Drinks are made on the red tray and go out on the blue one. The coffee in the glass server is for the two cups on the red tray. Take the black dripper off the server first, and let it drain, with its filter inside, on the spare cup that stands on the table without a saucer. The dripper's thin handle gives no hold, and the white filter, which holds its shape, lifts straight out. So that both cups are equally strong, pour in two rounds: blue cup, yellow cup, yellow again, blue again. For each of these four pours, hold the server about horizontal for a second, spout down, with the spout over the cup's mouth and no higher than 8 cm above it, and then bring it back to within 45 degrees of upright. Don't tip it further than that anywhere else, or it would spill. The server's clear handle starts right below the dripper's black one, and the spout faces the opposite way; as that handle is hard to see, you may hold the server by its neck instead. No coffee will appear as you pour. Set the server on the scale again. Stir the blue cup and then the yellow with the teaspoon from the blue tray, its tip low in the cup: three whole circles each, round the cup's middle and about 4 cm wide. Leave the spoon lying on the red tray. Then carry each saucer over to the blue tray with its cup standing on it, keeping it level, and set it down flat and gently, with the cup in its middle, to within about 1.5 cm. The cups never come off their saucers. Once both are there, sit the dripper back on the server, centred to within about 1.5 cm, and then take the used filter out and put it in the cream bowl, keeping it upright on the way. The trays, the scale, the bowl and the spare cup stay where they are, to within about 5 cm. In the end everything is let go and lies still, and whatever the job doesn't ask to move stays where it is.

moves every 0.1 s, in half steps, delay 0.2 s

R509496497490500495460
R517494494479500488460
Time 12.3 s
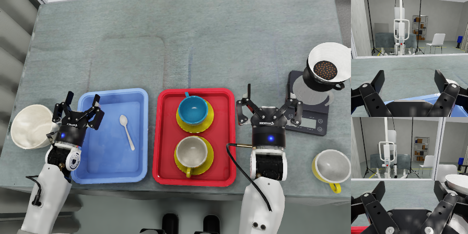C569 R532659329509492599599496491088e509664211 L401676336518500598402504518088e379664220

R535486490466498480469
R546484486453498474488e582482499
R557478489446496468500e602474520
R557480495441494463500
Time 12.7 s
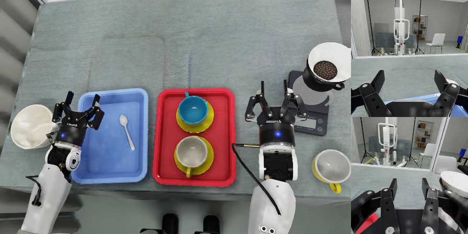C569 R538659327509518598598483494046e518662213 L401676336518500598402504518088e379664220

R564486507440496461491
R563494518441496463491
R556504527446496468494
R552508533456496471500
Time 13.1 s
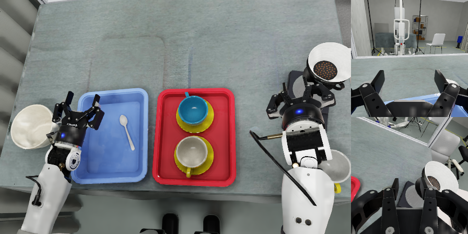C569 R550660327516558580591459512038e536655222 L401676336518500598402504518088e379664220

R536508526467498480500
R526502519478500486500
R510502511489498493500
R504498505e511488507
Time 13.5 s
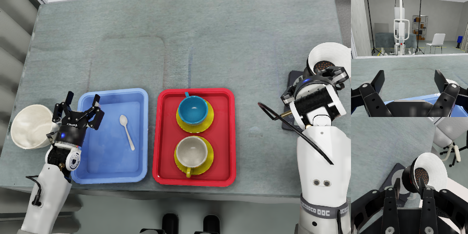C569 R558663331525574563583450525037e544647235 L401676336518500598402504518088e379664220

Re508494499
hold
hold
hold
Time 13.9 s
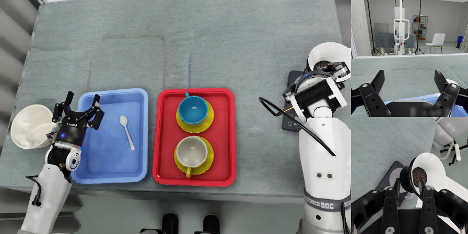C569 R559663332526574562582450526037e545646237 L401676336518500598402504518088e379664220

R505516513
R511532526
R510538530
R510536528
R509530526
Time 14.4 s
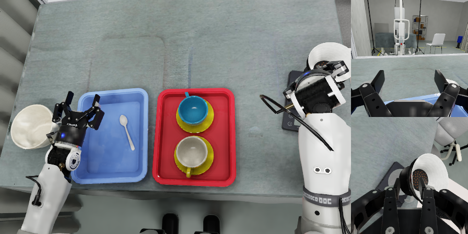C569 R561668336526574562582450526037e545645239 L401676336518500598402504518088e379664220

R510526522
R505514513500500500463
R499504504500500500463
R498500501500500500477e508494499
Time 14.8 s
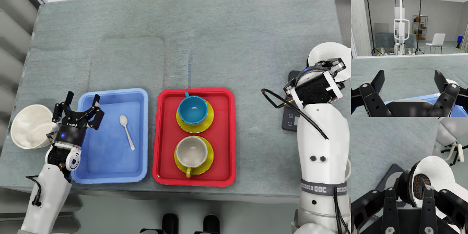C569 R562673340525574562582450526024e544645242 L401676336518500598402504518088e379664220

R500500500500500500491e508494499
R500500500500500500491
R500500500500500500491
R500486500
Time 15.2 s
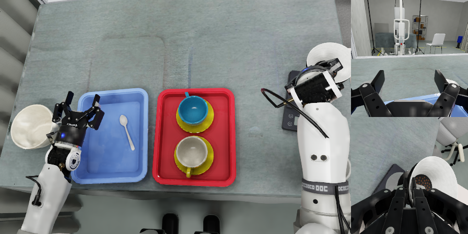C569 R562673340525574562582450526010e544644242 L401676336518500598402504518088e379664220

R500472500
R501464504
R503464503
R501478502
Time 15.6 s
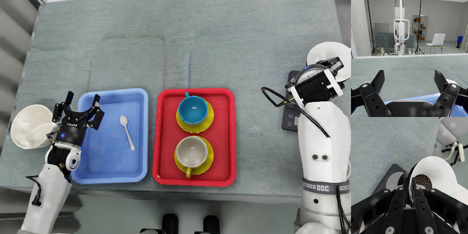C569 R562670340525575561582450527010e545644243 L401676336518500598402504518088e379664220

R503488501
R501496502
R501496502
R501496502
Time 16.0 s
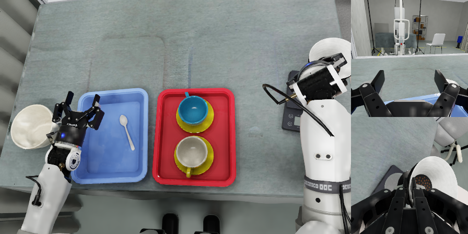C569 R562667340525574562582450527010e545643243 L401676336518500598402504518088e379664220

R503496501
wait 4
R500502477
R501502455
R505510422
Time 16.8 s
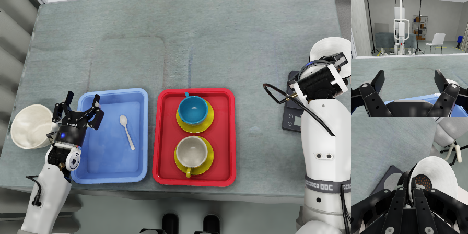C569 R562666339525574563582450526010e546644240 L401676336518500598402504518088e379664220

R506510403
R507516392
R509514391
R507516392
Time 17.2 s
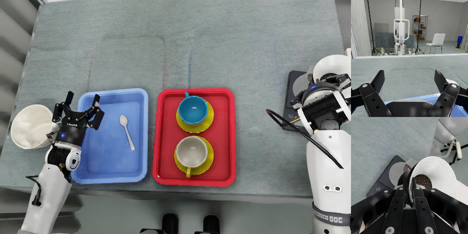C569 R562667322525574563582450526010e548645225 L401676336518500598402504518088e379664220

R507514392
R506514390
R506514390
R504516391
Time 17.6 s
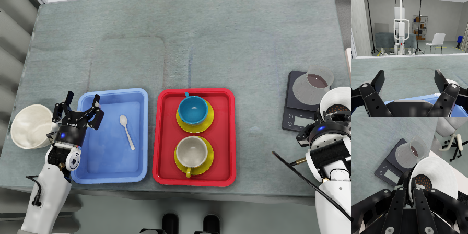C569 R563668301525573563582449526010e548645203 L401676336518500598402504518088e379664220

R504518391
R504538420
R504556450
R500558477e484498478
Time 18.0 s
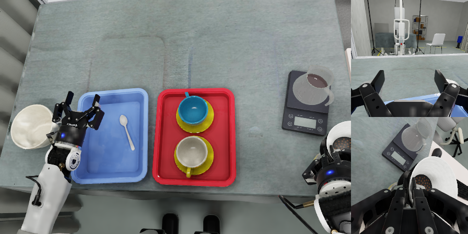C569 R564672282525573563582449526010e544641185 L401676336518500598402504518088e379664220

R501554489e492500490
R501538496
R501526496
R501514497
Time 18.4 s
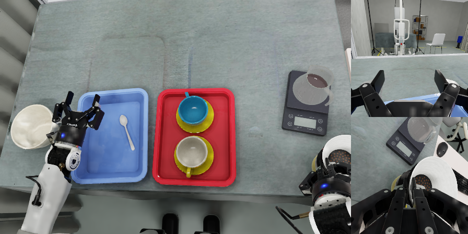C569 R564682280525574562582450527010e541641181 L401676336518500598402504518088e379664220

R501506497
hold
hold
R502502499500502500528
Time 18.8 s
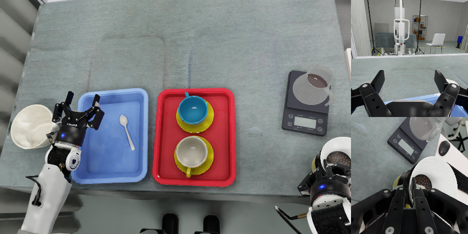C569 R564684280525574562582450527010e541642181 L401676336518500598402504518088e379664220

R502502499500502500528
R499502498500500500521
R499502498498500501505
hold
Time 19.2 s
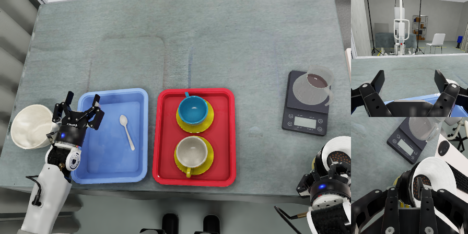C569 R564683280526574562582450526035e540642181 L401676336518500598402504518088e379664220

hold
hold
R493482486
R488464472
R497444467501506504500
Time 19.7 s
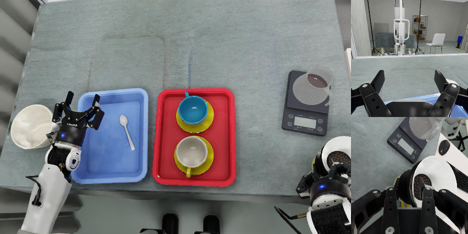C569 R564682279525574562583450526036e540641180 L401676336518500598402504518088e379664220

R506430468503514509500
R537424510505532521540
R566424549507546533540
R548456602512540528539
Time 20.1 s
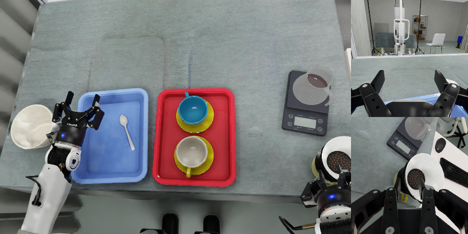C569 R566671274525577559590459515049e542640181 L401676336518500598402504518088e379664220

R519496627510534522520
R497520637508528523509
R495522637510528522500
R492526636509528520500
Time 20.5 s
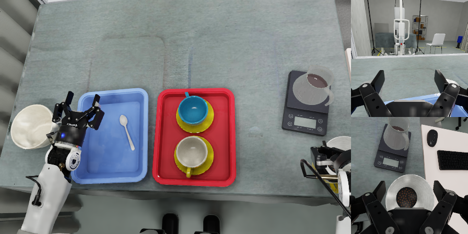C569 R572669296526579556596477487087e547645204 L401676336518500598402504518088e379664220

R488528636507526521500e479508636
R487524627507524521500e478496626
R493522619507524519500
R491516590505518515500
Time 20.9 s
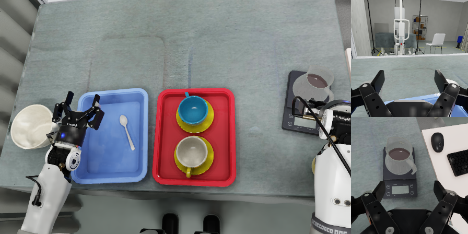C569 R571676322526580554594492467087e544648230 L401676336518500598402504518088e379664220

R490508563503510509500
R497502528501506504500
R497498510
hold
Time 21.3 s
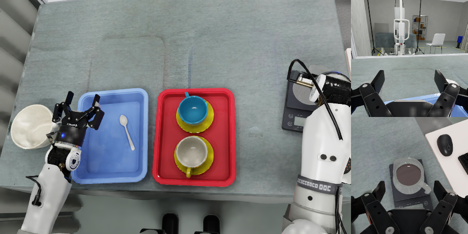C569 R570678335525581553591499458087e540647244 L401676336518500598402504518088e379664220

hold
R503514509
R508528516
R507538521
R508540523
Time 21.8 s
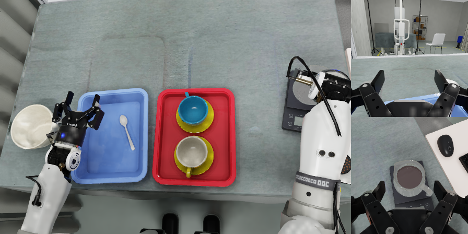C569 R571681337525581553590499457087e539646246 L401676336518500598402504518088e379664220

R507536521
R507532521
R507528519
R503526516
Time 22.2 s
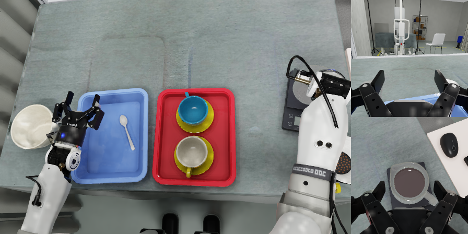C569 R573689341525581553590499457087e538645250 L401676336518500598402504518088e379664220

R501514510501500502460
R499504504501498502460
R501500502500498500460
R500500500500500500460
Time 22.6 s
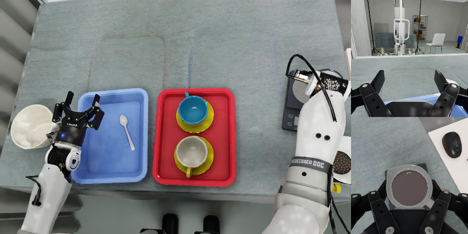C569 R574692343525581553591500458076e537644253 L401676336518500598402504518088e379664220

R500500500500500500460
hold
R500486500
R498472501
R501464502
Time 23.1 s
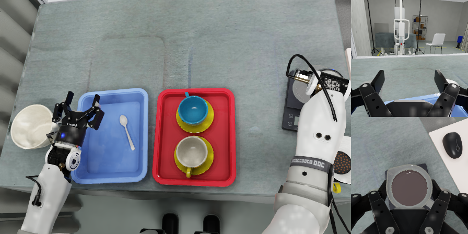C569 R574692343524582552591500458076e537643253 L401676336518500598402504518088e379664220

R504468501
R504480501
R504490501
R503496501
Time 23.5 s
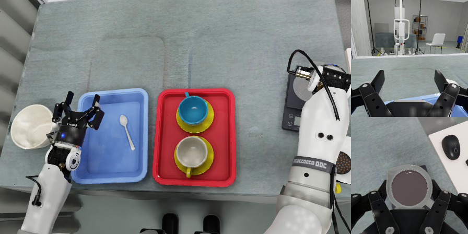C569 R574687343524581553591500458076e538643253 L401676336518500598402504518088e379664220

R503496501
R503496501
R503496501
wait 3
R500474500
R500450500
R478432497500486494490
R453426493499470490490
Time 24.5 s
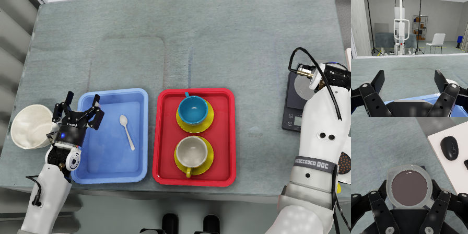C569 R574682343525581553591500458076e539643252 L401676336518500598402504518088e379664220

R428462487495456485490
R416496483493450481490
R404512480492448482490
R407510481492448482490
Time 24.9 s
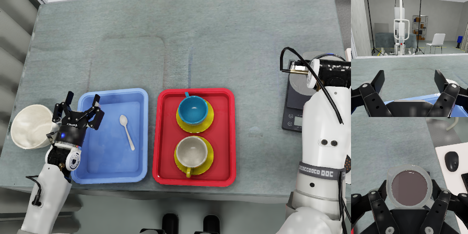C569 R560672342517580557598489486076e542643248 L401676336518500598402504518088e379664220

R404508485492446482490
R402508485492446482490
R401506488492448482490
R399506489492448482490
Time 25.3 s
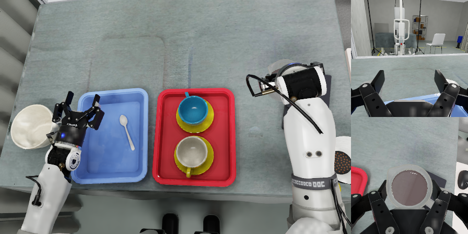C569 R539673339505582557594476525076e542645245 L401676336518500598402504518088e379664220

R394504492493446481490
R391504491494446483490
R387502491494446483490
R387502491493446481490e492478543
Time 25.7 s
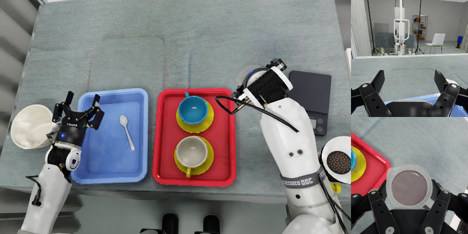C569 R518674336495585552573467560076e541644249 L401676336518500598402504518088e379664220

R394506494497450478490e493474547
R410508497501452472490
R440516504510462463490
R467524507519470457490
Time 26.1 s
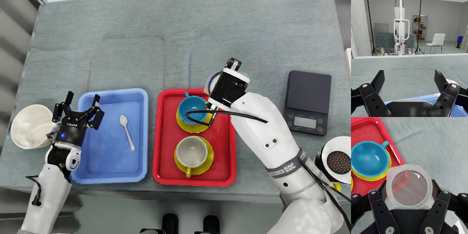C569 R497675334491588547540460582076e538641255 L401676336518500598402504518088e379664220

R478520503525474457490e507484514
R477510500529476460490e513480512
R485498501532474459490
R480496496533474461490
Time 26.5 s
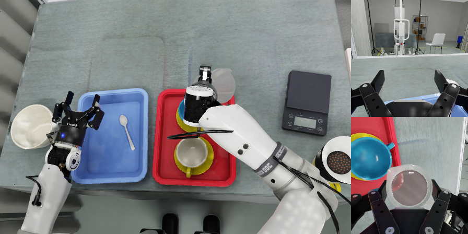C569 R491679336507578562509437577076e536640259 L401676336518500598402504518088e379664220

R478500493531476462490
R477504489531476462490
R475504488530478464490
R475506488530478464490e494500506
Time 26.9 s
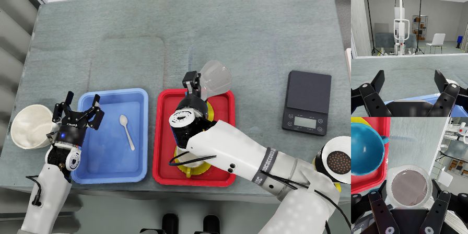C569 R488677336514556582475422558076e536640259 L401676336518500598402504518088e379664220

R480506490522484473490e494498508
R488504496516488480490
R494500500509494489490
hold
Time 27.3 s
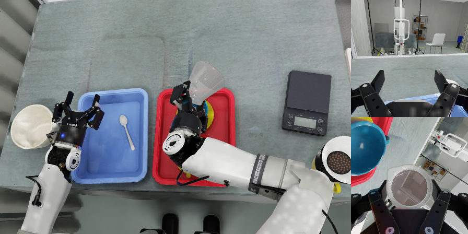C569 R484678334512539591453421540076e535640259 L401676336518500598402504518088e379664220

hold
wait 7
R505498502494504508490
R510498505487510517490
R517496507478516527490
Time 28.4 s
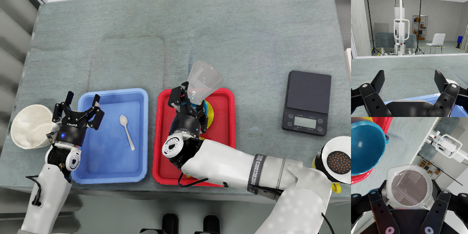C569 R484678334512540591454421541076e535640259 L401676336518500598402504518088e379664220

R519498506471520533490
R522498507470522536490
R521500505468524536490
R523500505468524536490
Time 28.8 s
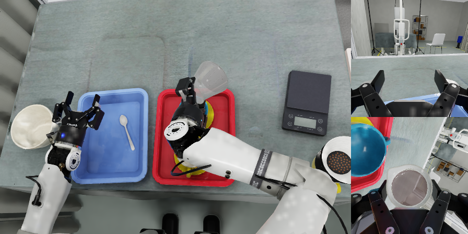C569 R487679335513560579478424561076e536639260 L401676336518500598402504518088e379664220

R523500505470524536490
R520498504471524538490
R520496502471524540490e518476511
R519484500474524541490e525472506
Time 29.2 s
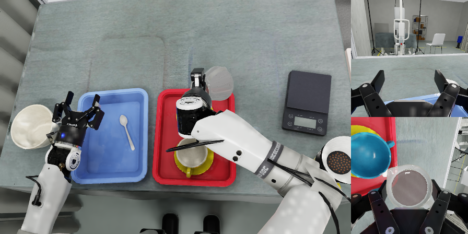C569 R491679335506580560510439579076e538637260 L401676336518500598402504518088e379664220

R521470499478524541490
R507474459485504531490
R500484420490486520490
R488498392493472511490
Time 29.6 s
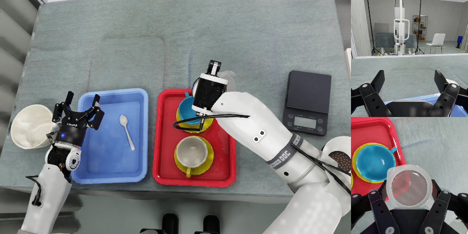C569 R493675332489588547533459585076e544633258 L401676336518500598402504518088e379664220

R487502388497466503490
R482510400504462492490
R481516415513462483490
R481522452524468477490
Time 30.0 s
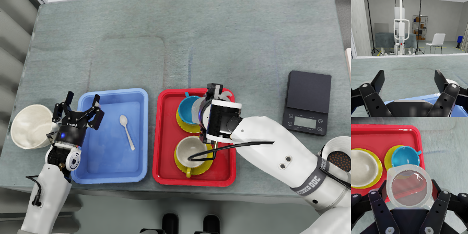C569 R490675311477588542513460591076e552633249 L401676336518500598402504518088e379664220

R483528481531474472490e496506499
R478518491535476473490e495504504
R478504491538476474490
R479498488541476477490
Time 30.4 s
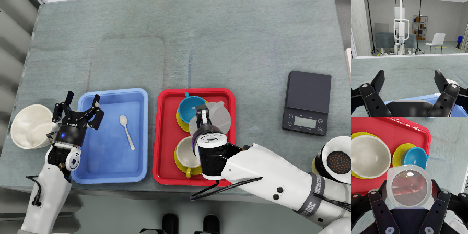C569 R487679306485580558485441579076e553634245 L401676336518500598402504518088e379664220

R478502480539476478490
R478504478537476479490
R476504479539476478490e499504496
R479506477537478479490e497502499
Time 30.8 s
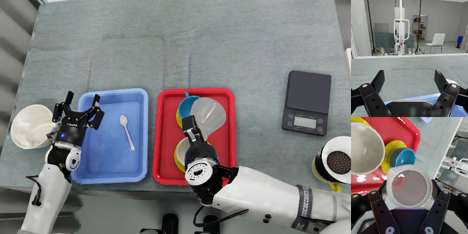C569 R483677305487561578461424552076e552636243 L401676336518500598402504518088e379664220

R483504481537478479490
R487504486528484484490
R489508487518488490490
R493504492508494497490
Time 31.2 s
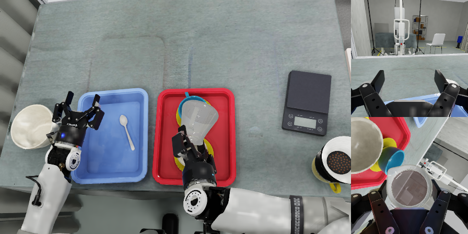C569 R480677301482540590443421524075e552637243 L401676336518500598402504518088e379664220

R498504494
hold
hold
hold
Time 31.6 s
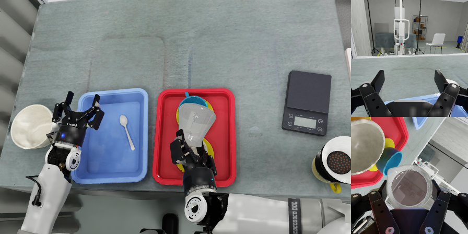C569 R479678300480538590442421520075e552637242 L401676336518500598402504518088e379664220

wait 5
R503500503492504503490
R507500508484508508490
R511496513476514515490
R514494516468518517490
R517492518465520521490
R517492519465522521490
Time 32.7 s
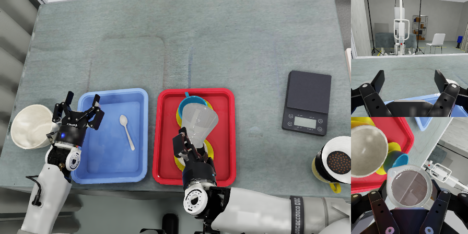C569 R481679301484554583452422541075e552637243 L401676336518500598402504518088e379664220

R519496517465522521490
R516496516463522521490
R518496515463522521490e509472526
R518496515465522521490e509470526
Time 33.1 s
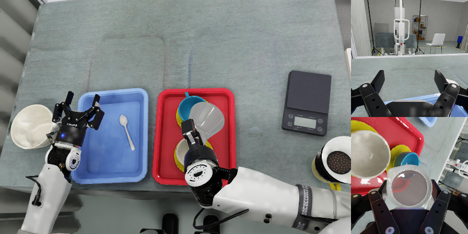C569 R484680303485574566474433569075e553634245 L401676336518500598402504518088e379664220

R518488515469520519490
R515482512472520522490
R513482508479516518490
R511484507486510513490
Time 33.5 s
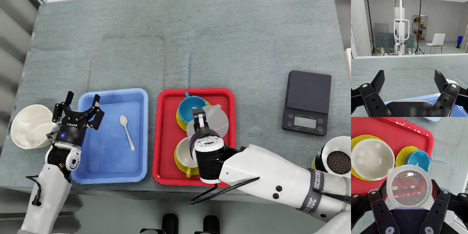C569 R486678304480586548495451587075e555629248 L401676336518500598402504518088e379664220

R502496506500500500490
R500506506513494489490
R489514499523484481490
R484516497530480477490
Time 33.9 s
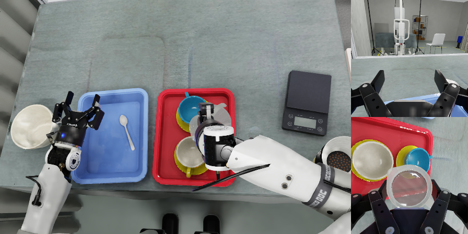C569 R488677305481586547498451587075e556628248 L401676336518500598402504518088e379664220

R480510490535478477490
R479502488537478479490
R480500486537478479490
R482502485537478479490
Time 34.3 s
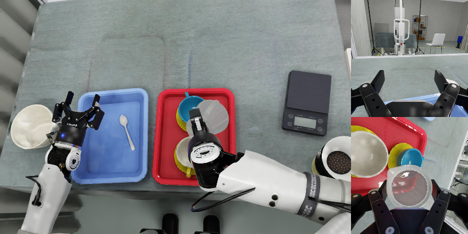C569 R485678305486573567476432569075e554632247 L401676336518500598402504518088e379664220

R481504483537478479490
R481504481536478477490e493510498
R481506483535480479490e492508501
R483502487533480480490
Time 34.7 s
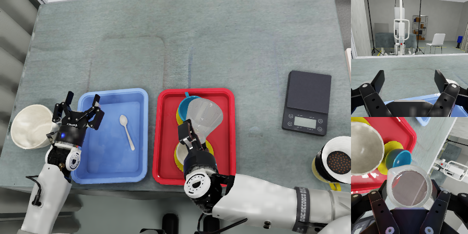C569 R482678302485554583454422542075e553635244 L401676336518500598402504518088e379664220

R488504489524486485490
R492506490518490490490
R496504495509496495490
hold
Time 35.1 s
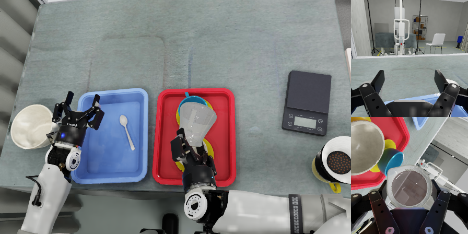C569 R479677301480538590442421521075e552636244 L401676336518500598402504518088e379664220

hold
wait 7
R504500505491504505490
R509498507482510508490
R513494512472516516490
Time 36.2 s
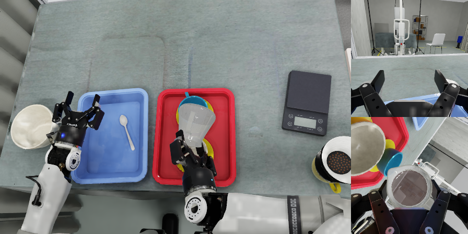C569 R479679300481541589443421524075e552636244 L401676336518500598402504518088e379664220

R514492516465520521490
R517492519462522524490
R517492519462522524490
R519492517462522524490
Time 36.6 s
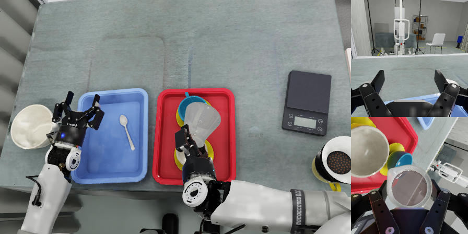C569 R482679302486561578459425551075e553634245 L401676336518500598402504518088e379664220

R515494514462522524490
R517494513462524524490
R517492513462524526490
R518478511464524530490
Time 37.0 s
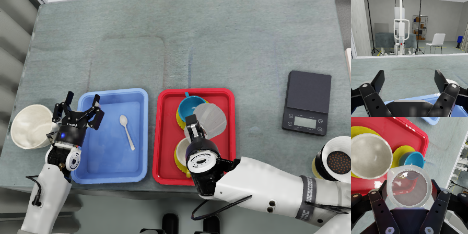C569 R485680303484580558482440578075e555630248 L401676336518500598402504518088e379664220

R520468508466524531490
R522472545479532524490
R526482580486538515490
R521488603494538508490
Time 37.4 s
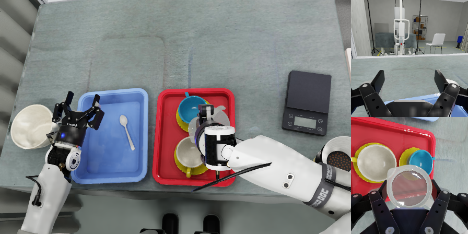C569 R489676306477588541509460591075e556627251 L401676336518500598402504518088e379664220

R515490611501536504490
R508500603508526493490
R503506594513518483490
R492514556517498471490
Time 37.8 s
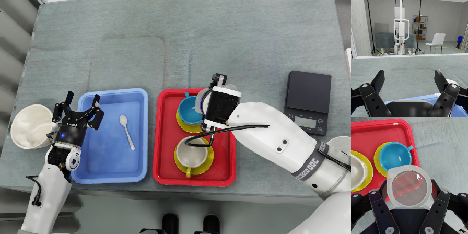C569 R494676328487588545532461586075e549627258 L401676336518500598402504518088e379664220

R483518523523482462490
R478514503527476461490
R477502500529476462490
R476498498530476464490
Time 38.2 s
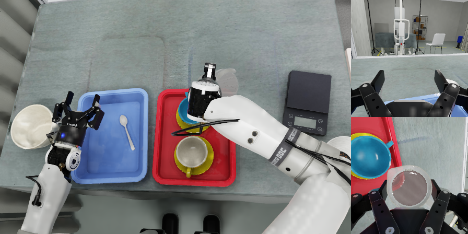C569 R493679336506580559513441579075e542629264 L401676336518500598402504518088e379664220

R477498495530476464490
R476500491530476464490
R475500490532476464490e484524491
R475502490531476466490e484524491
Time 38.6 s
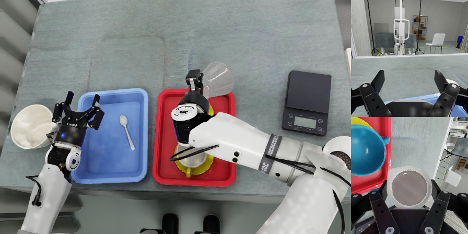C569 R489678336514561578482424563075e539632265 L401676336518500598402504518088e379664220

R475506488527478467490
R482506491521484474490
R487504494515488482490
R494502496507494491490
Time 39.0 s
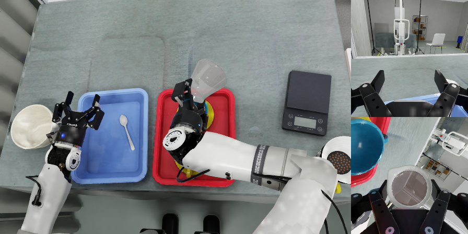C569 R484678334513541590456421542075e536635264 L401676336518500598402504518088e379664220

hold
hold
hold
hold
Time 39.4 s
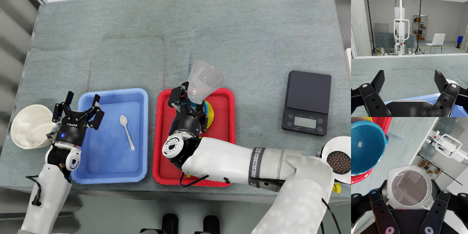C569 R483678333512537592452421538075e536636264 L401676336518500598402504518088e379664220

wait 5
R505498502493504509490
R510498505486510515490
R518496509479516524490
R520496510473520533490
R520494510472522535490
R520494510470522536490
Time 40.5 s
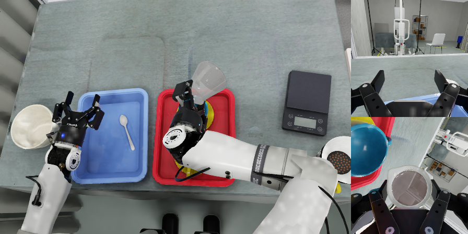C569 R486679334514554583470422555075e537635264 L401676336518500598402504518088e379664220

R520496508470522536490
R522496507470522536490e509498495
R519496506471524538490e508498493
R518498502471524538490
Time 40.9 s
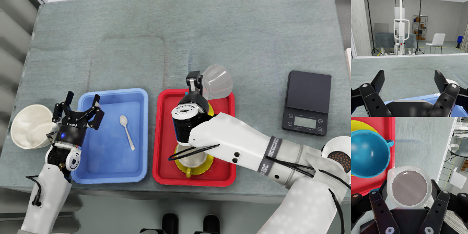C569 R490679335509575566500434575075e540633263 L401676336518500598402504518088e379664220

R516488499473522539490
R518476498478524541490
R539474501486532539490
R560480502493538534490
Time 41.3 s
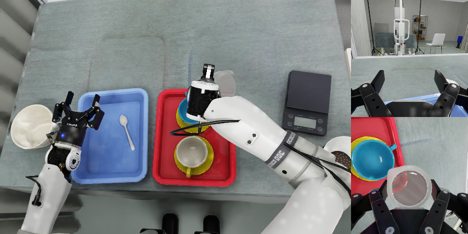C569 R493677334495587549531455584075e543632261 L401676336518500598402504518088e379664220

R587490506500544525490
R604496506505548520490
R608500505505548520490
R608500505507550519490
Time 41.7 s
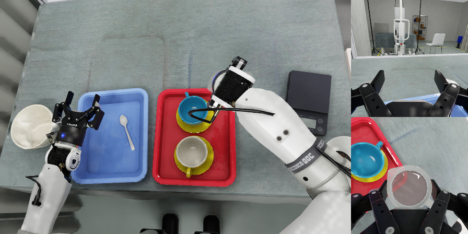C569 R509674336493586551563464569075e550631255 L401676336518500598402504518088e379664220

R604500506506550517490
R599500506504550518490
R598498508506550517490e506512475
R598498508507550519490e501514478
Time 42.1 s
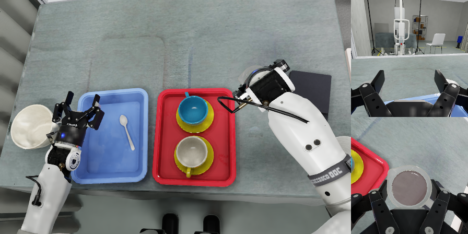C569 R530674338502583555588472539075e554631247 L401676336518500598402504518088e379664220

R592502508507550519490
R590500509507550519490
R587498512508550518490
R587498514508550518490
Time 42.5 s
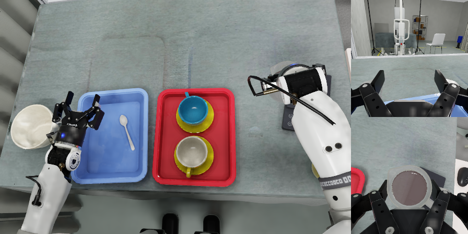C569 R551674339512582556599483503075e555632245 L401676336518500598402504518088e379664220

R582500516507548519490
R581498519508548518490
R556520516508534512490
R536542513505522509490
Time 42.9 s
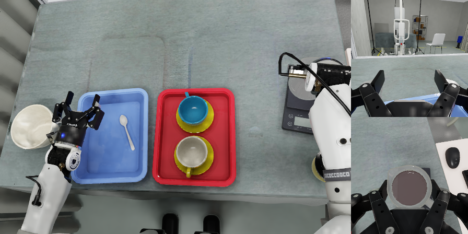C569 R569675342523581554594496467075e553633247 L401676336518500598402504518088e379664220

R513560506502510506490
R502560506
R496550501
R496538499
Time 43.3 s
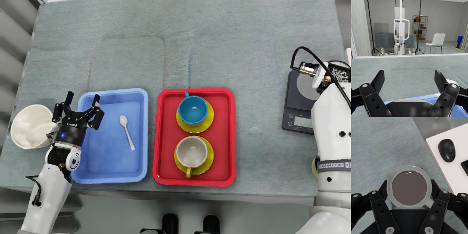C569 R574685343525581553591500458075e549635250 L401676336518500598402504518088e379664220

R497524503
R499520503
R499508503
hold
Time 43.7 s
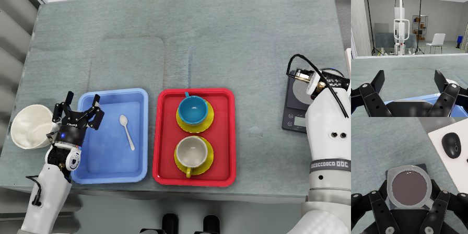C569 R574691343525581553591500458075e547637251 L401676336518500598402504518088e379664220

hold
hold
R498502501500500500515 L503502497495506510460
R498500501500500500515 L506502494492510520460
R498500501500500500512 L510502486485518535460
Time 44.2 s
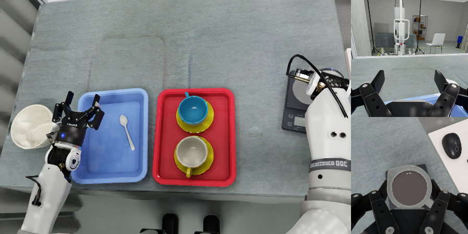C569 R574692343525581553591500458075e546637251 L401676336519502598402502519077e377664220

L516506480478524546468
R497482491 L517504475475532562480
R491464480 L522504473470538572491
R487448469498498501500 L521498474468542579500
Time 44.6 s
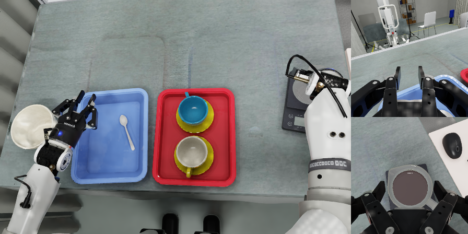C569 R573690343525581553591500458088e548637249 L404678331531526591411476538028e368660223

R480440460496496501500 L522496473465546582500
R461440461483484500500 L521494476466546584500
R441448463470472498500 L523490479469546583500
R419442469459460497500 L528496478473550581500
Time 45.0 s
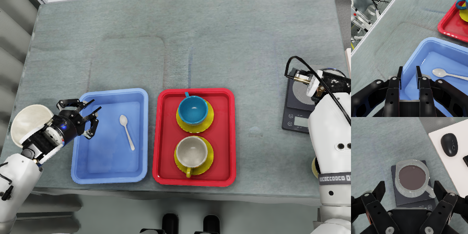C569 R567680335521585549593498463088e552635245 L408680324528570566453450573026e358653238

R406440467450452496500 L533502478477554580500e522448624
R398434470448450497500 L537520472486564577500e516438613
R397434472451450498500 L531528474496572573500
R402434473451450498500 L531544468498574568500
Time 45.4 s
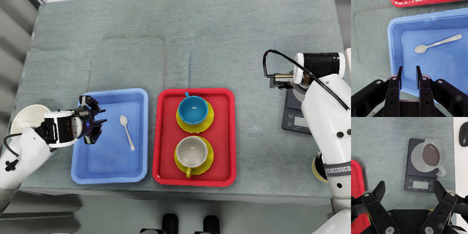C569 R547670326511598519599490497088e555623253 L415683317502589545517455588026e362644260

R412428465447450493500e489328591 L534548469504578566500
R422430470453456493500e464344586 L531544474505574557500
R428432476458460494500e445362578 L531538481505568551500e596426581
R452448489473472495500e449406554 L525534487505552539500
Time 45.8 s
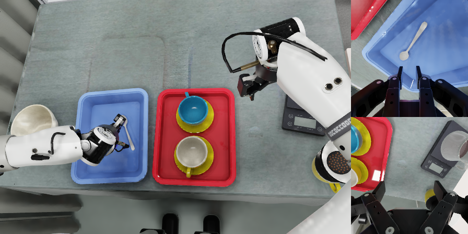C569 R527661318508599487595497532088e553602267 L422695308485587547576479562026e370631279

R468464500486482496500 L524532490504540530500
R485484499493492498500 L514540491501522516500e560490515
R494494500 L510542499500510506500e545496508
Re495478504 L502522506
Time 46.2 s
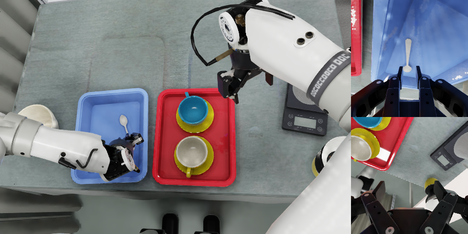C569 R520654316513596474589500546088e546587276 L426703304481582553593497537026e384624287

Re494478502 L501504504
R503494503
hold
hold
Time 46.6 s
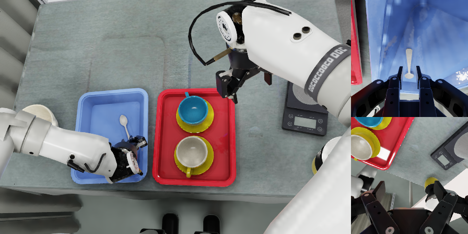C569 R520654316513596474589500546088e545585276 L426706305481582554593498536026e388624288

hold
hold
hold
hold
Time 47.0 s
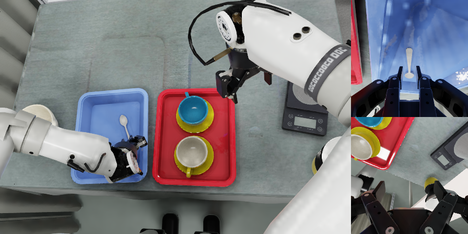C569 R520654316513596474589500546088e545585276 L426706305481582554593498536026e388624288

hold
hold
L500506500
L500512500
L501516496
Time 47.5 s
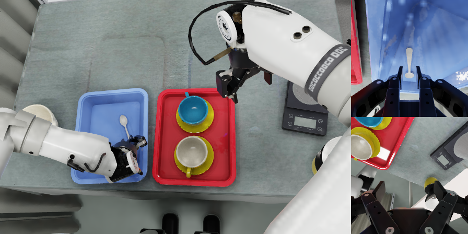C569 R520654316513596474589500546088e545584276 L426706306481582554593498536026e389623288

L500516494e530484508
L501516496e536478513
L502504506
L501506502
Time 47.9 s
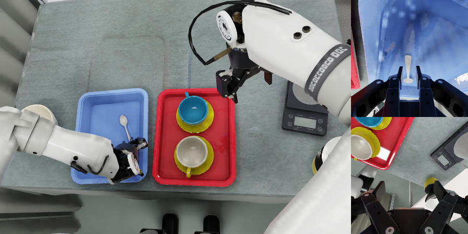C569 R520654316513596474589500546088e545584276 L426709305481582554593498536026e392623288

L499510498e523490505
L499510498e525488506
L503502501
L500504500
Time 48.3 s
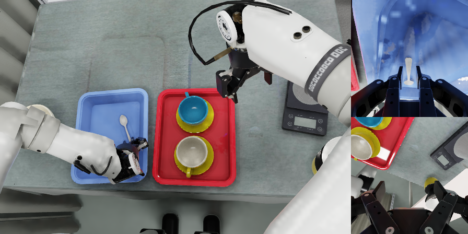C569 R520654316513596474589500546088e545584276 L426711305481582554593498536026e395621289

L499506498
L499506496
L501508496e513496502
L501508496e515496501
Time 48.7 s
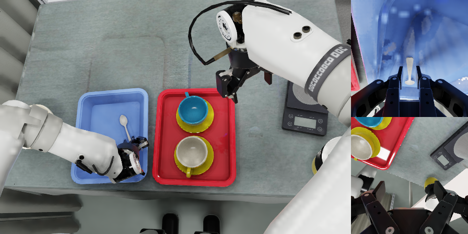C569 R520654316513596474589500546088e545584276 L426711306481582555593498536026e397620290

L500500500
L500500500
hold
hold
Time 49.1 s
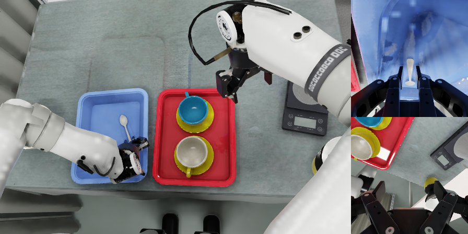C569 R520654316513596474589500546088e545584276 L427712306481582554593498536025e398619290

hold
L499500498500500500475
L499500498500500500475
L499500498500500500486
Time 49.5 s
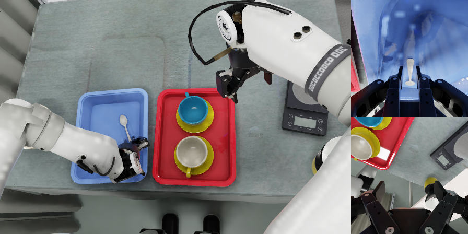C569 R520654316513596474589500546088e545584276 L427712306481582555593498536015e398619290

L499500498500500500493
L499500498500500500493
L500500500500500500493
L500484500
L500468500
L501460504
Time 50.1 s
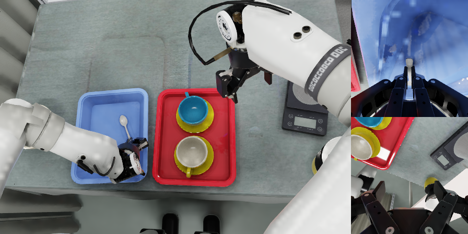C569 R520654316513596474589500546088e545584276 L426711305481582554593498536009e398618290

L500462506
L500478506
L499492504
L501498502
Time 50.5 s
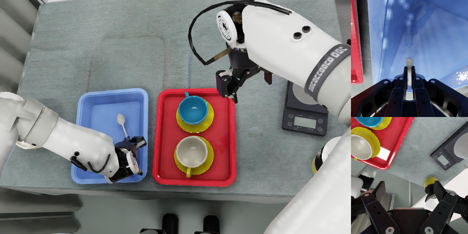C569 R520654316513596474589500546088e545584276 L426704305481582554593498536009e397614292

hold
L503476501
L502452499
L523424507495490485493
L544408512486482473493
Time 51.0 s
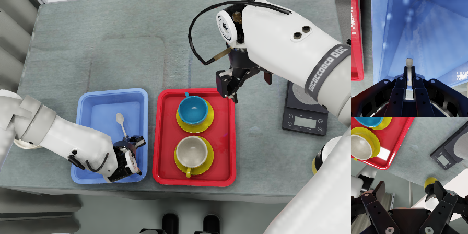C569 R520654316513596474589500546088e545584276 L427700305481582554593498536009e395610293

L577414526478468455493e479420514
L600430531470458443493e481442507
L611434540468454437493
L613436539464452434493
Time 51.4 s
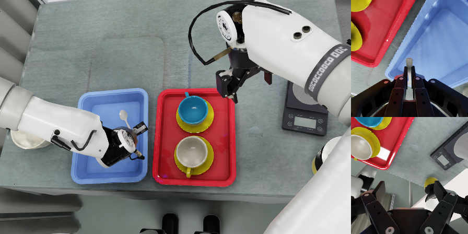C569 R520654316513596474589500546088e545584276 L441685307498594535580481557009e391599295

L602444539464452434493
L593452537462450433493
L576464537460450433493
L568470538460450433493
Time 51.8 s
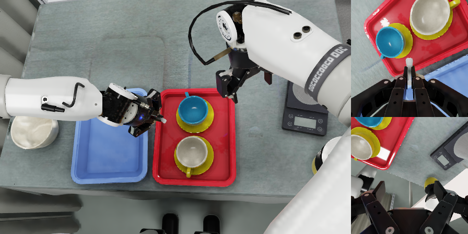C569 R520654316513596474589500546088e545584276 L463673314536592515541470586009e386600295

L557478537461454437493
L552480535462456439493
L545504525468464452493
L539526514477472464493
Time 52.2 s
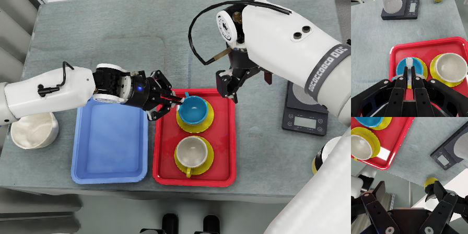C569 R520654316513596474589500546088e545584276 L476666322572569510498488599009e383611292

L532560495487486481493
L524584483494496496493
L519578481
L516558484e528540482
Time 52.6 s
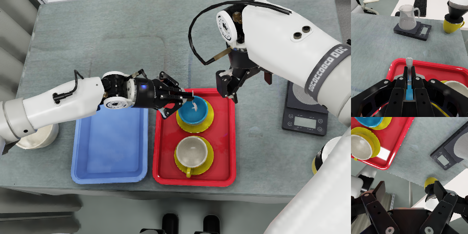C569 R520654316513596474589500546088e545584276 L482676324581558514484499599009e386622288

L513530506e528522490
L513510525
L502498535
L490494537
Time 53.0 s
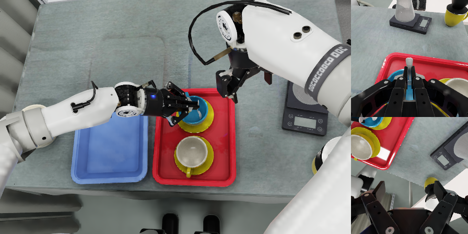C569 R520654316513596474589500546088e545584276 L484684324580558512485500599009e391627286

L476498527
L468496517
L462498500
L463498490
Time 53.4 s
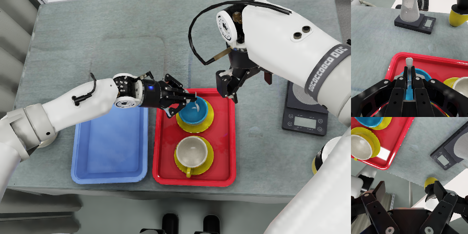C569 R520654316513596474589500546088e545584276 L480684329581558512485500599009e391626287

L473502476
L482504466
L499504460
L511506464
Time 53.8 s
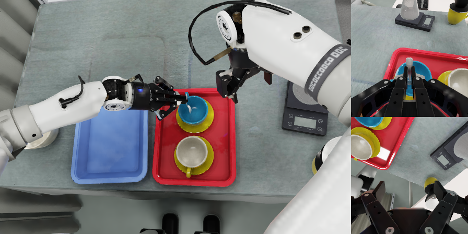C569 R520654316513596474589500546088e545584276 L475683325581558513484499599009e384626286

L526504472
L534504482
L539502497
L537502510
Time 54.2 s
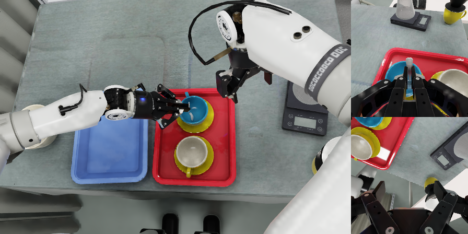C569 R520654316513596474589500546088e545584276 L479683320581558513484499599009e384627286

L527500524
L519496536
L501496540
L489496536
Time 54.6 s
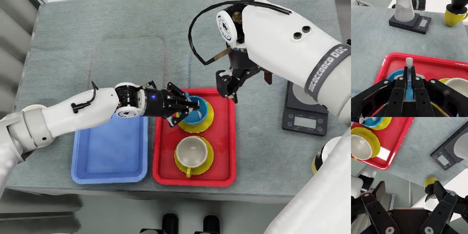C569 R520654316513596474589500546088e545584276 L484684324580558512485500599009e391627286

L475496526
L468496517
L463498502
L464498489
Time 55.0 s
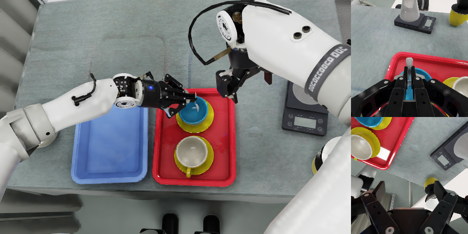C569 R520654316513596474589500546088e545584276 L480684329580558512485500599009e391626287

L474500475
L482504466
L500504462
L510506463e489520487
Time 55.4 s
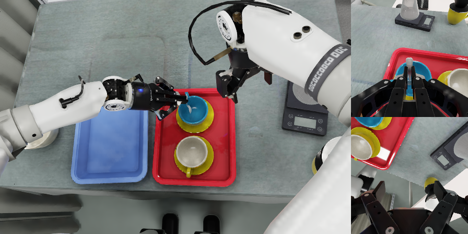C569 R520654316513596474589500546088e545584276 L476682325581558513485499599009e384626286

L526504472e507520491
L534504482
L538500500
L536500513
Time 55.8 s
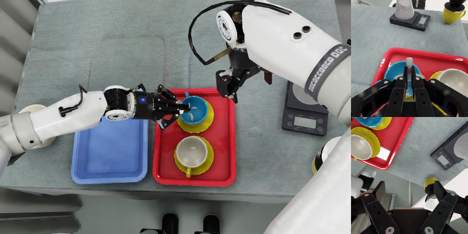C569 R520654316513596474589500546088e545584276 L480683320580558513485499599009e384628285

L526498527
L521496535
L501496540
L491496535
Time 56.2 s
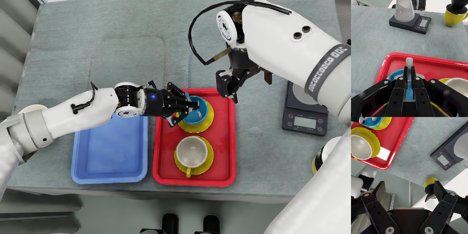C569 R520654316513596474589500546088e545584276 L484684324580558513485500599009e391628286

L476496527
L467496516
L463498502
L463498490
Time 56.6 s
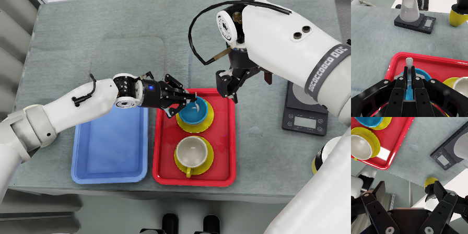C569 R520654316513596474589500546088e545584276 L480684329580558512485500599009e391627286

L474500475
L482504466
L500504462
L511504464
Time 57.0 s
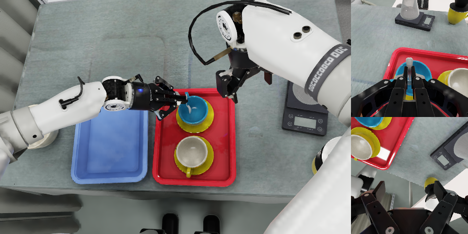C569 R520654316513596474589500546088e545584276 L476683325581558513485499599009e384627286

L526504472
L534504482
L537502498
L536502511
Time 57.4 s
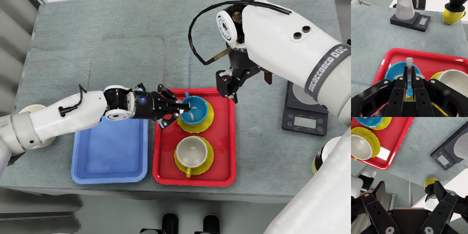C569 R520654316513596474589500546088e545584276 L480683320581558513484499599009e384628285

L526500525
L520496533
L501496540
L490496537
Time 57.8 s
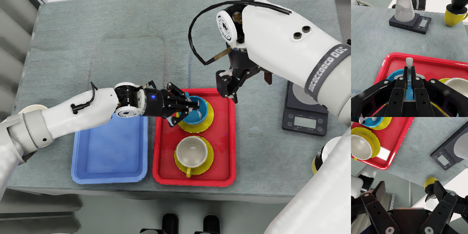C569 R520654316513596474589500546088e545584276 L484684324580558513485500599009e391628286

L491496524
L501496508
L504498499
hold
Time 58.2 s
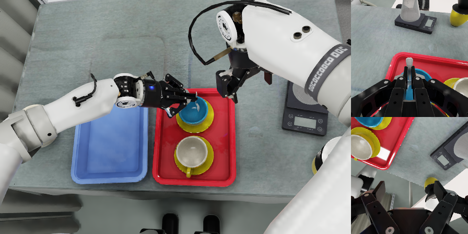C569 R520654316513596474589500546088e545584276 L483684329580558513485500599009e393627287

hold
L496476495
L492452490
L485424486
L481406477502502499493
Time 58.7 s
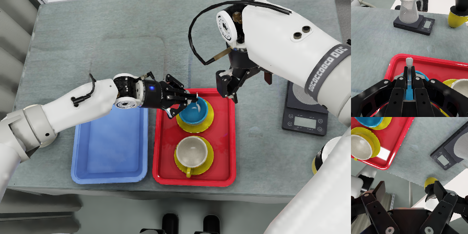C569 R520654316513596474589500546088e545584276 L483679327580558512485500599009e390625287

L482432441502516499493
L485464408502528499493
L488492386500534500493
L488500381501534502493e471516485
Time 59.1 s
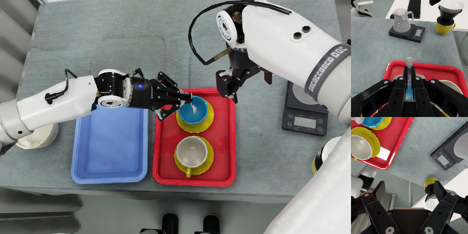C569 R520654316513596474589500546088e545584276 L480665315582557504495500600009e380621288

L494520390501530502493e483528482
L499534401497526499493
L504562433498514501493
L510584463
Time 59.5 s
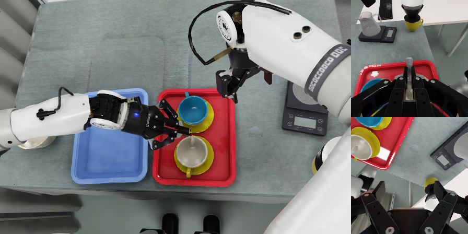C569 R520654316513596474589500546088e545584276 L479668293581558486518499598009e376624285

L510578475
L508560480
L514530504
L520512521
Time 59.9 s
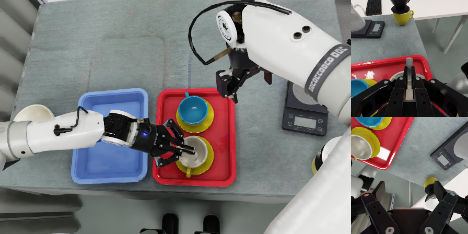C569 R520654316513596474589500546088e545584276 L481682288580558485519499598009e379630283

L513500531
L500498538
L485498535
L474498528
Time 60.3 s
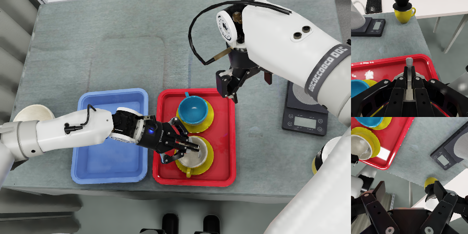C569 R520654316513596474589500546088e545584276 L483684293580558484520499598009e382631283

L465500514
L461500503
L465500485
L472502474e468490498
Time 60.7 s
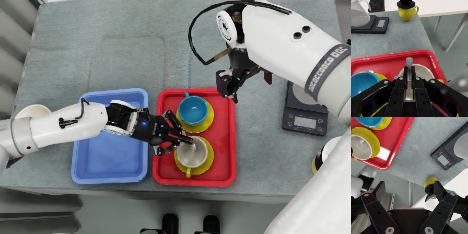C569 R520654316513596474589500546088e545584276 L477683296580558485519499598009e379629283

L486506465e480494498
L498502465
L514500468
L526504470
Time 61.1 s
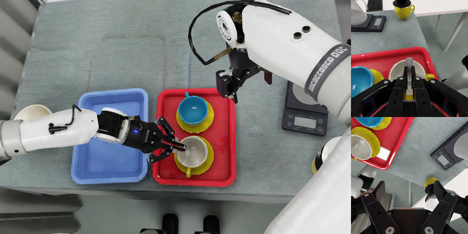C569 R520654316513596474589500546088e545584276 L474683290580558485519499598009e375629283

L535502484
L539502495
L532502514
L528500526
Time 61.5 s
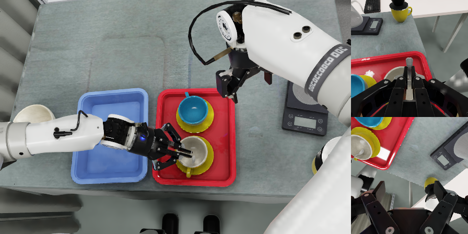C569 R520654316513596474589500546088e545584276 L480683287580558485519499598009e378630283

L512498536
L500498538
L483498536
L474498528
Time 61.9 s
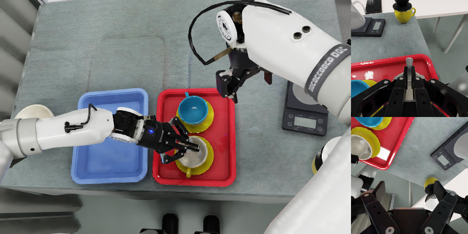C569 R520654316513596474589500546088e545584276 L483684293580558484520499598009e382629284

L465500514
L461500503
L466500486
L472502474
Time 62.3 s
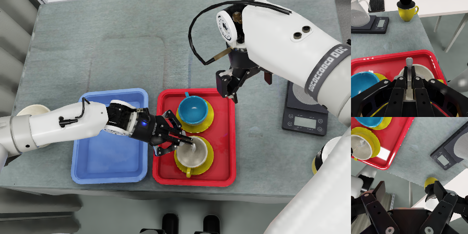C569 R520654316513596474589500546088e545584276 L477683296580558484519499598009e379628284

L485506463
L496506459e490502495
L515504465e506504500
L524502473
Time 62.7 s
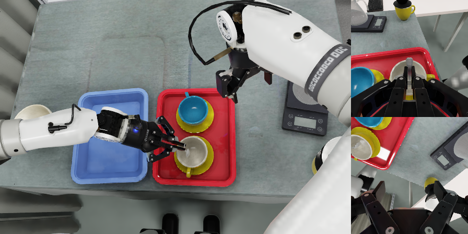C569 R520654316513596474589500546088e545584276 L474683290580558485519499598009e375628283

L535500486
L539502497
L535502515
L527500524
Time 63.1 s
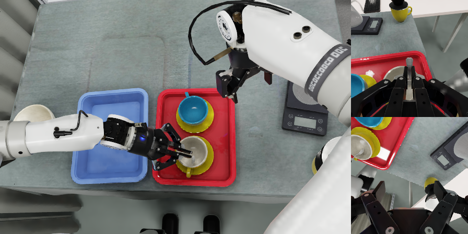C569 R520654316513596474589500546088e545584276 L480683287580558485519499598009e378629283

L512498536
L500496538
L483498536
L474498528
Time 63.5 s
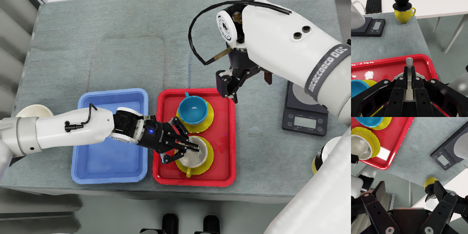C569 R520654316513596474589500546088e545584276 L483684293580558484520499598009e383628285

L463500515
L461500503
L466502486
L472502474
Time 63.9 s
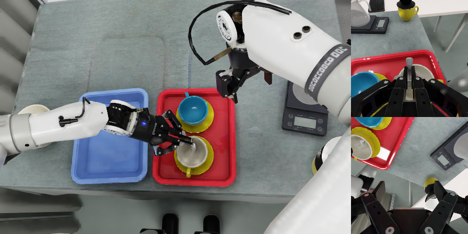C569 R520654316513596474589500546088e545584276 L477683296580558485519499598009e379627285

L487504462
L497506461
L513504464
L524504471
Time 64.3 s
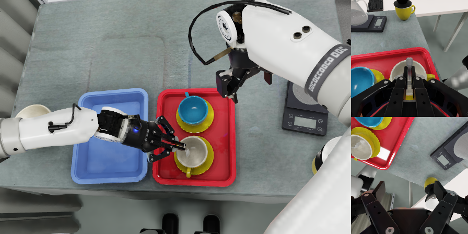C569 R520654316513596474589500546088e545584276 L474683290580558485519499598009e375627283

L535502484
L539504495
L532504514
L527500524
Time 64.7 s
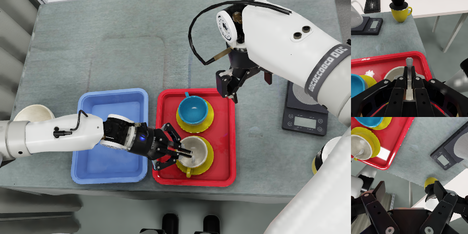C569 R520654316513596474589500546088e545584276 L480683287580558485519499598009e378629283

L512498536
L501498540
L497498527
L501498508
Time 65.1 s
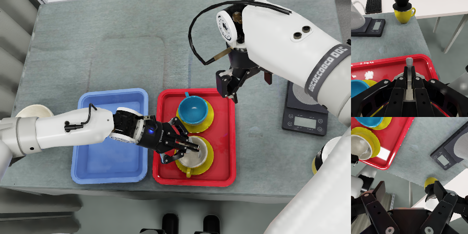C569 R520654316513596474589500546088e545584276 L483684293580558484520499598009e383628285

hold
hold
L497478497
L491458493
L481430494
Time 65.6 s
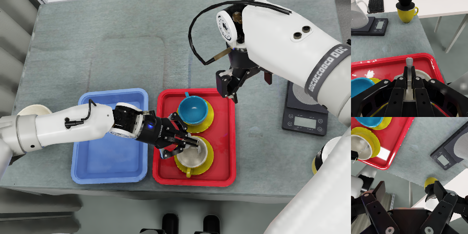C569 R520654316513596474589500546088e545584276 L483682293580558484520500598009e382626285

L476412491
L473438503522512509493
L471472514542522517493
L471502525557530525493
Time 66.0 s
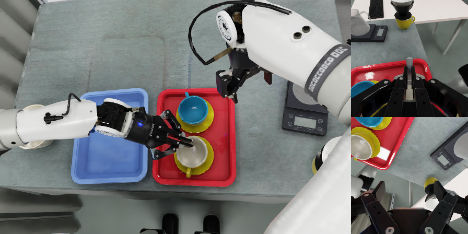C569 R520654316513596474589500546088e545584276 L479668292578561485523495597009e377620288

L471518531566536532493
L468532535571538535493
L464538538572538532493
L454556544569538533493
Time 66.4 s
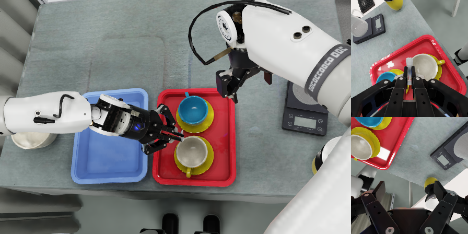C569 R520654316513596474589500546088e545584276 L472671299561579502550460577009e379611291

L447566548569538535493
L448568546564534533493
L454564539556532527493
L467574528538522519493
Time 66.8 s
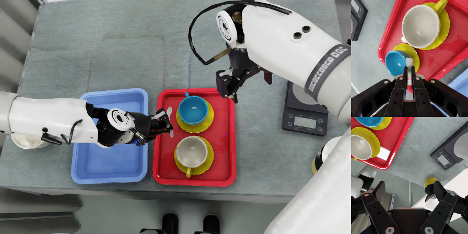C569 R520654316513596474589500546088e545584276 L462684308545584530577447535009e383609293

L477588514521512512493
L490584501508506506493
L496574495
L500552494
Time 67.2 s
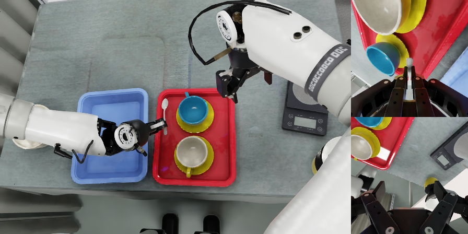C569 R520654316513596474589500546088e545584276 L458698313541581542585449515009e386614292

L500536494
L501518496
L499508496
hold
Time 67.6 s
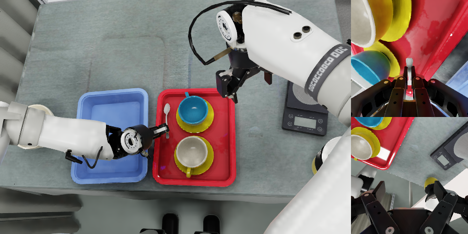C569 R520654316513596474589500546088e545584276 L458706313541581542585449515009e388619290

hold
hold
R492516503503506508460 L500502500500500500514
R487530505507512514460 L500502500500500500510
R482556504510522524460 L499502498500500500507
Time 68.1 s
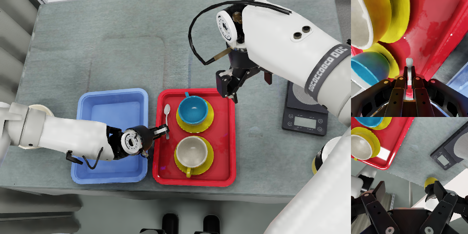C569 R519655316511596475589501545076e546586276 L458706313541581542585449515010e389620290

R474572505513530531464e523534481
R470594504516536539476e529552473 L502482499
R467606507518540545489 L502464499
R467618503516542545500 L501446515497504497500
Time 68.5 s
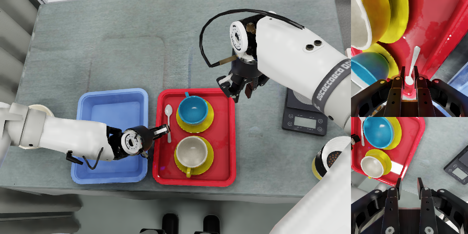C569 R512668320485598488594518528023e550593272 L458706311541581541585450515018e388618290

R469620502517540543500 L502440523494510494500
R472608499514534540500 L503460539490518489500
R478598497510530535500 L504484549486524484500
R484572497508522523500e494570470 L497504546490516489500
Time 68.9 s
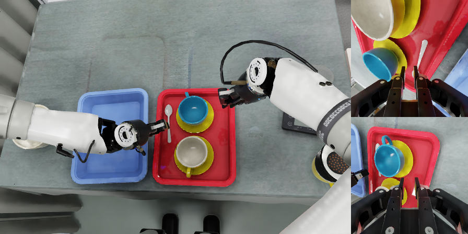C569 R505690323453588510588546507022e553609266 L460697314549581532583446510018e386613292

R485552494505516515500e492554477 L497512533494510494500
R493526498501508510500 L499510515497506497500
R499512496 L499506504
hold
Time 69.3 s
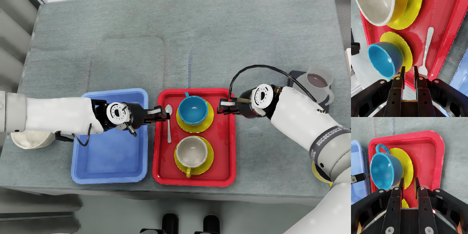C569 R502701323444581520582557499022e553619261 L459698321556580522581441506018e385611292

hold
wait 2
R490514501 L510514503
R480528505 L520528508
R472536505 L525536506
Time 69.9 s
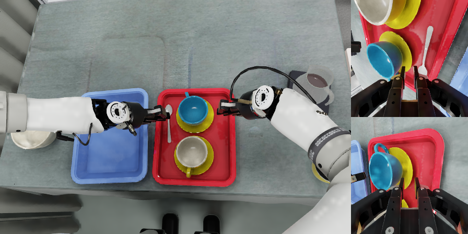C569 R502702323444580520582558498022e551621262 L460699322556579523581441506018e387613292

R474538505 L525536506
R476534504 L523534505
R480530505 L520530504
R482526504 L518526502
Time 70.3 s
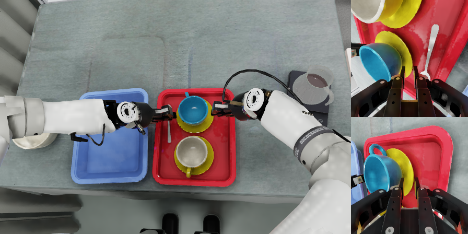C569 R497708325444580520582558498022e546625264 L464706324556579522581441506018e393618291

R484526503 L516524503
R490516501499500498479 L509514501500500500483
R495506498500500500479 L504504499500500500483
R497500499502498499490 L503500501500500500490
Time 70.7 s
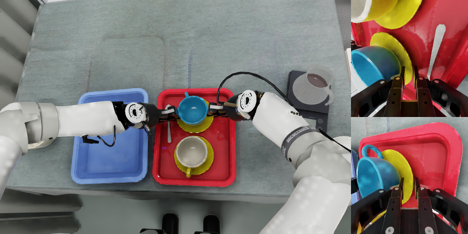C569 R494713326444581520582557498011e542628266 L467710324556580522581441506011e397622289

R497500499500498500491 L503500501500500500490
R497500499500498500491 L502500499500500500490
R497500497 L502498499
R497500497
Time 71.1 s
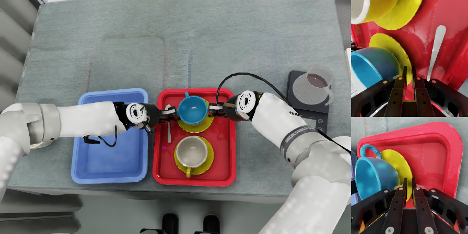C569 R494713326444581520582557498010e542627265 L467711324556580522581441506011e397621289

R497500499
R497500499
R497500497
R497500497
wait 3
R496482499 L500480500
R496462499 L500462500
R489446504503502501491 L493444509
R480440505 L483438512501502497491
R450452502501508502491 L455450516502508499491
R427466502501512502491 L431464520502512499491
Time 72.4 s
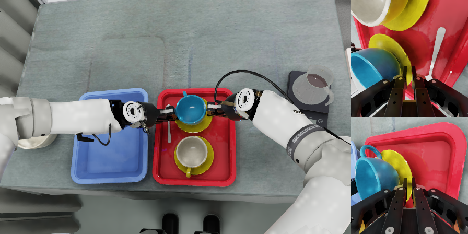C569 R492705325445581520583556497010e545625265 L465703323556580520581442505011e392616291

R406482499503514501491 L411480518502514499491e428476500
R399490497502514499491 L405488518502514499491e428482493
R394496494500514500491e451544506 L402494515500514500491
R395496496501516502491e443550505 L402494517501514502491
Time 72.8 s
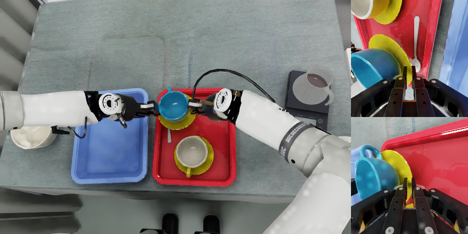C569 R476701325449582526582556489010e542626267 L449699325558580515581442496011e380610292

R394498494501516502491 L400494518501514502491
R394496494500516500491 L402494517503514501491
R392496495501516502491 L403494519503514501491
R392496493499514503491 L402494517501514502491
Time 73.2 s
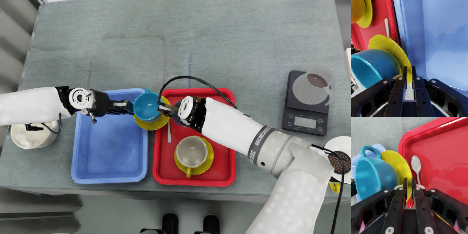C569 R456701324453582533581554479010e529634268 L429699328558581508581443486010e370607290

R392496493498514501491 L404494516501514502491
R392496493498516501491 L404496516503514501491e466512480
R404504491499514503491 L416504514502512499491e475524483
R415512492499512503491 L427510510500510500491
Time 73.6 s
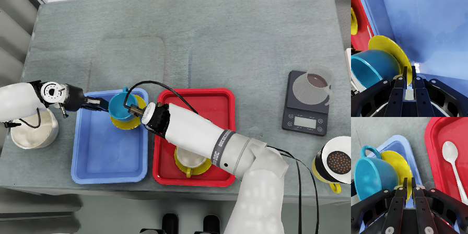C569 R435701323458582538578554469010e513641269 L409698330557582501580444476010e363608287

R447530493498506501491 L458528508
R473544495 L483544506
R492544494 L501544502
R496534495 L503534501
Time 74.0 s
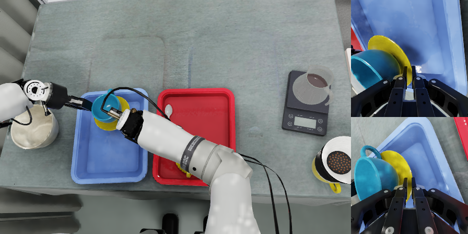C569 R425706323460582540576555465010e500644268 L399704331557582498579445472010e363614285

R497522497e494494506 L506522504
R497518497e494492508 L506516504
R496506499 L505506507
R496502499 L504500505
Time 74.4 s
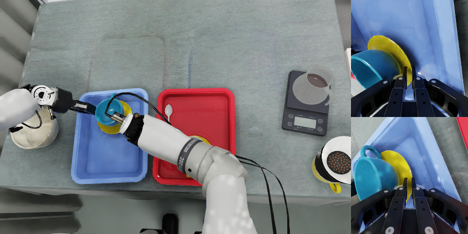C569 R424712323460582540576554465010e498644268 L399710331557582497579445472010e367621284

R497500497 L504498505
R497500497 L504498505
R497500497 L505498502
R497500497 L505498502
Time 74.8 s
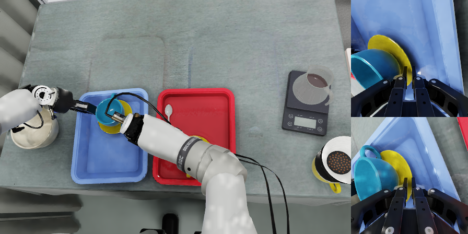C569 R424712323460582540576554465010e498644268 L399710331557582498579445472010e368622284

R497500497 L505498502
R497500497 L505498502
R497500497 L505498502
R497500497498502501514 L505498502501500497514
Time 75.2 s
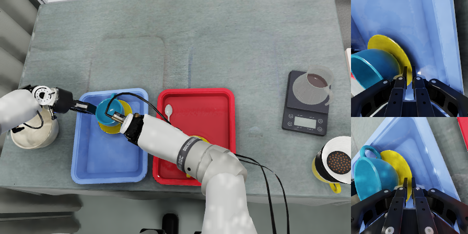C569 R424712323460582540576554465010e497644268 L399710331557582498579445472011e368622284

R497500497498502501507 L505498502501500497506
L505498502
R501498504
R503500503
R503500503
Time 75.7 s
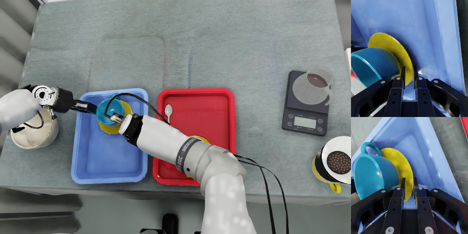C569 R424712322460583539576554464016e497644268 L399710332558582499578444472015e368622284

hold
R509484495 L490484501
R515470488 L479470501
R523456481 L464450506
R531450474 L454440508
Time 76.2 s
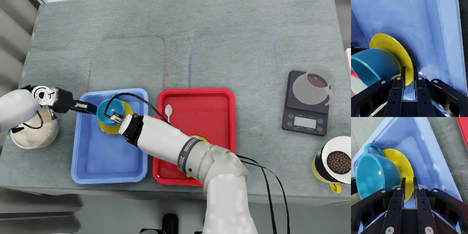C569 R425709321460582540576555464016e501644268 L399707331559581497577443472015e365619284

R557450468498496501505 L487434492501498502505
R575450461498492501505e601476503 L522432473497496503505
R607462461496488499500e627454505 L568436457496496501500
R623466464496482499500 L591444451496494501500
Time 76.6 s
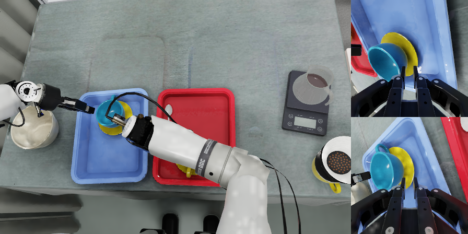C569 R433698314457582537576555466019e516642267 L398696327558581496578443475019e357607284

R636476464496482499500 L605458442496496499500
R632480460496482499500 L605466442496496499500
R636494459494482500500 L610486439494496500500e524504513
R636506459494482500500 L614502439494496500500e536524517
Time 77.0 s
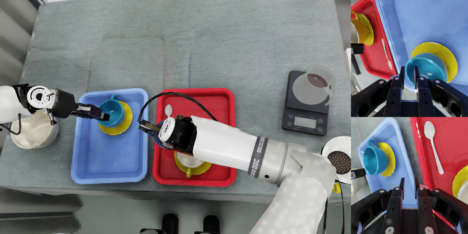C569 R457691304450582527579556475020e540631263 L419688316558581496579442481020e357599285

R636526459496484499500 L612528434491496499500
R632536459496484499500 L610542432492498501500
R625542459493486498500 L601546437494498500500
R615540460493488498500 L594542442494498500500
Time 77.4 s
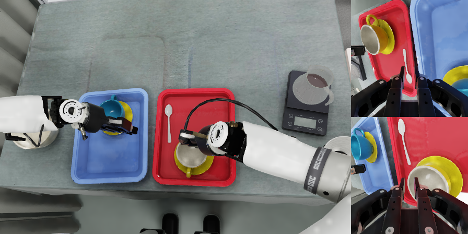C569 R482694296444581517580558485020e558619254 L442691304558581495580442487020e366603289

R587532470493490498500 L566534458494498502500
R562524478495494498500 L547524471
R530514490 L518514490
R515508495 L503506497e499512496
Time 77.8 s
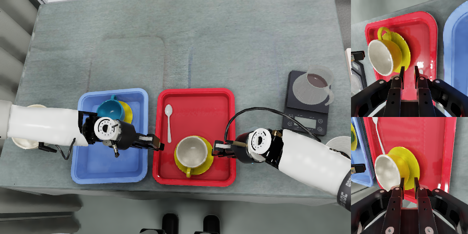C569 R498699290442581510581558490020e564614247 L457697295558581493580441489020e376611291

R506504498 L495502504e492508496
R506504498 L495504504
R506504498 L494504502
R505504496 L495502504
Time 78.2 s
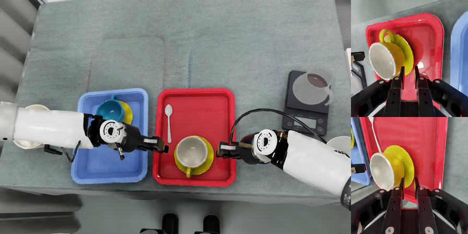C569 R500700290443581509581558490020e565614246 L458698294559581493580441490020e377613290

R503502497 L495502504
L496502501
hold
hold
hold
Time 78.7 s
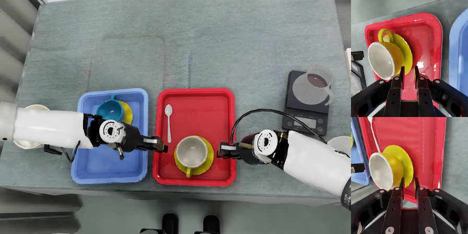C569 R500700289443582509581557490020e564615246 L458698295558581493580441489020e378614290

hold
R490514501 L508514499
R480530503 L518528498
R473536503 L528536495
R472536503 L529538492
R473532503 L527532493
R475528502 L523528492
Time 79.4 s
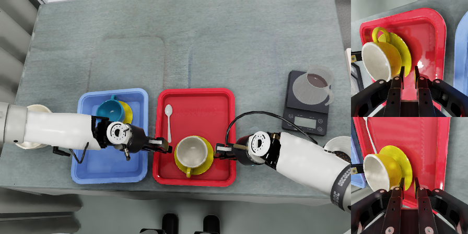C569 R497707290444582509581557489020e561619248 L462705295558581494581442489020e382618289

R480524503 L521524493
R482522502 L519524493
R488514502500500500480 L513514495497500499480
R494506500500500500480 L505504496497500499480
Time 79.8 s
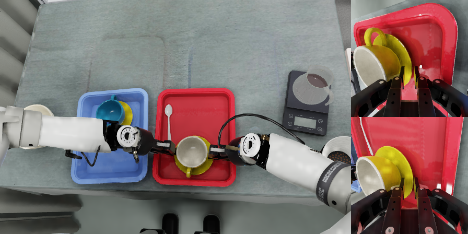C569 R493712290444582509581557489020e558623250 L465710294558581494581442490020e386622288

R496500501501500502491 L502498499499500498491
R496498501501500502492 L503500497500500500491
R496498501500500500492 L503500497500500500491
R497500503500500500492 L503500497
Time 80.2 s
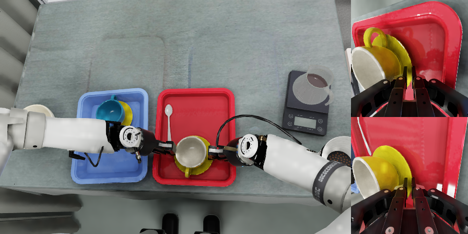C569 R492713290444582509581557489009e557624251 L466711294558581493580441490010e388623288

L503500497
L503500497
L503500497
L503500497
L503500497
L503500497
L503500497
L503500497
R496480501 L503480497
R496462501 L503462497
R489446506 L494446502
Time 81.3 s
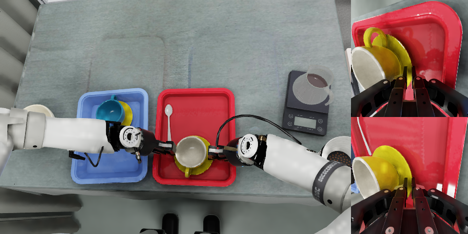C569 R492712289444582508582557489009e558623250 L465710294558582493581442491010e386622288

R480440509503502501492 L485440505
R453454510503504501492 L458452508502504499491
R429468510503506501492 L436466510502506499491
R409482506503506501492 L416482508500508500491
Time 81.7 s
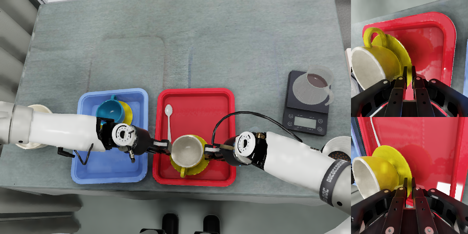C569 R488703289444583509582556488009e558621251 L461701294557582493581442490010e380616290

R403490506502506499492 L408490509500508500491
R398494506502506499492e444556522 L405494506500506500491
R398494504503506501492e439560519 L405496506500506500491
R397496502501508502492 L404496504499508503491
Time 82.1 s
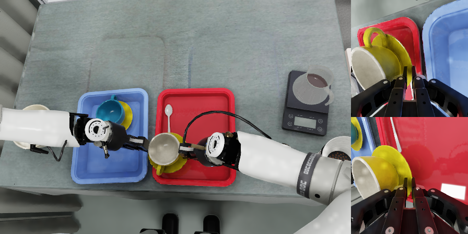C569 R469701290446584512582555484009e550627256 L443699296557582491580442485010e367610288

R396494504501506502492 L403496506499506503491e434484470
R396494506501506502492 L403496508500506500491e436486467
R398494506501508502492 L405498506500506500491
R398494504501508502492 L404498504501506502491
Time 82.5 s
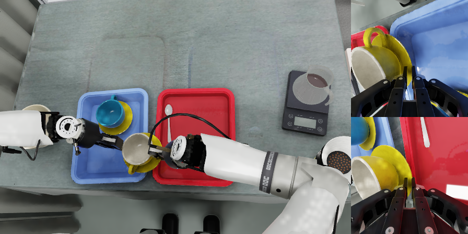C569 R449701290447584514581554480009e536638260 L423698297555582487580443481010e355606283

R396494506503508501492 L403496506501506502491
R407500507503506501492e417514522 L413504507498506501491
R420506507501506502492e428504523 L425510505498506501491
R454524508 L459528504
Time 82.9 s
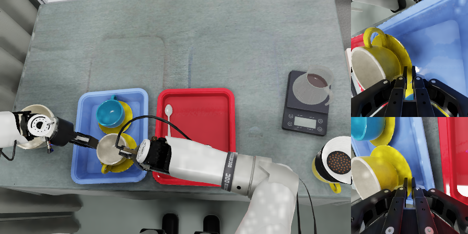C569 R429702290448584517580554476009e520645263 L404699298554583485580444477010e347604278

R476542504 L482546498
R494540502 L498544494e510538499
R499528503e491492510 L502534495e507532495
R499520504e494488515 L503524497
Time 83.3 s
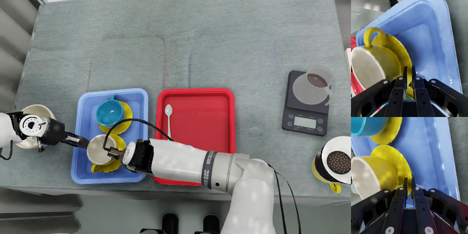C569 R423709290449584517580554475009e512646265 L398706299553583484580444476010e347607276

R498512507 L501518497
R498504507 L502510499
R498498507 L502504499
R498498507
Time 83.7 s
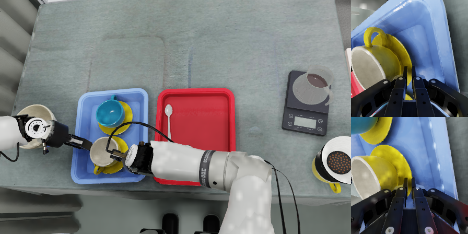C569 R423713290449584517580554475009e511645266 L398710299554583484579444476010e348611276

R498498507
R498496507
R500496506
R500498506
R500498506
R500498506502500499514 L501500497500500500514
R500498506502500499507 L501500497500500500507
R499498504502500499505
hold
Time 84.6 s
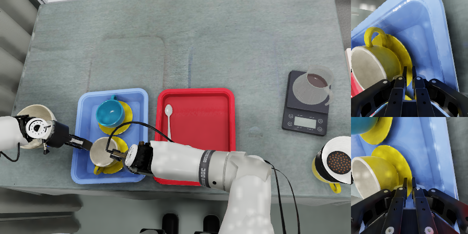C569 R423712290449584518580554475017e511645266 L398710298553583484579444476017e348611276

hold
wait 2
R509484497 L493486505
R519470493 L485474505
R530456494 L476462510
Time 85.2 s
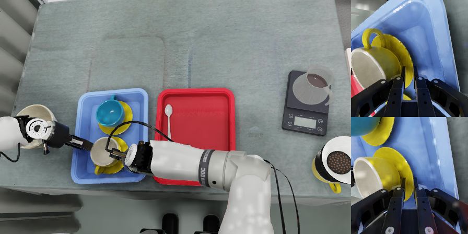C569 R423711290449584518580554475016e512644266 L398709298554583483579444476016e347610276

R535446492 L470458512
R559442492499508503520e569472504 L467442514
R578442492498516505520e587468493 L465430514
R608450499496528506513 L476424515
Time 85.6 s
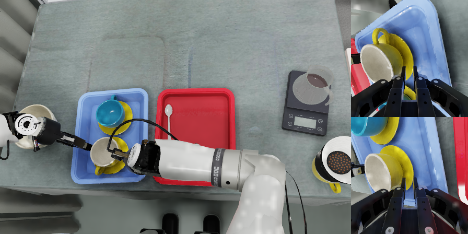C569 R431700288448583518579555473023e522642264 L393700299554583483579444476016e343604274

R620454499495536510500 L487424511
R631462493493538511500 L494438506
R631462493493538509500e615448428 L496454506
R631462495493540509500e607434425 L497476503
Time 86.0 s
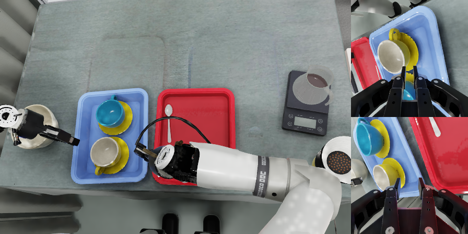C569 R453690288447580528567560455036e543635256 L390686301554583483579444476016e338596270

R631460495494540508500 L497492503
R632464490493540509500
R632466490493540509500
R634472483493538509500
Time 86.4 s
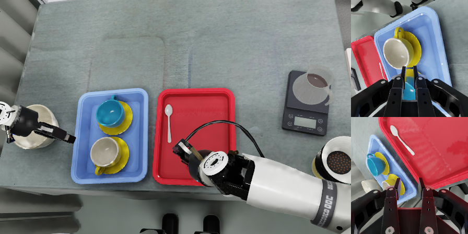C569 R479681287450577539545562436036e563621240 L390684301554583484579444476016e336594269

R634476479493540509500
R636484472492540507500
R634488466492540507500
R637496461492540507500
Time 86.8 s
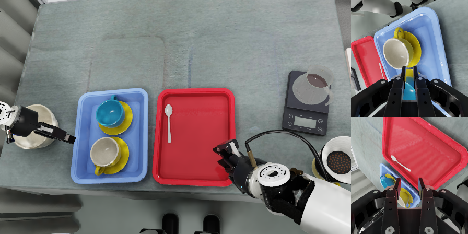C569 R505674284456575550520562424036e573600223 L390684301554583484579444476016e336594269

R637502457492540507500
R634506452490540508500
R634506452490540508500
R634504452490540508500
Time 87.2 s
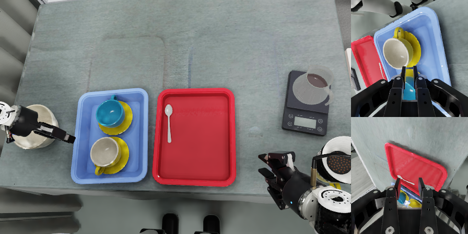C569 R531673277465574558492559420036e574581214 L390684301554583484579444476016e336594269

R632504454492540507500
R621504458494536506500e492468507
R611504459494534506500e495478510
R583506465493524505500
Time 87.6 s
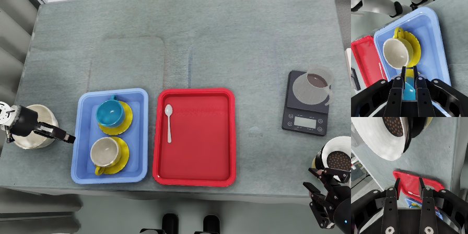C569 R557673269476574563465554424036e573572212 L390684301553583484579444476016e336594269

R557504476495516504500
R528502488496508501500
R511500494
R503500497
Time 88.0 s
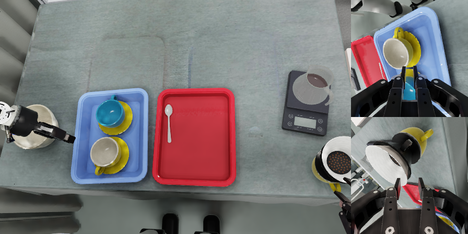C569 R569674264482575563454550427036e572570213 L390684301553583484579444476016e336594269

hold
hold
R498516511
R492532526
R486536534
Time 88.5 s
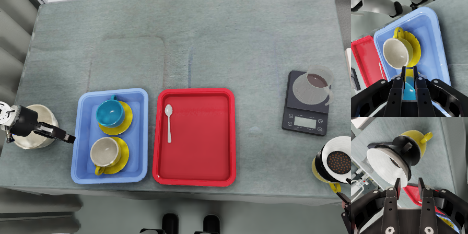C569 R570675265483576562453550427036e573571213 L390684301553583484579444476016e336594269

R488534534
R492530530
R490528527
R495516517503500501465
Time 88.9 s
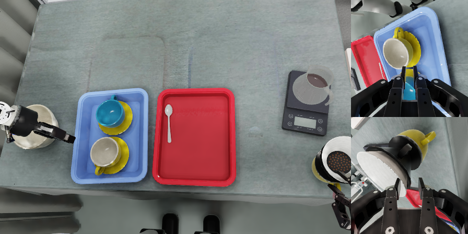C569 R568683271483576562453549427036e574578214 L390684301553583484579444476016e336594269

R498504507503500501465
R501498502500500500478
R501500502500500500492
R501500502500500500492
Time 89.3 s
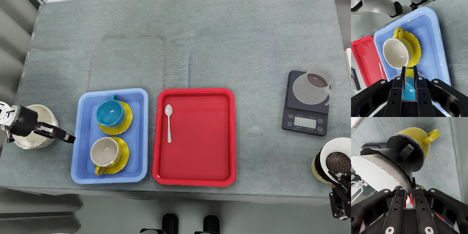C569 R567685272482576563453550427009e575581214 L390684301553583484579444476016e336594269

R501500502500500500492
R501486502
R501472502
R501466502
R501468502
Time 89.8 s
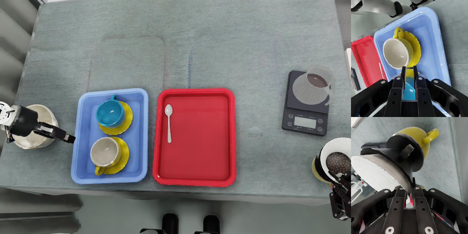C569 R567682272482576562453549427009e574580214 L390684301553583484579444476016e336594269

R501480502
R501492504
R499498503
R499498503
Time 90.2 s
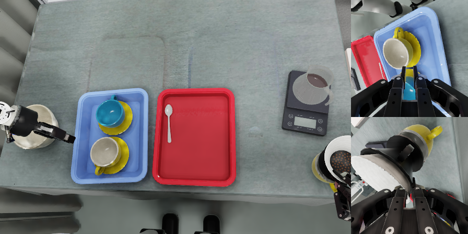C569 R567679272483576562453549427009e574575213 L390684301553583484579444476016e336594269

R499498503
R499498503
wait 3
R499478503
R500456506
R503446539
R500450568
R498468592
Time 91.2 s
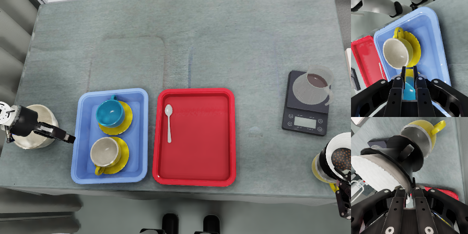C569 R567672275482577562453548426009e573573213 L390684301553583484579444476016e336594269

R499486600
R496496603
R496496603
R494496606
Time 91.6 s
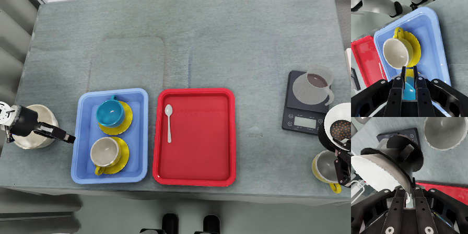C569 R566668294482577562453549426009e574579215 L390684301553583484579444476016e336594269

R495496608
R493494608
R493492608
R492494606
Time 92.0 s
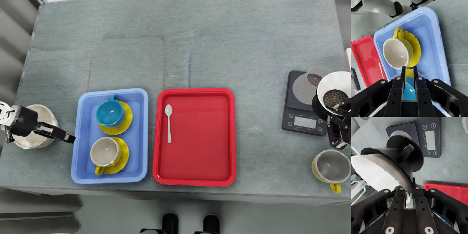C569 R566668315483577561454549426009e574596223 L390684301553583484579444476016e336594269

R492496600
R493512566
R496528531e481538526
R502534506e490528508
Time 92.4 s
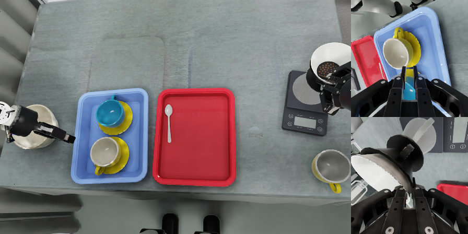C569 R564668333482576563453550427009e570608235 L390684301553583484579444476016e336594269

R499528498
R501514497
R501508497
R502504499
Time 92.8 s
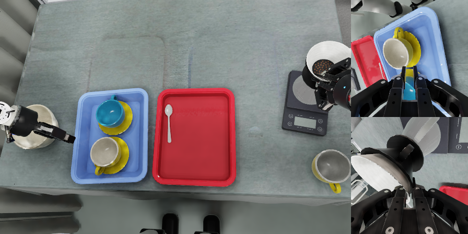C569 R564673334482576563453550427009e568612237 L390684301553583484579444476016e336594269

R502504499
R503504497
R504504499
hold
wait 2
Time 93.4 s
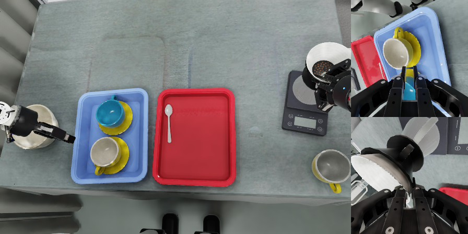C569 R565674333482576563453550427009e568612238 L390684301553583484579444476016e336594269

hold
R498500501500500500516
R498500501500500500516
R500500500500500500513
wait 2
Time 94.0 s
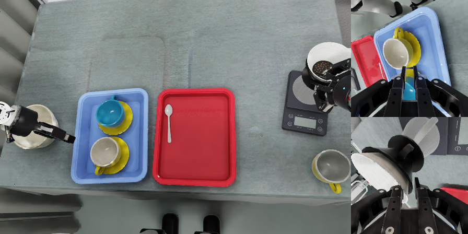C569 R565674333482576563453550427023e568612237 L390684301553583484579444476016e336594269

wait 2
R501486489
R502474480
R507470477
R507472477
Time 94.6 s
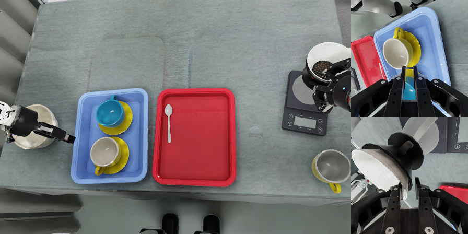C569 R564671332482576563453550427024e569611236 L390684301553583484579444476016e336594269

R506484485499500498477
R504496494499500498477
R499500498500500500488
hold
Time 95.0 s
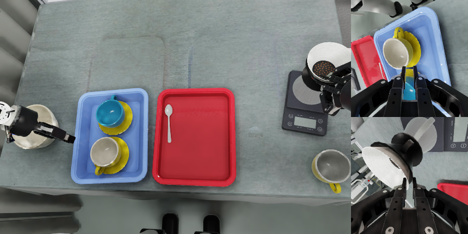C569 R565667329482576563454550427003e571607233 L390684301553583484579444476016e336594269

hold
hold
R501484497
R502468499
R503460501
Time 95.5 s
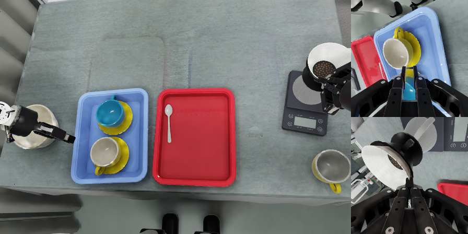C569 R565666329482576563453550427003e571606232 L390684301553583484579444476016e336594269

R499460504
R499476503
R499488503
R499496503
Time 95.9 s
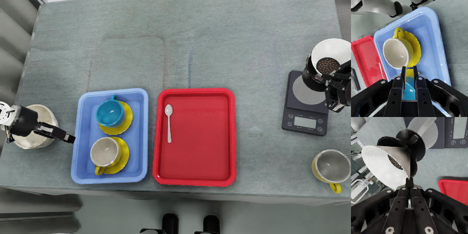C569 R565660329483576563454550427002e572604231 L390684301553583484579444476016e336594269

hold
R501496502
R501496502
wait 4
R501476502 L508492504500500500517
R501454502 L515486507500500500517
R480440498502496499499 L522480509502502499511
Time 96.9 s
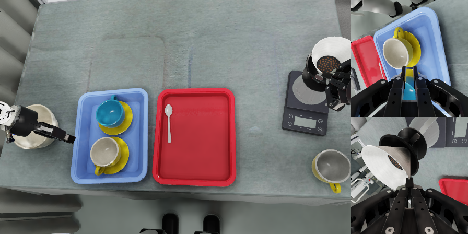C569 R565659329482576562453549427002e572603231 L390683301553583484580444476021e336593269

R457438492502492499499 L525478510
R418466478500486500499 L533470516
R388494469500480500499 L541464520501500502500
R374512461500476500499 L545462520
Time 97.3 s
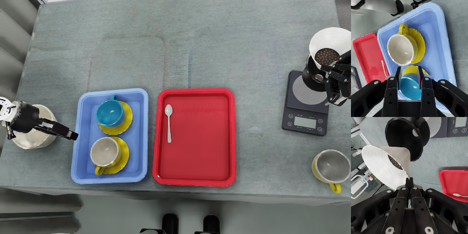C569 R556647327479575562457550425002e573599230 L394679304553583484580445476032e338591270

R372516460497478499499 L546462522
R371516458497478499499 L548462523
R368512461499476503499 L551462525
R368514461499476503499 L555464525501502502500
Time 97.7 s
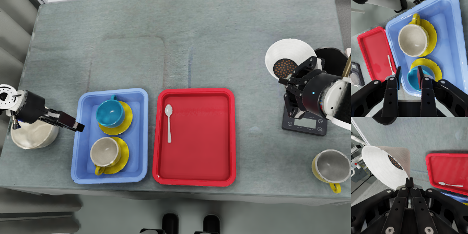C569 R530649320470576558470551419002e573600230 L403672308552584485581446477032e342588274

R367514464501476502499 L556468527
R366520466501474502499 L559470528
R367526470500472500499e460578554 L557472529503502501500
R364532475501468502499e449586560 L554476528
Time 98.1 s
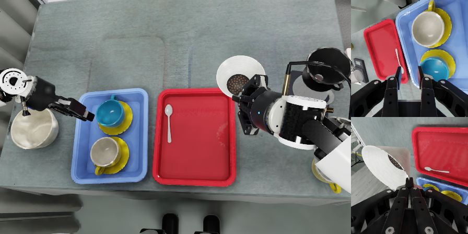C569 R504653312461576552484550415002e569610236 L413665313551584484581446477032e348585280

R364538475499466504499 L553480524503502501500
R369548478499464503499 L550486523
R372552485498464501499 L548486523501502502500e538508523
R382552488498466501499 L538490519
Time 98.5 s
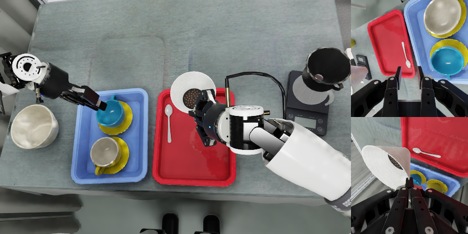C569 R477661308450576542505550414002e558624248 L423661319550585485582447475032e355584285

R390548487501468502499 L531496510
R418536490501476502499 L523500507
R442524492498484501499 L523498507
R474512498500492500499e486496520 L514500504
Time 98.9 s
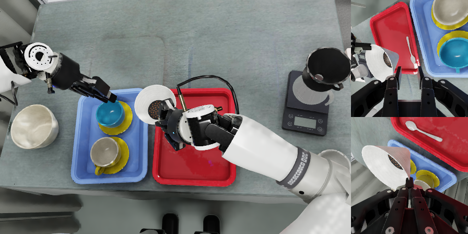C569 R456670305441576529523550417002e546633257 L430659322550586486582448475032e360585288

R490504497e499492511 L506500500
L503502497
L503502497
L503502497
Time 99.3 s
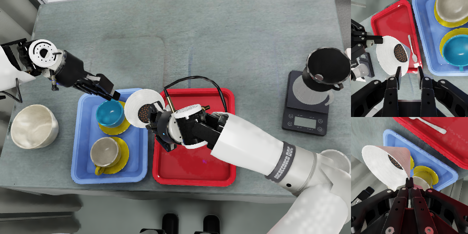C569 R453672305440576527526550418002e543633260 L431659323550586486582448475032e362585289

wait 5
L512518498
L524536496
L525546493
L523544494
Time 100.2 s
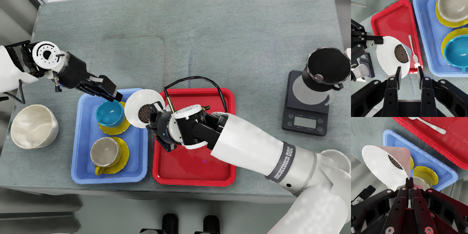C569 R453672305440576527526550418002e543633260 L434662322550585485582448475032e364587289

L519540493
L516536492
L508522497501500502468
L500508500501500502468
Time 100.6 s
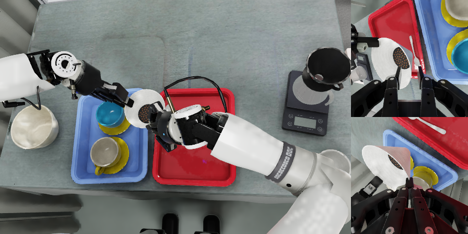C569 R453672305440576527526550418002e543633260 L438670321550585485582448475032e368591291

L497502503501500502481
hold
hold
hold
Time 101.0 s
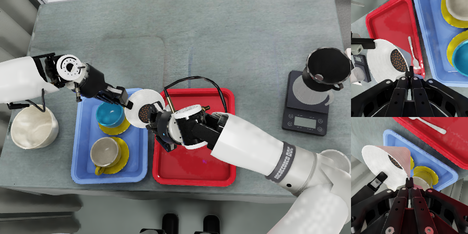C569 R453672305440575527526550418002e543633260 L439671321549586485582449475003e369593291

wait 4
R500500500500500500529
R500500500500500500529
R500500500500500500521
R500500500500500500505
hold
hold
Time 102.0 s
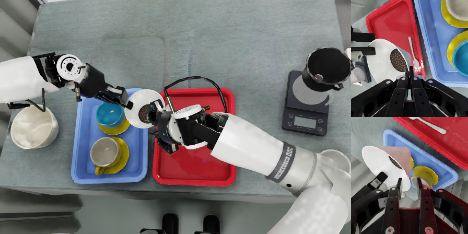C569 R453672305440575527526550418030e543633259 L439671321549586485582449475003e369593291

hold
R513484495
R526470489
R545454482500500500540 L476500498500492500498
R557448474500500500540 L454500495500482500498
R566452471502502499540e565440469 L416500491500468500498
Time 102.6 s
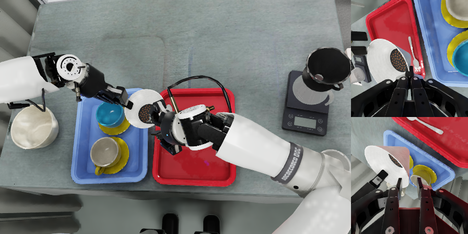C569 R457667302440576526526549417043e548629257 L437671321549586486582449476003e365592290

R567458466502502499527e567436462 L394500488500460500498
R557470474501500497515 L377502488499456498498
R542478481502500499505 L375502486499454498498
R519486489 L372502485498452501498
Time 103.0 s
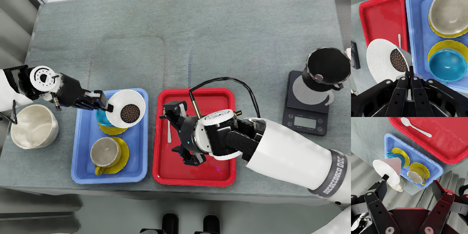C569 R470659296441576527526550417087e559620252 L418671319552586500586448498003e350591281

R507496495 L373502483498452501498
L374502484499454498498e424506403
L374502484499454498498e435508404
Re502488506 L371504483500452500498
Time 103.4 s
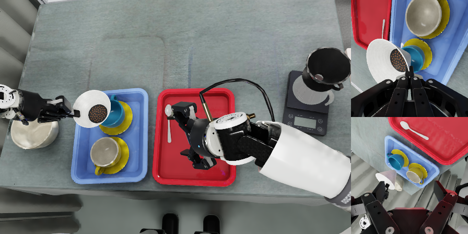C569 R472657295441576527526550418088e562617249 L393671316549586517581448526003e333590264

Re502486506 L373504483500452500498
L373504483499452498498
L373506481497452499498
L373508481498454501498
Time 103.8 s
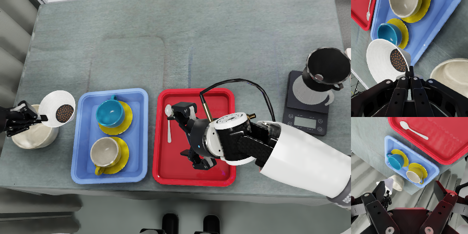C569 R472657294440576527526550418088e562616249 L367671314541585532568448552003e324590247

L375512482498454501498
L406538484500464500498
L434562487500476500498
L468582486496490499498
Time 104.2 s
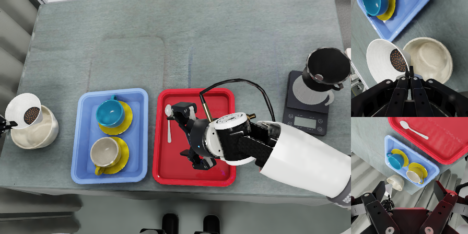C569 R472657294440575527526550418088e562616249 L343674311529585544549447569003e321591238

L489590491
L501580491
Re502490506 L501566491e511536526
Re502488506 L500546494e506528513
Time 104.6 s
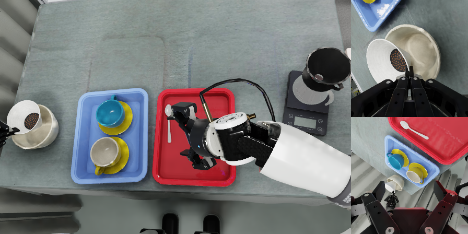C569 R472657294440575527526550418088e563615249 L339690311528585545545447572003e322595243

L501536491
L499520492
L501506496
hold
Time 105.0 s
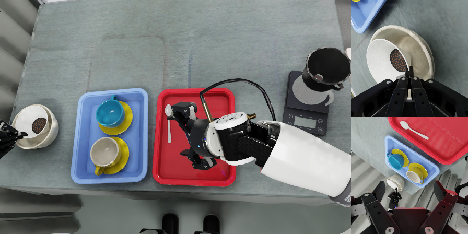C569 R472657295440575527526551418088e563614249 L339696310528585544546448572003e324599246

hold
hold
hold
L499502498500498500516
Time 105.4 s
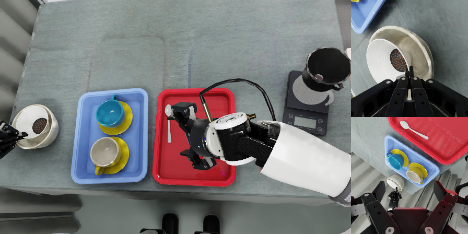C569 R472657294440575527526550418088e563614250 L339696310528585544546448572003e324599246

L499502498500498500516
L502500499500500500512
L500500500
hold
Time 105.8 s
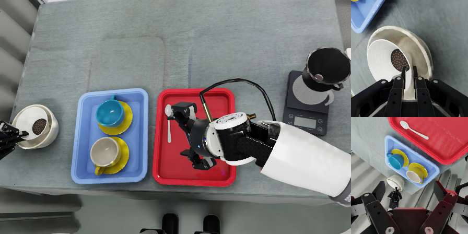C569 R472657294440575527526550418088e563614250 L339697310528585544545448573017e324599246

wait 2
L495486493
L491472486
L489460487500500500513
L490456489502500499513
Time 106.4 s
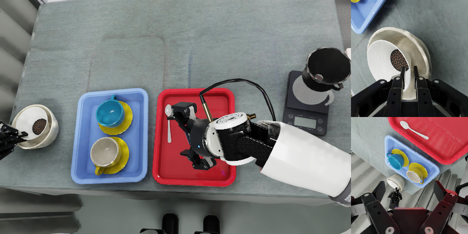C569 R472657294440575527526550418088e563614250 L338694308527586544545449573017e323598243

L490436489502500499540
L488420485500500500540
L489408491504498501540
L489408491504498501529
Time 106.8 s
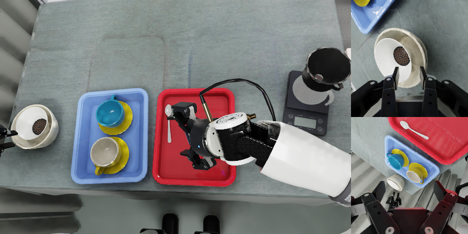C569 R472657294440575527526550418088e563614250 L336683304527586542546449573059e320592234

L492426494504500499517
L493446498504500499507
L497472499
L501490502
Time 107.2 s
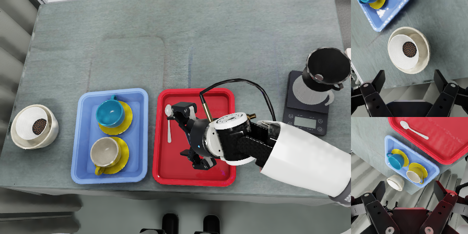C569 R472657294440575527526550418088e563614250 L335669302527586544545448573088e319588224

hold
hold
hold
hold
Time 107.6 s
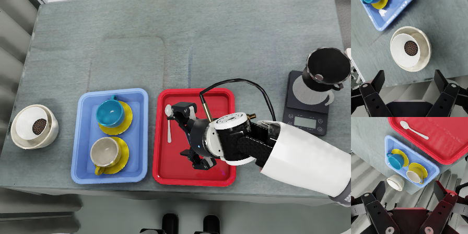C569 R472657294440575527526550418088e563614250 L334667302527585544545448573088e319588223

hold
hold
hold
hold
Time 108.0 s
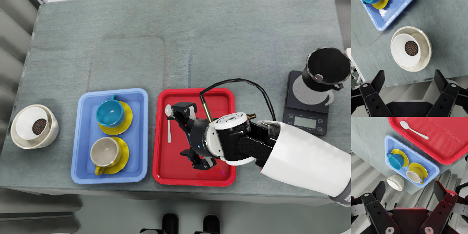C569 R472657294440575527526550418088e563614250 L334667302527585545545448572088e319588223

hold
hold
hold
hold
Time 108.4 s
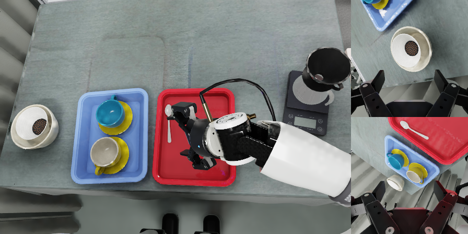C569 R472657294440575527526550418088e563614250 L335667302527585544545448572088e319588223

done
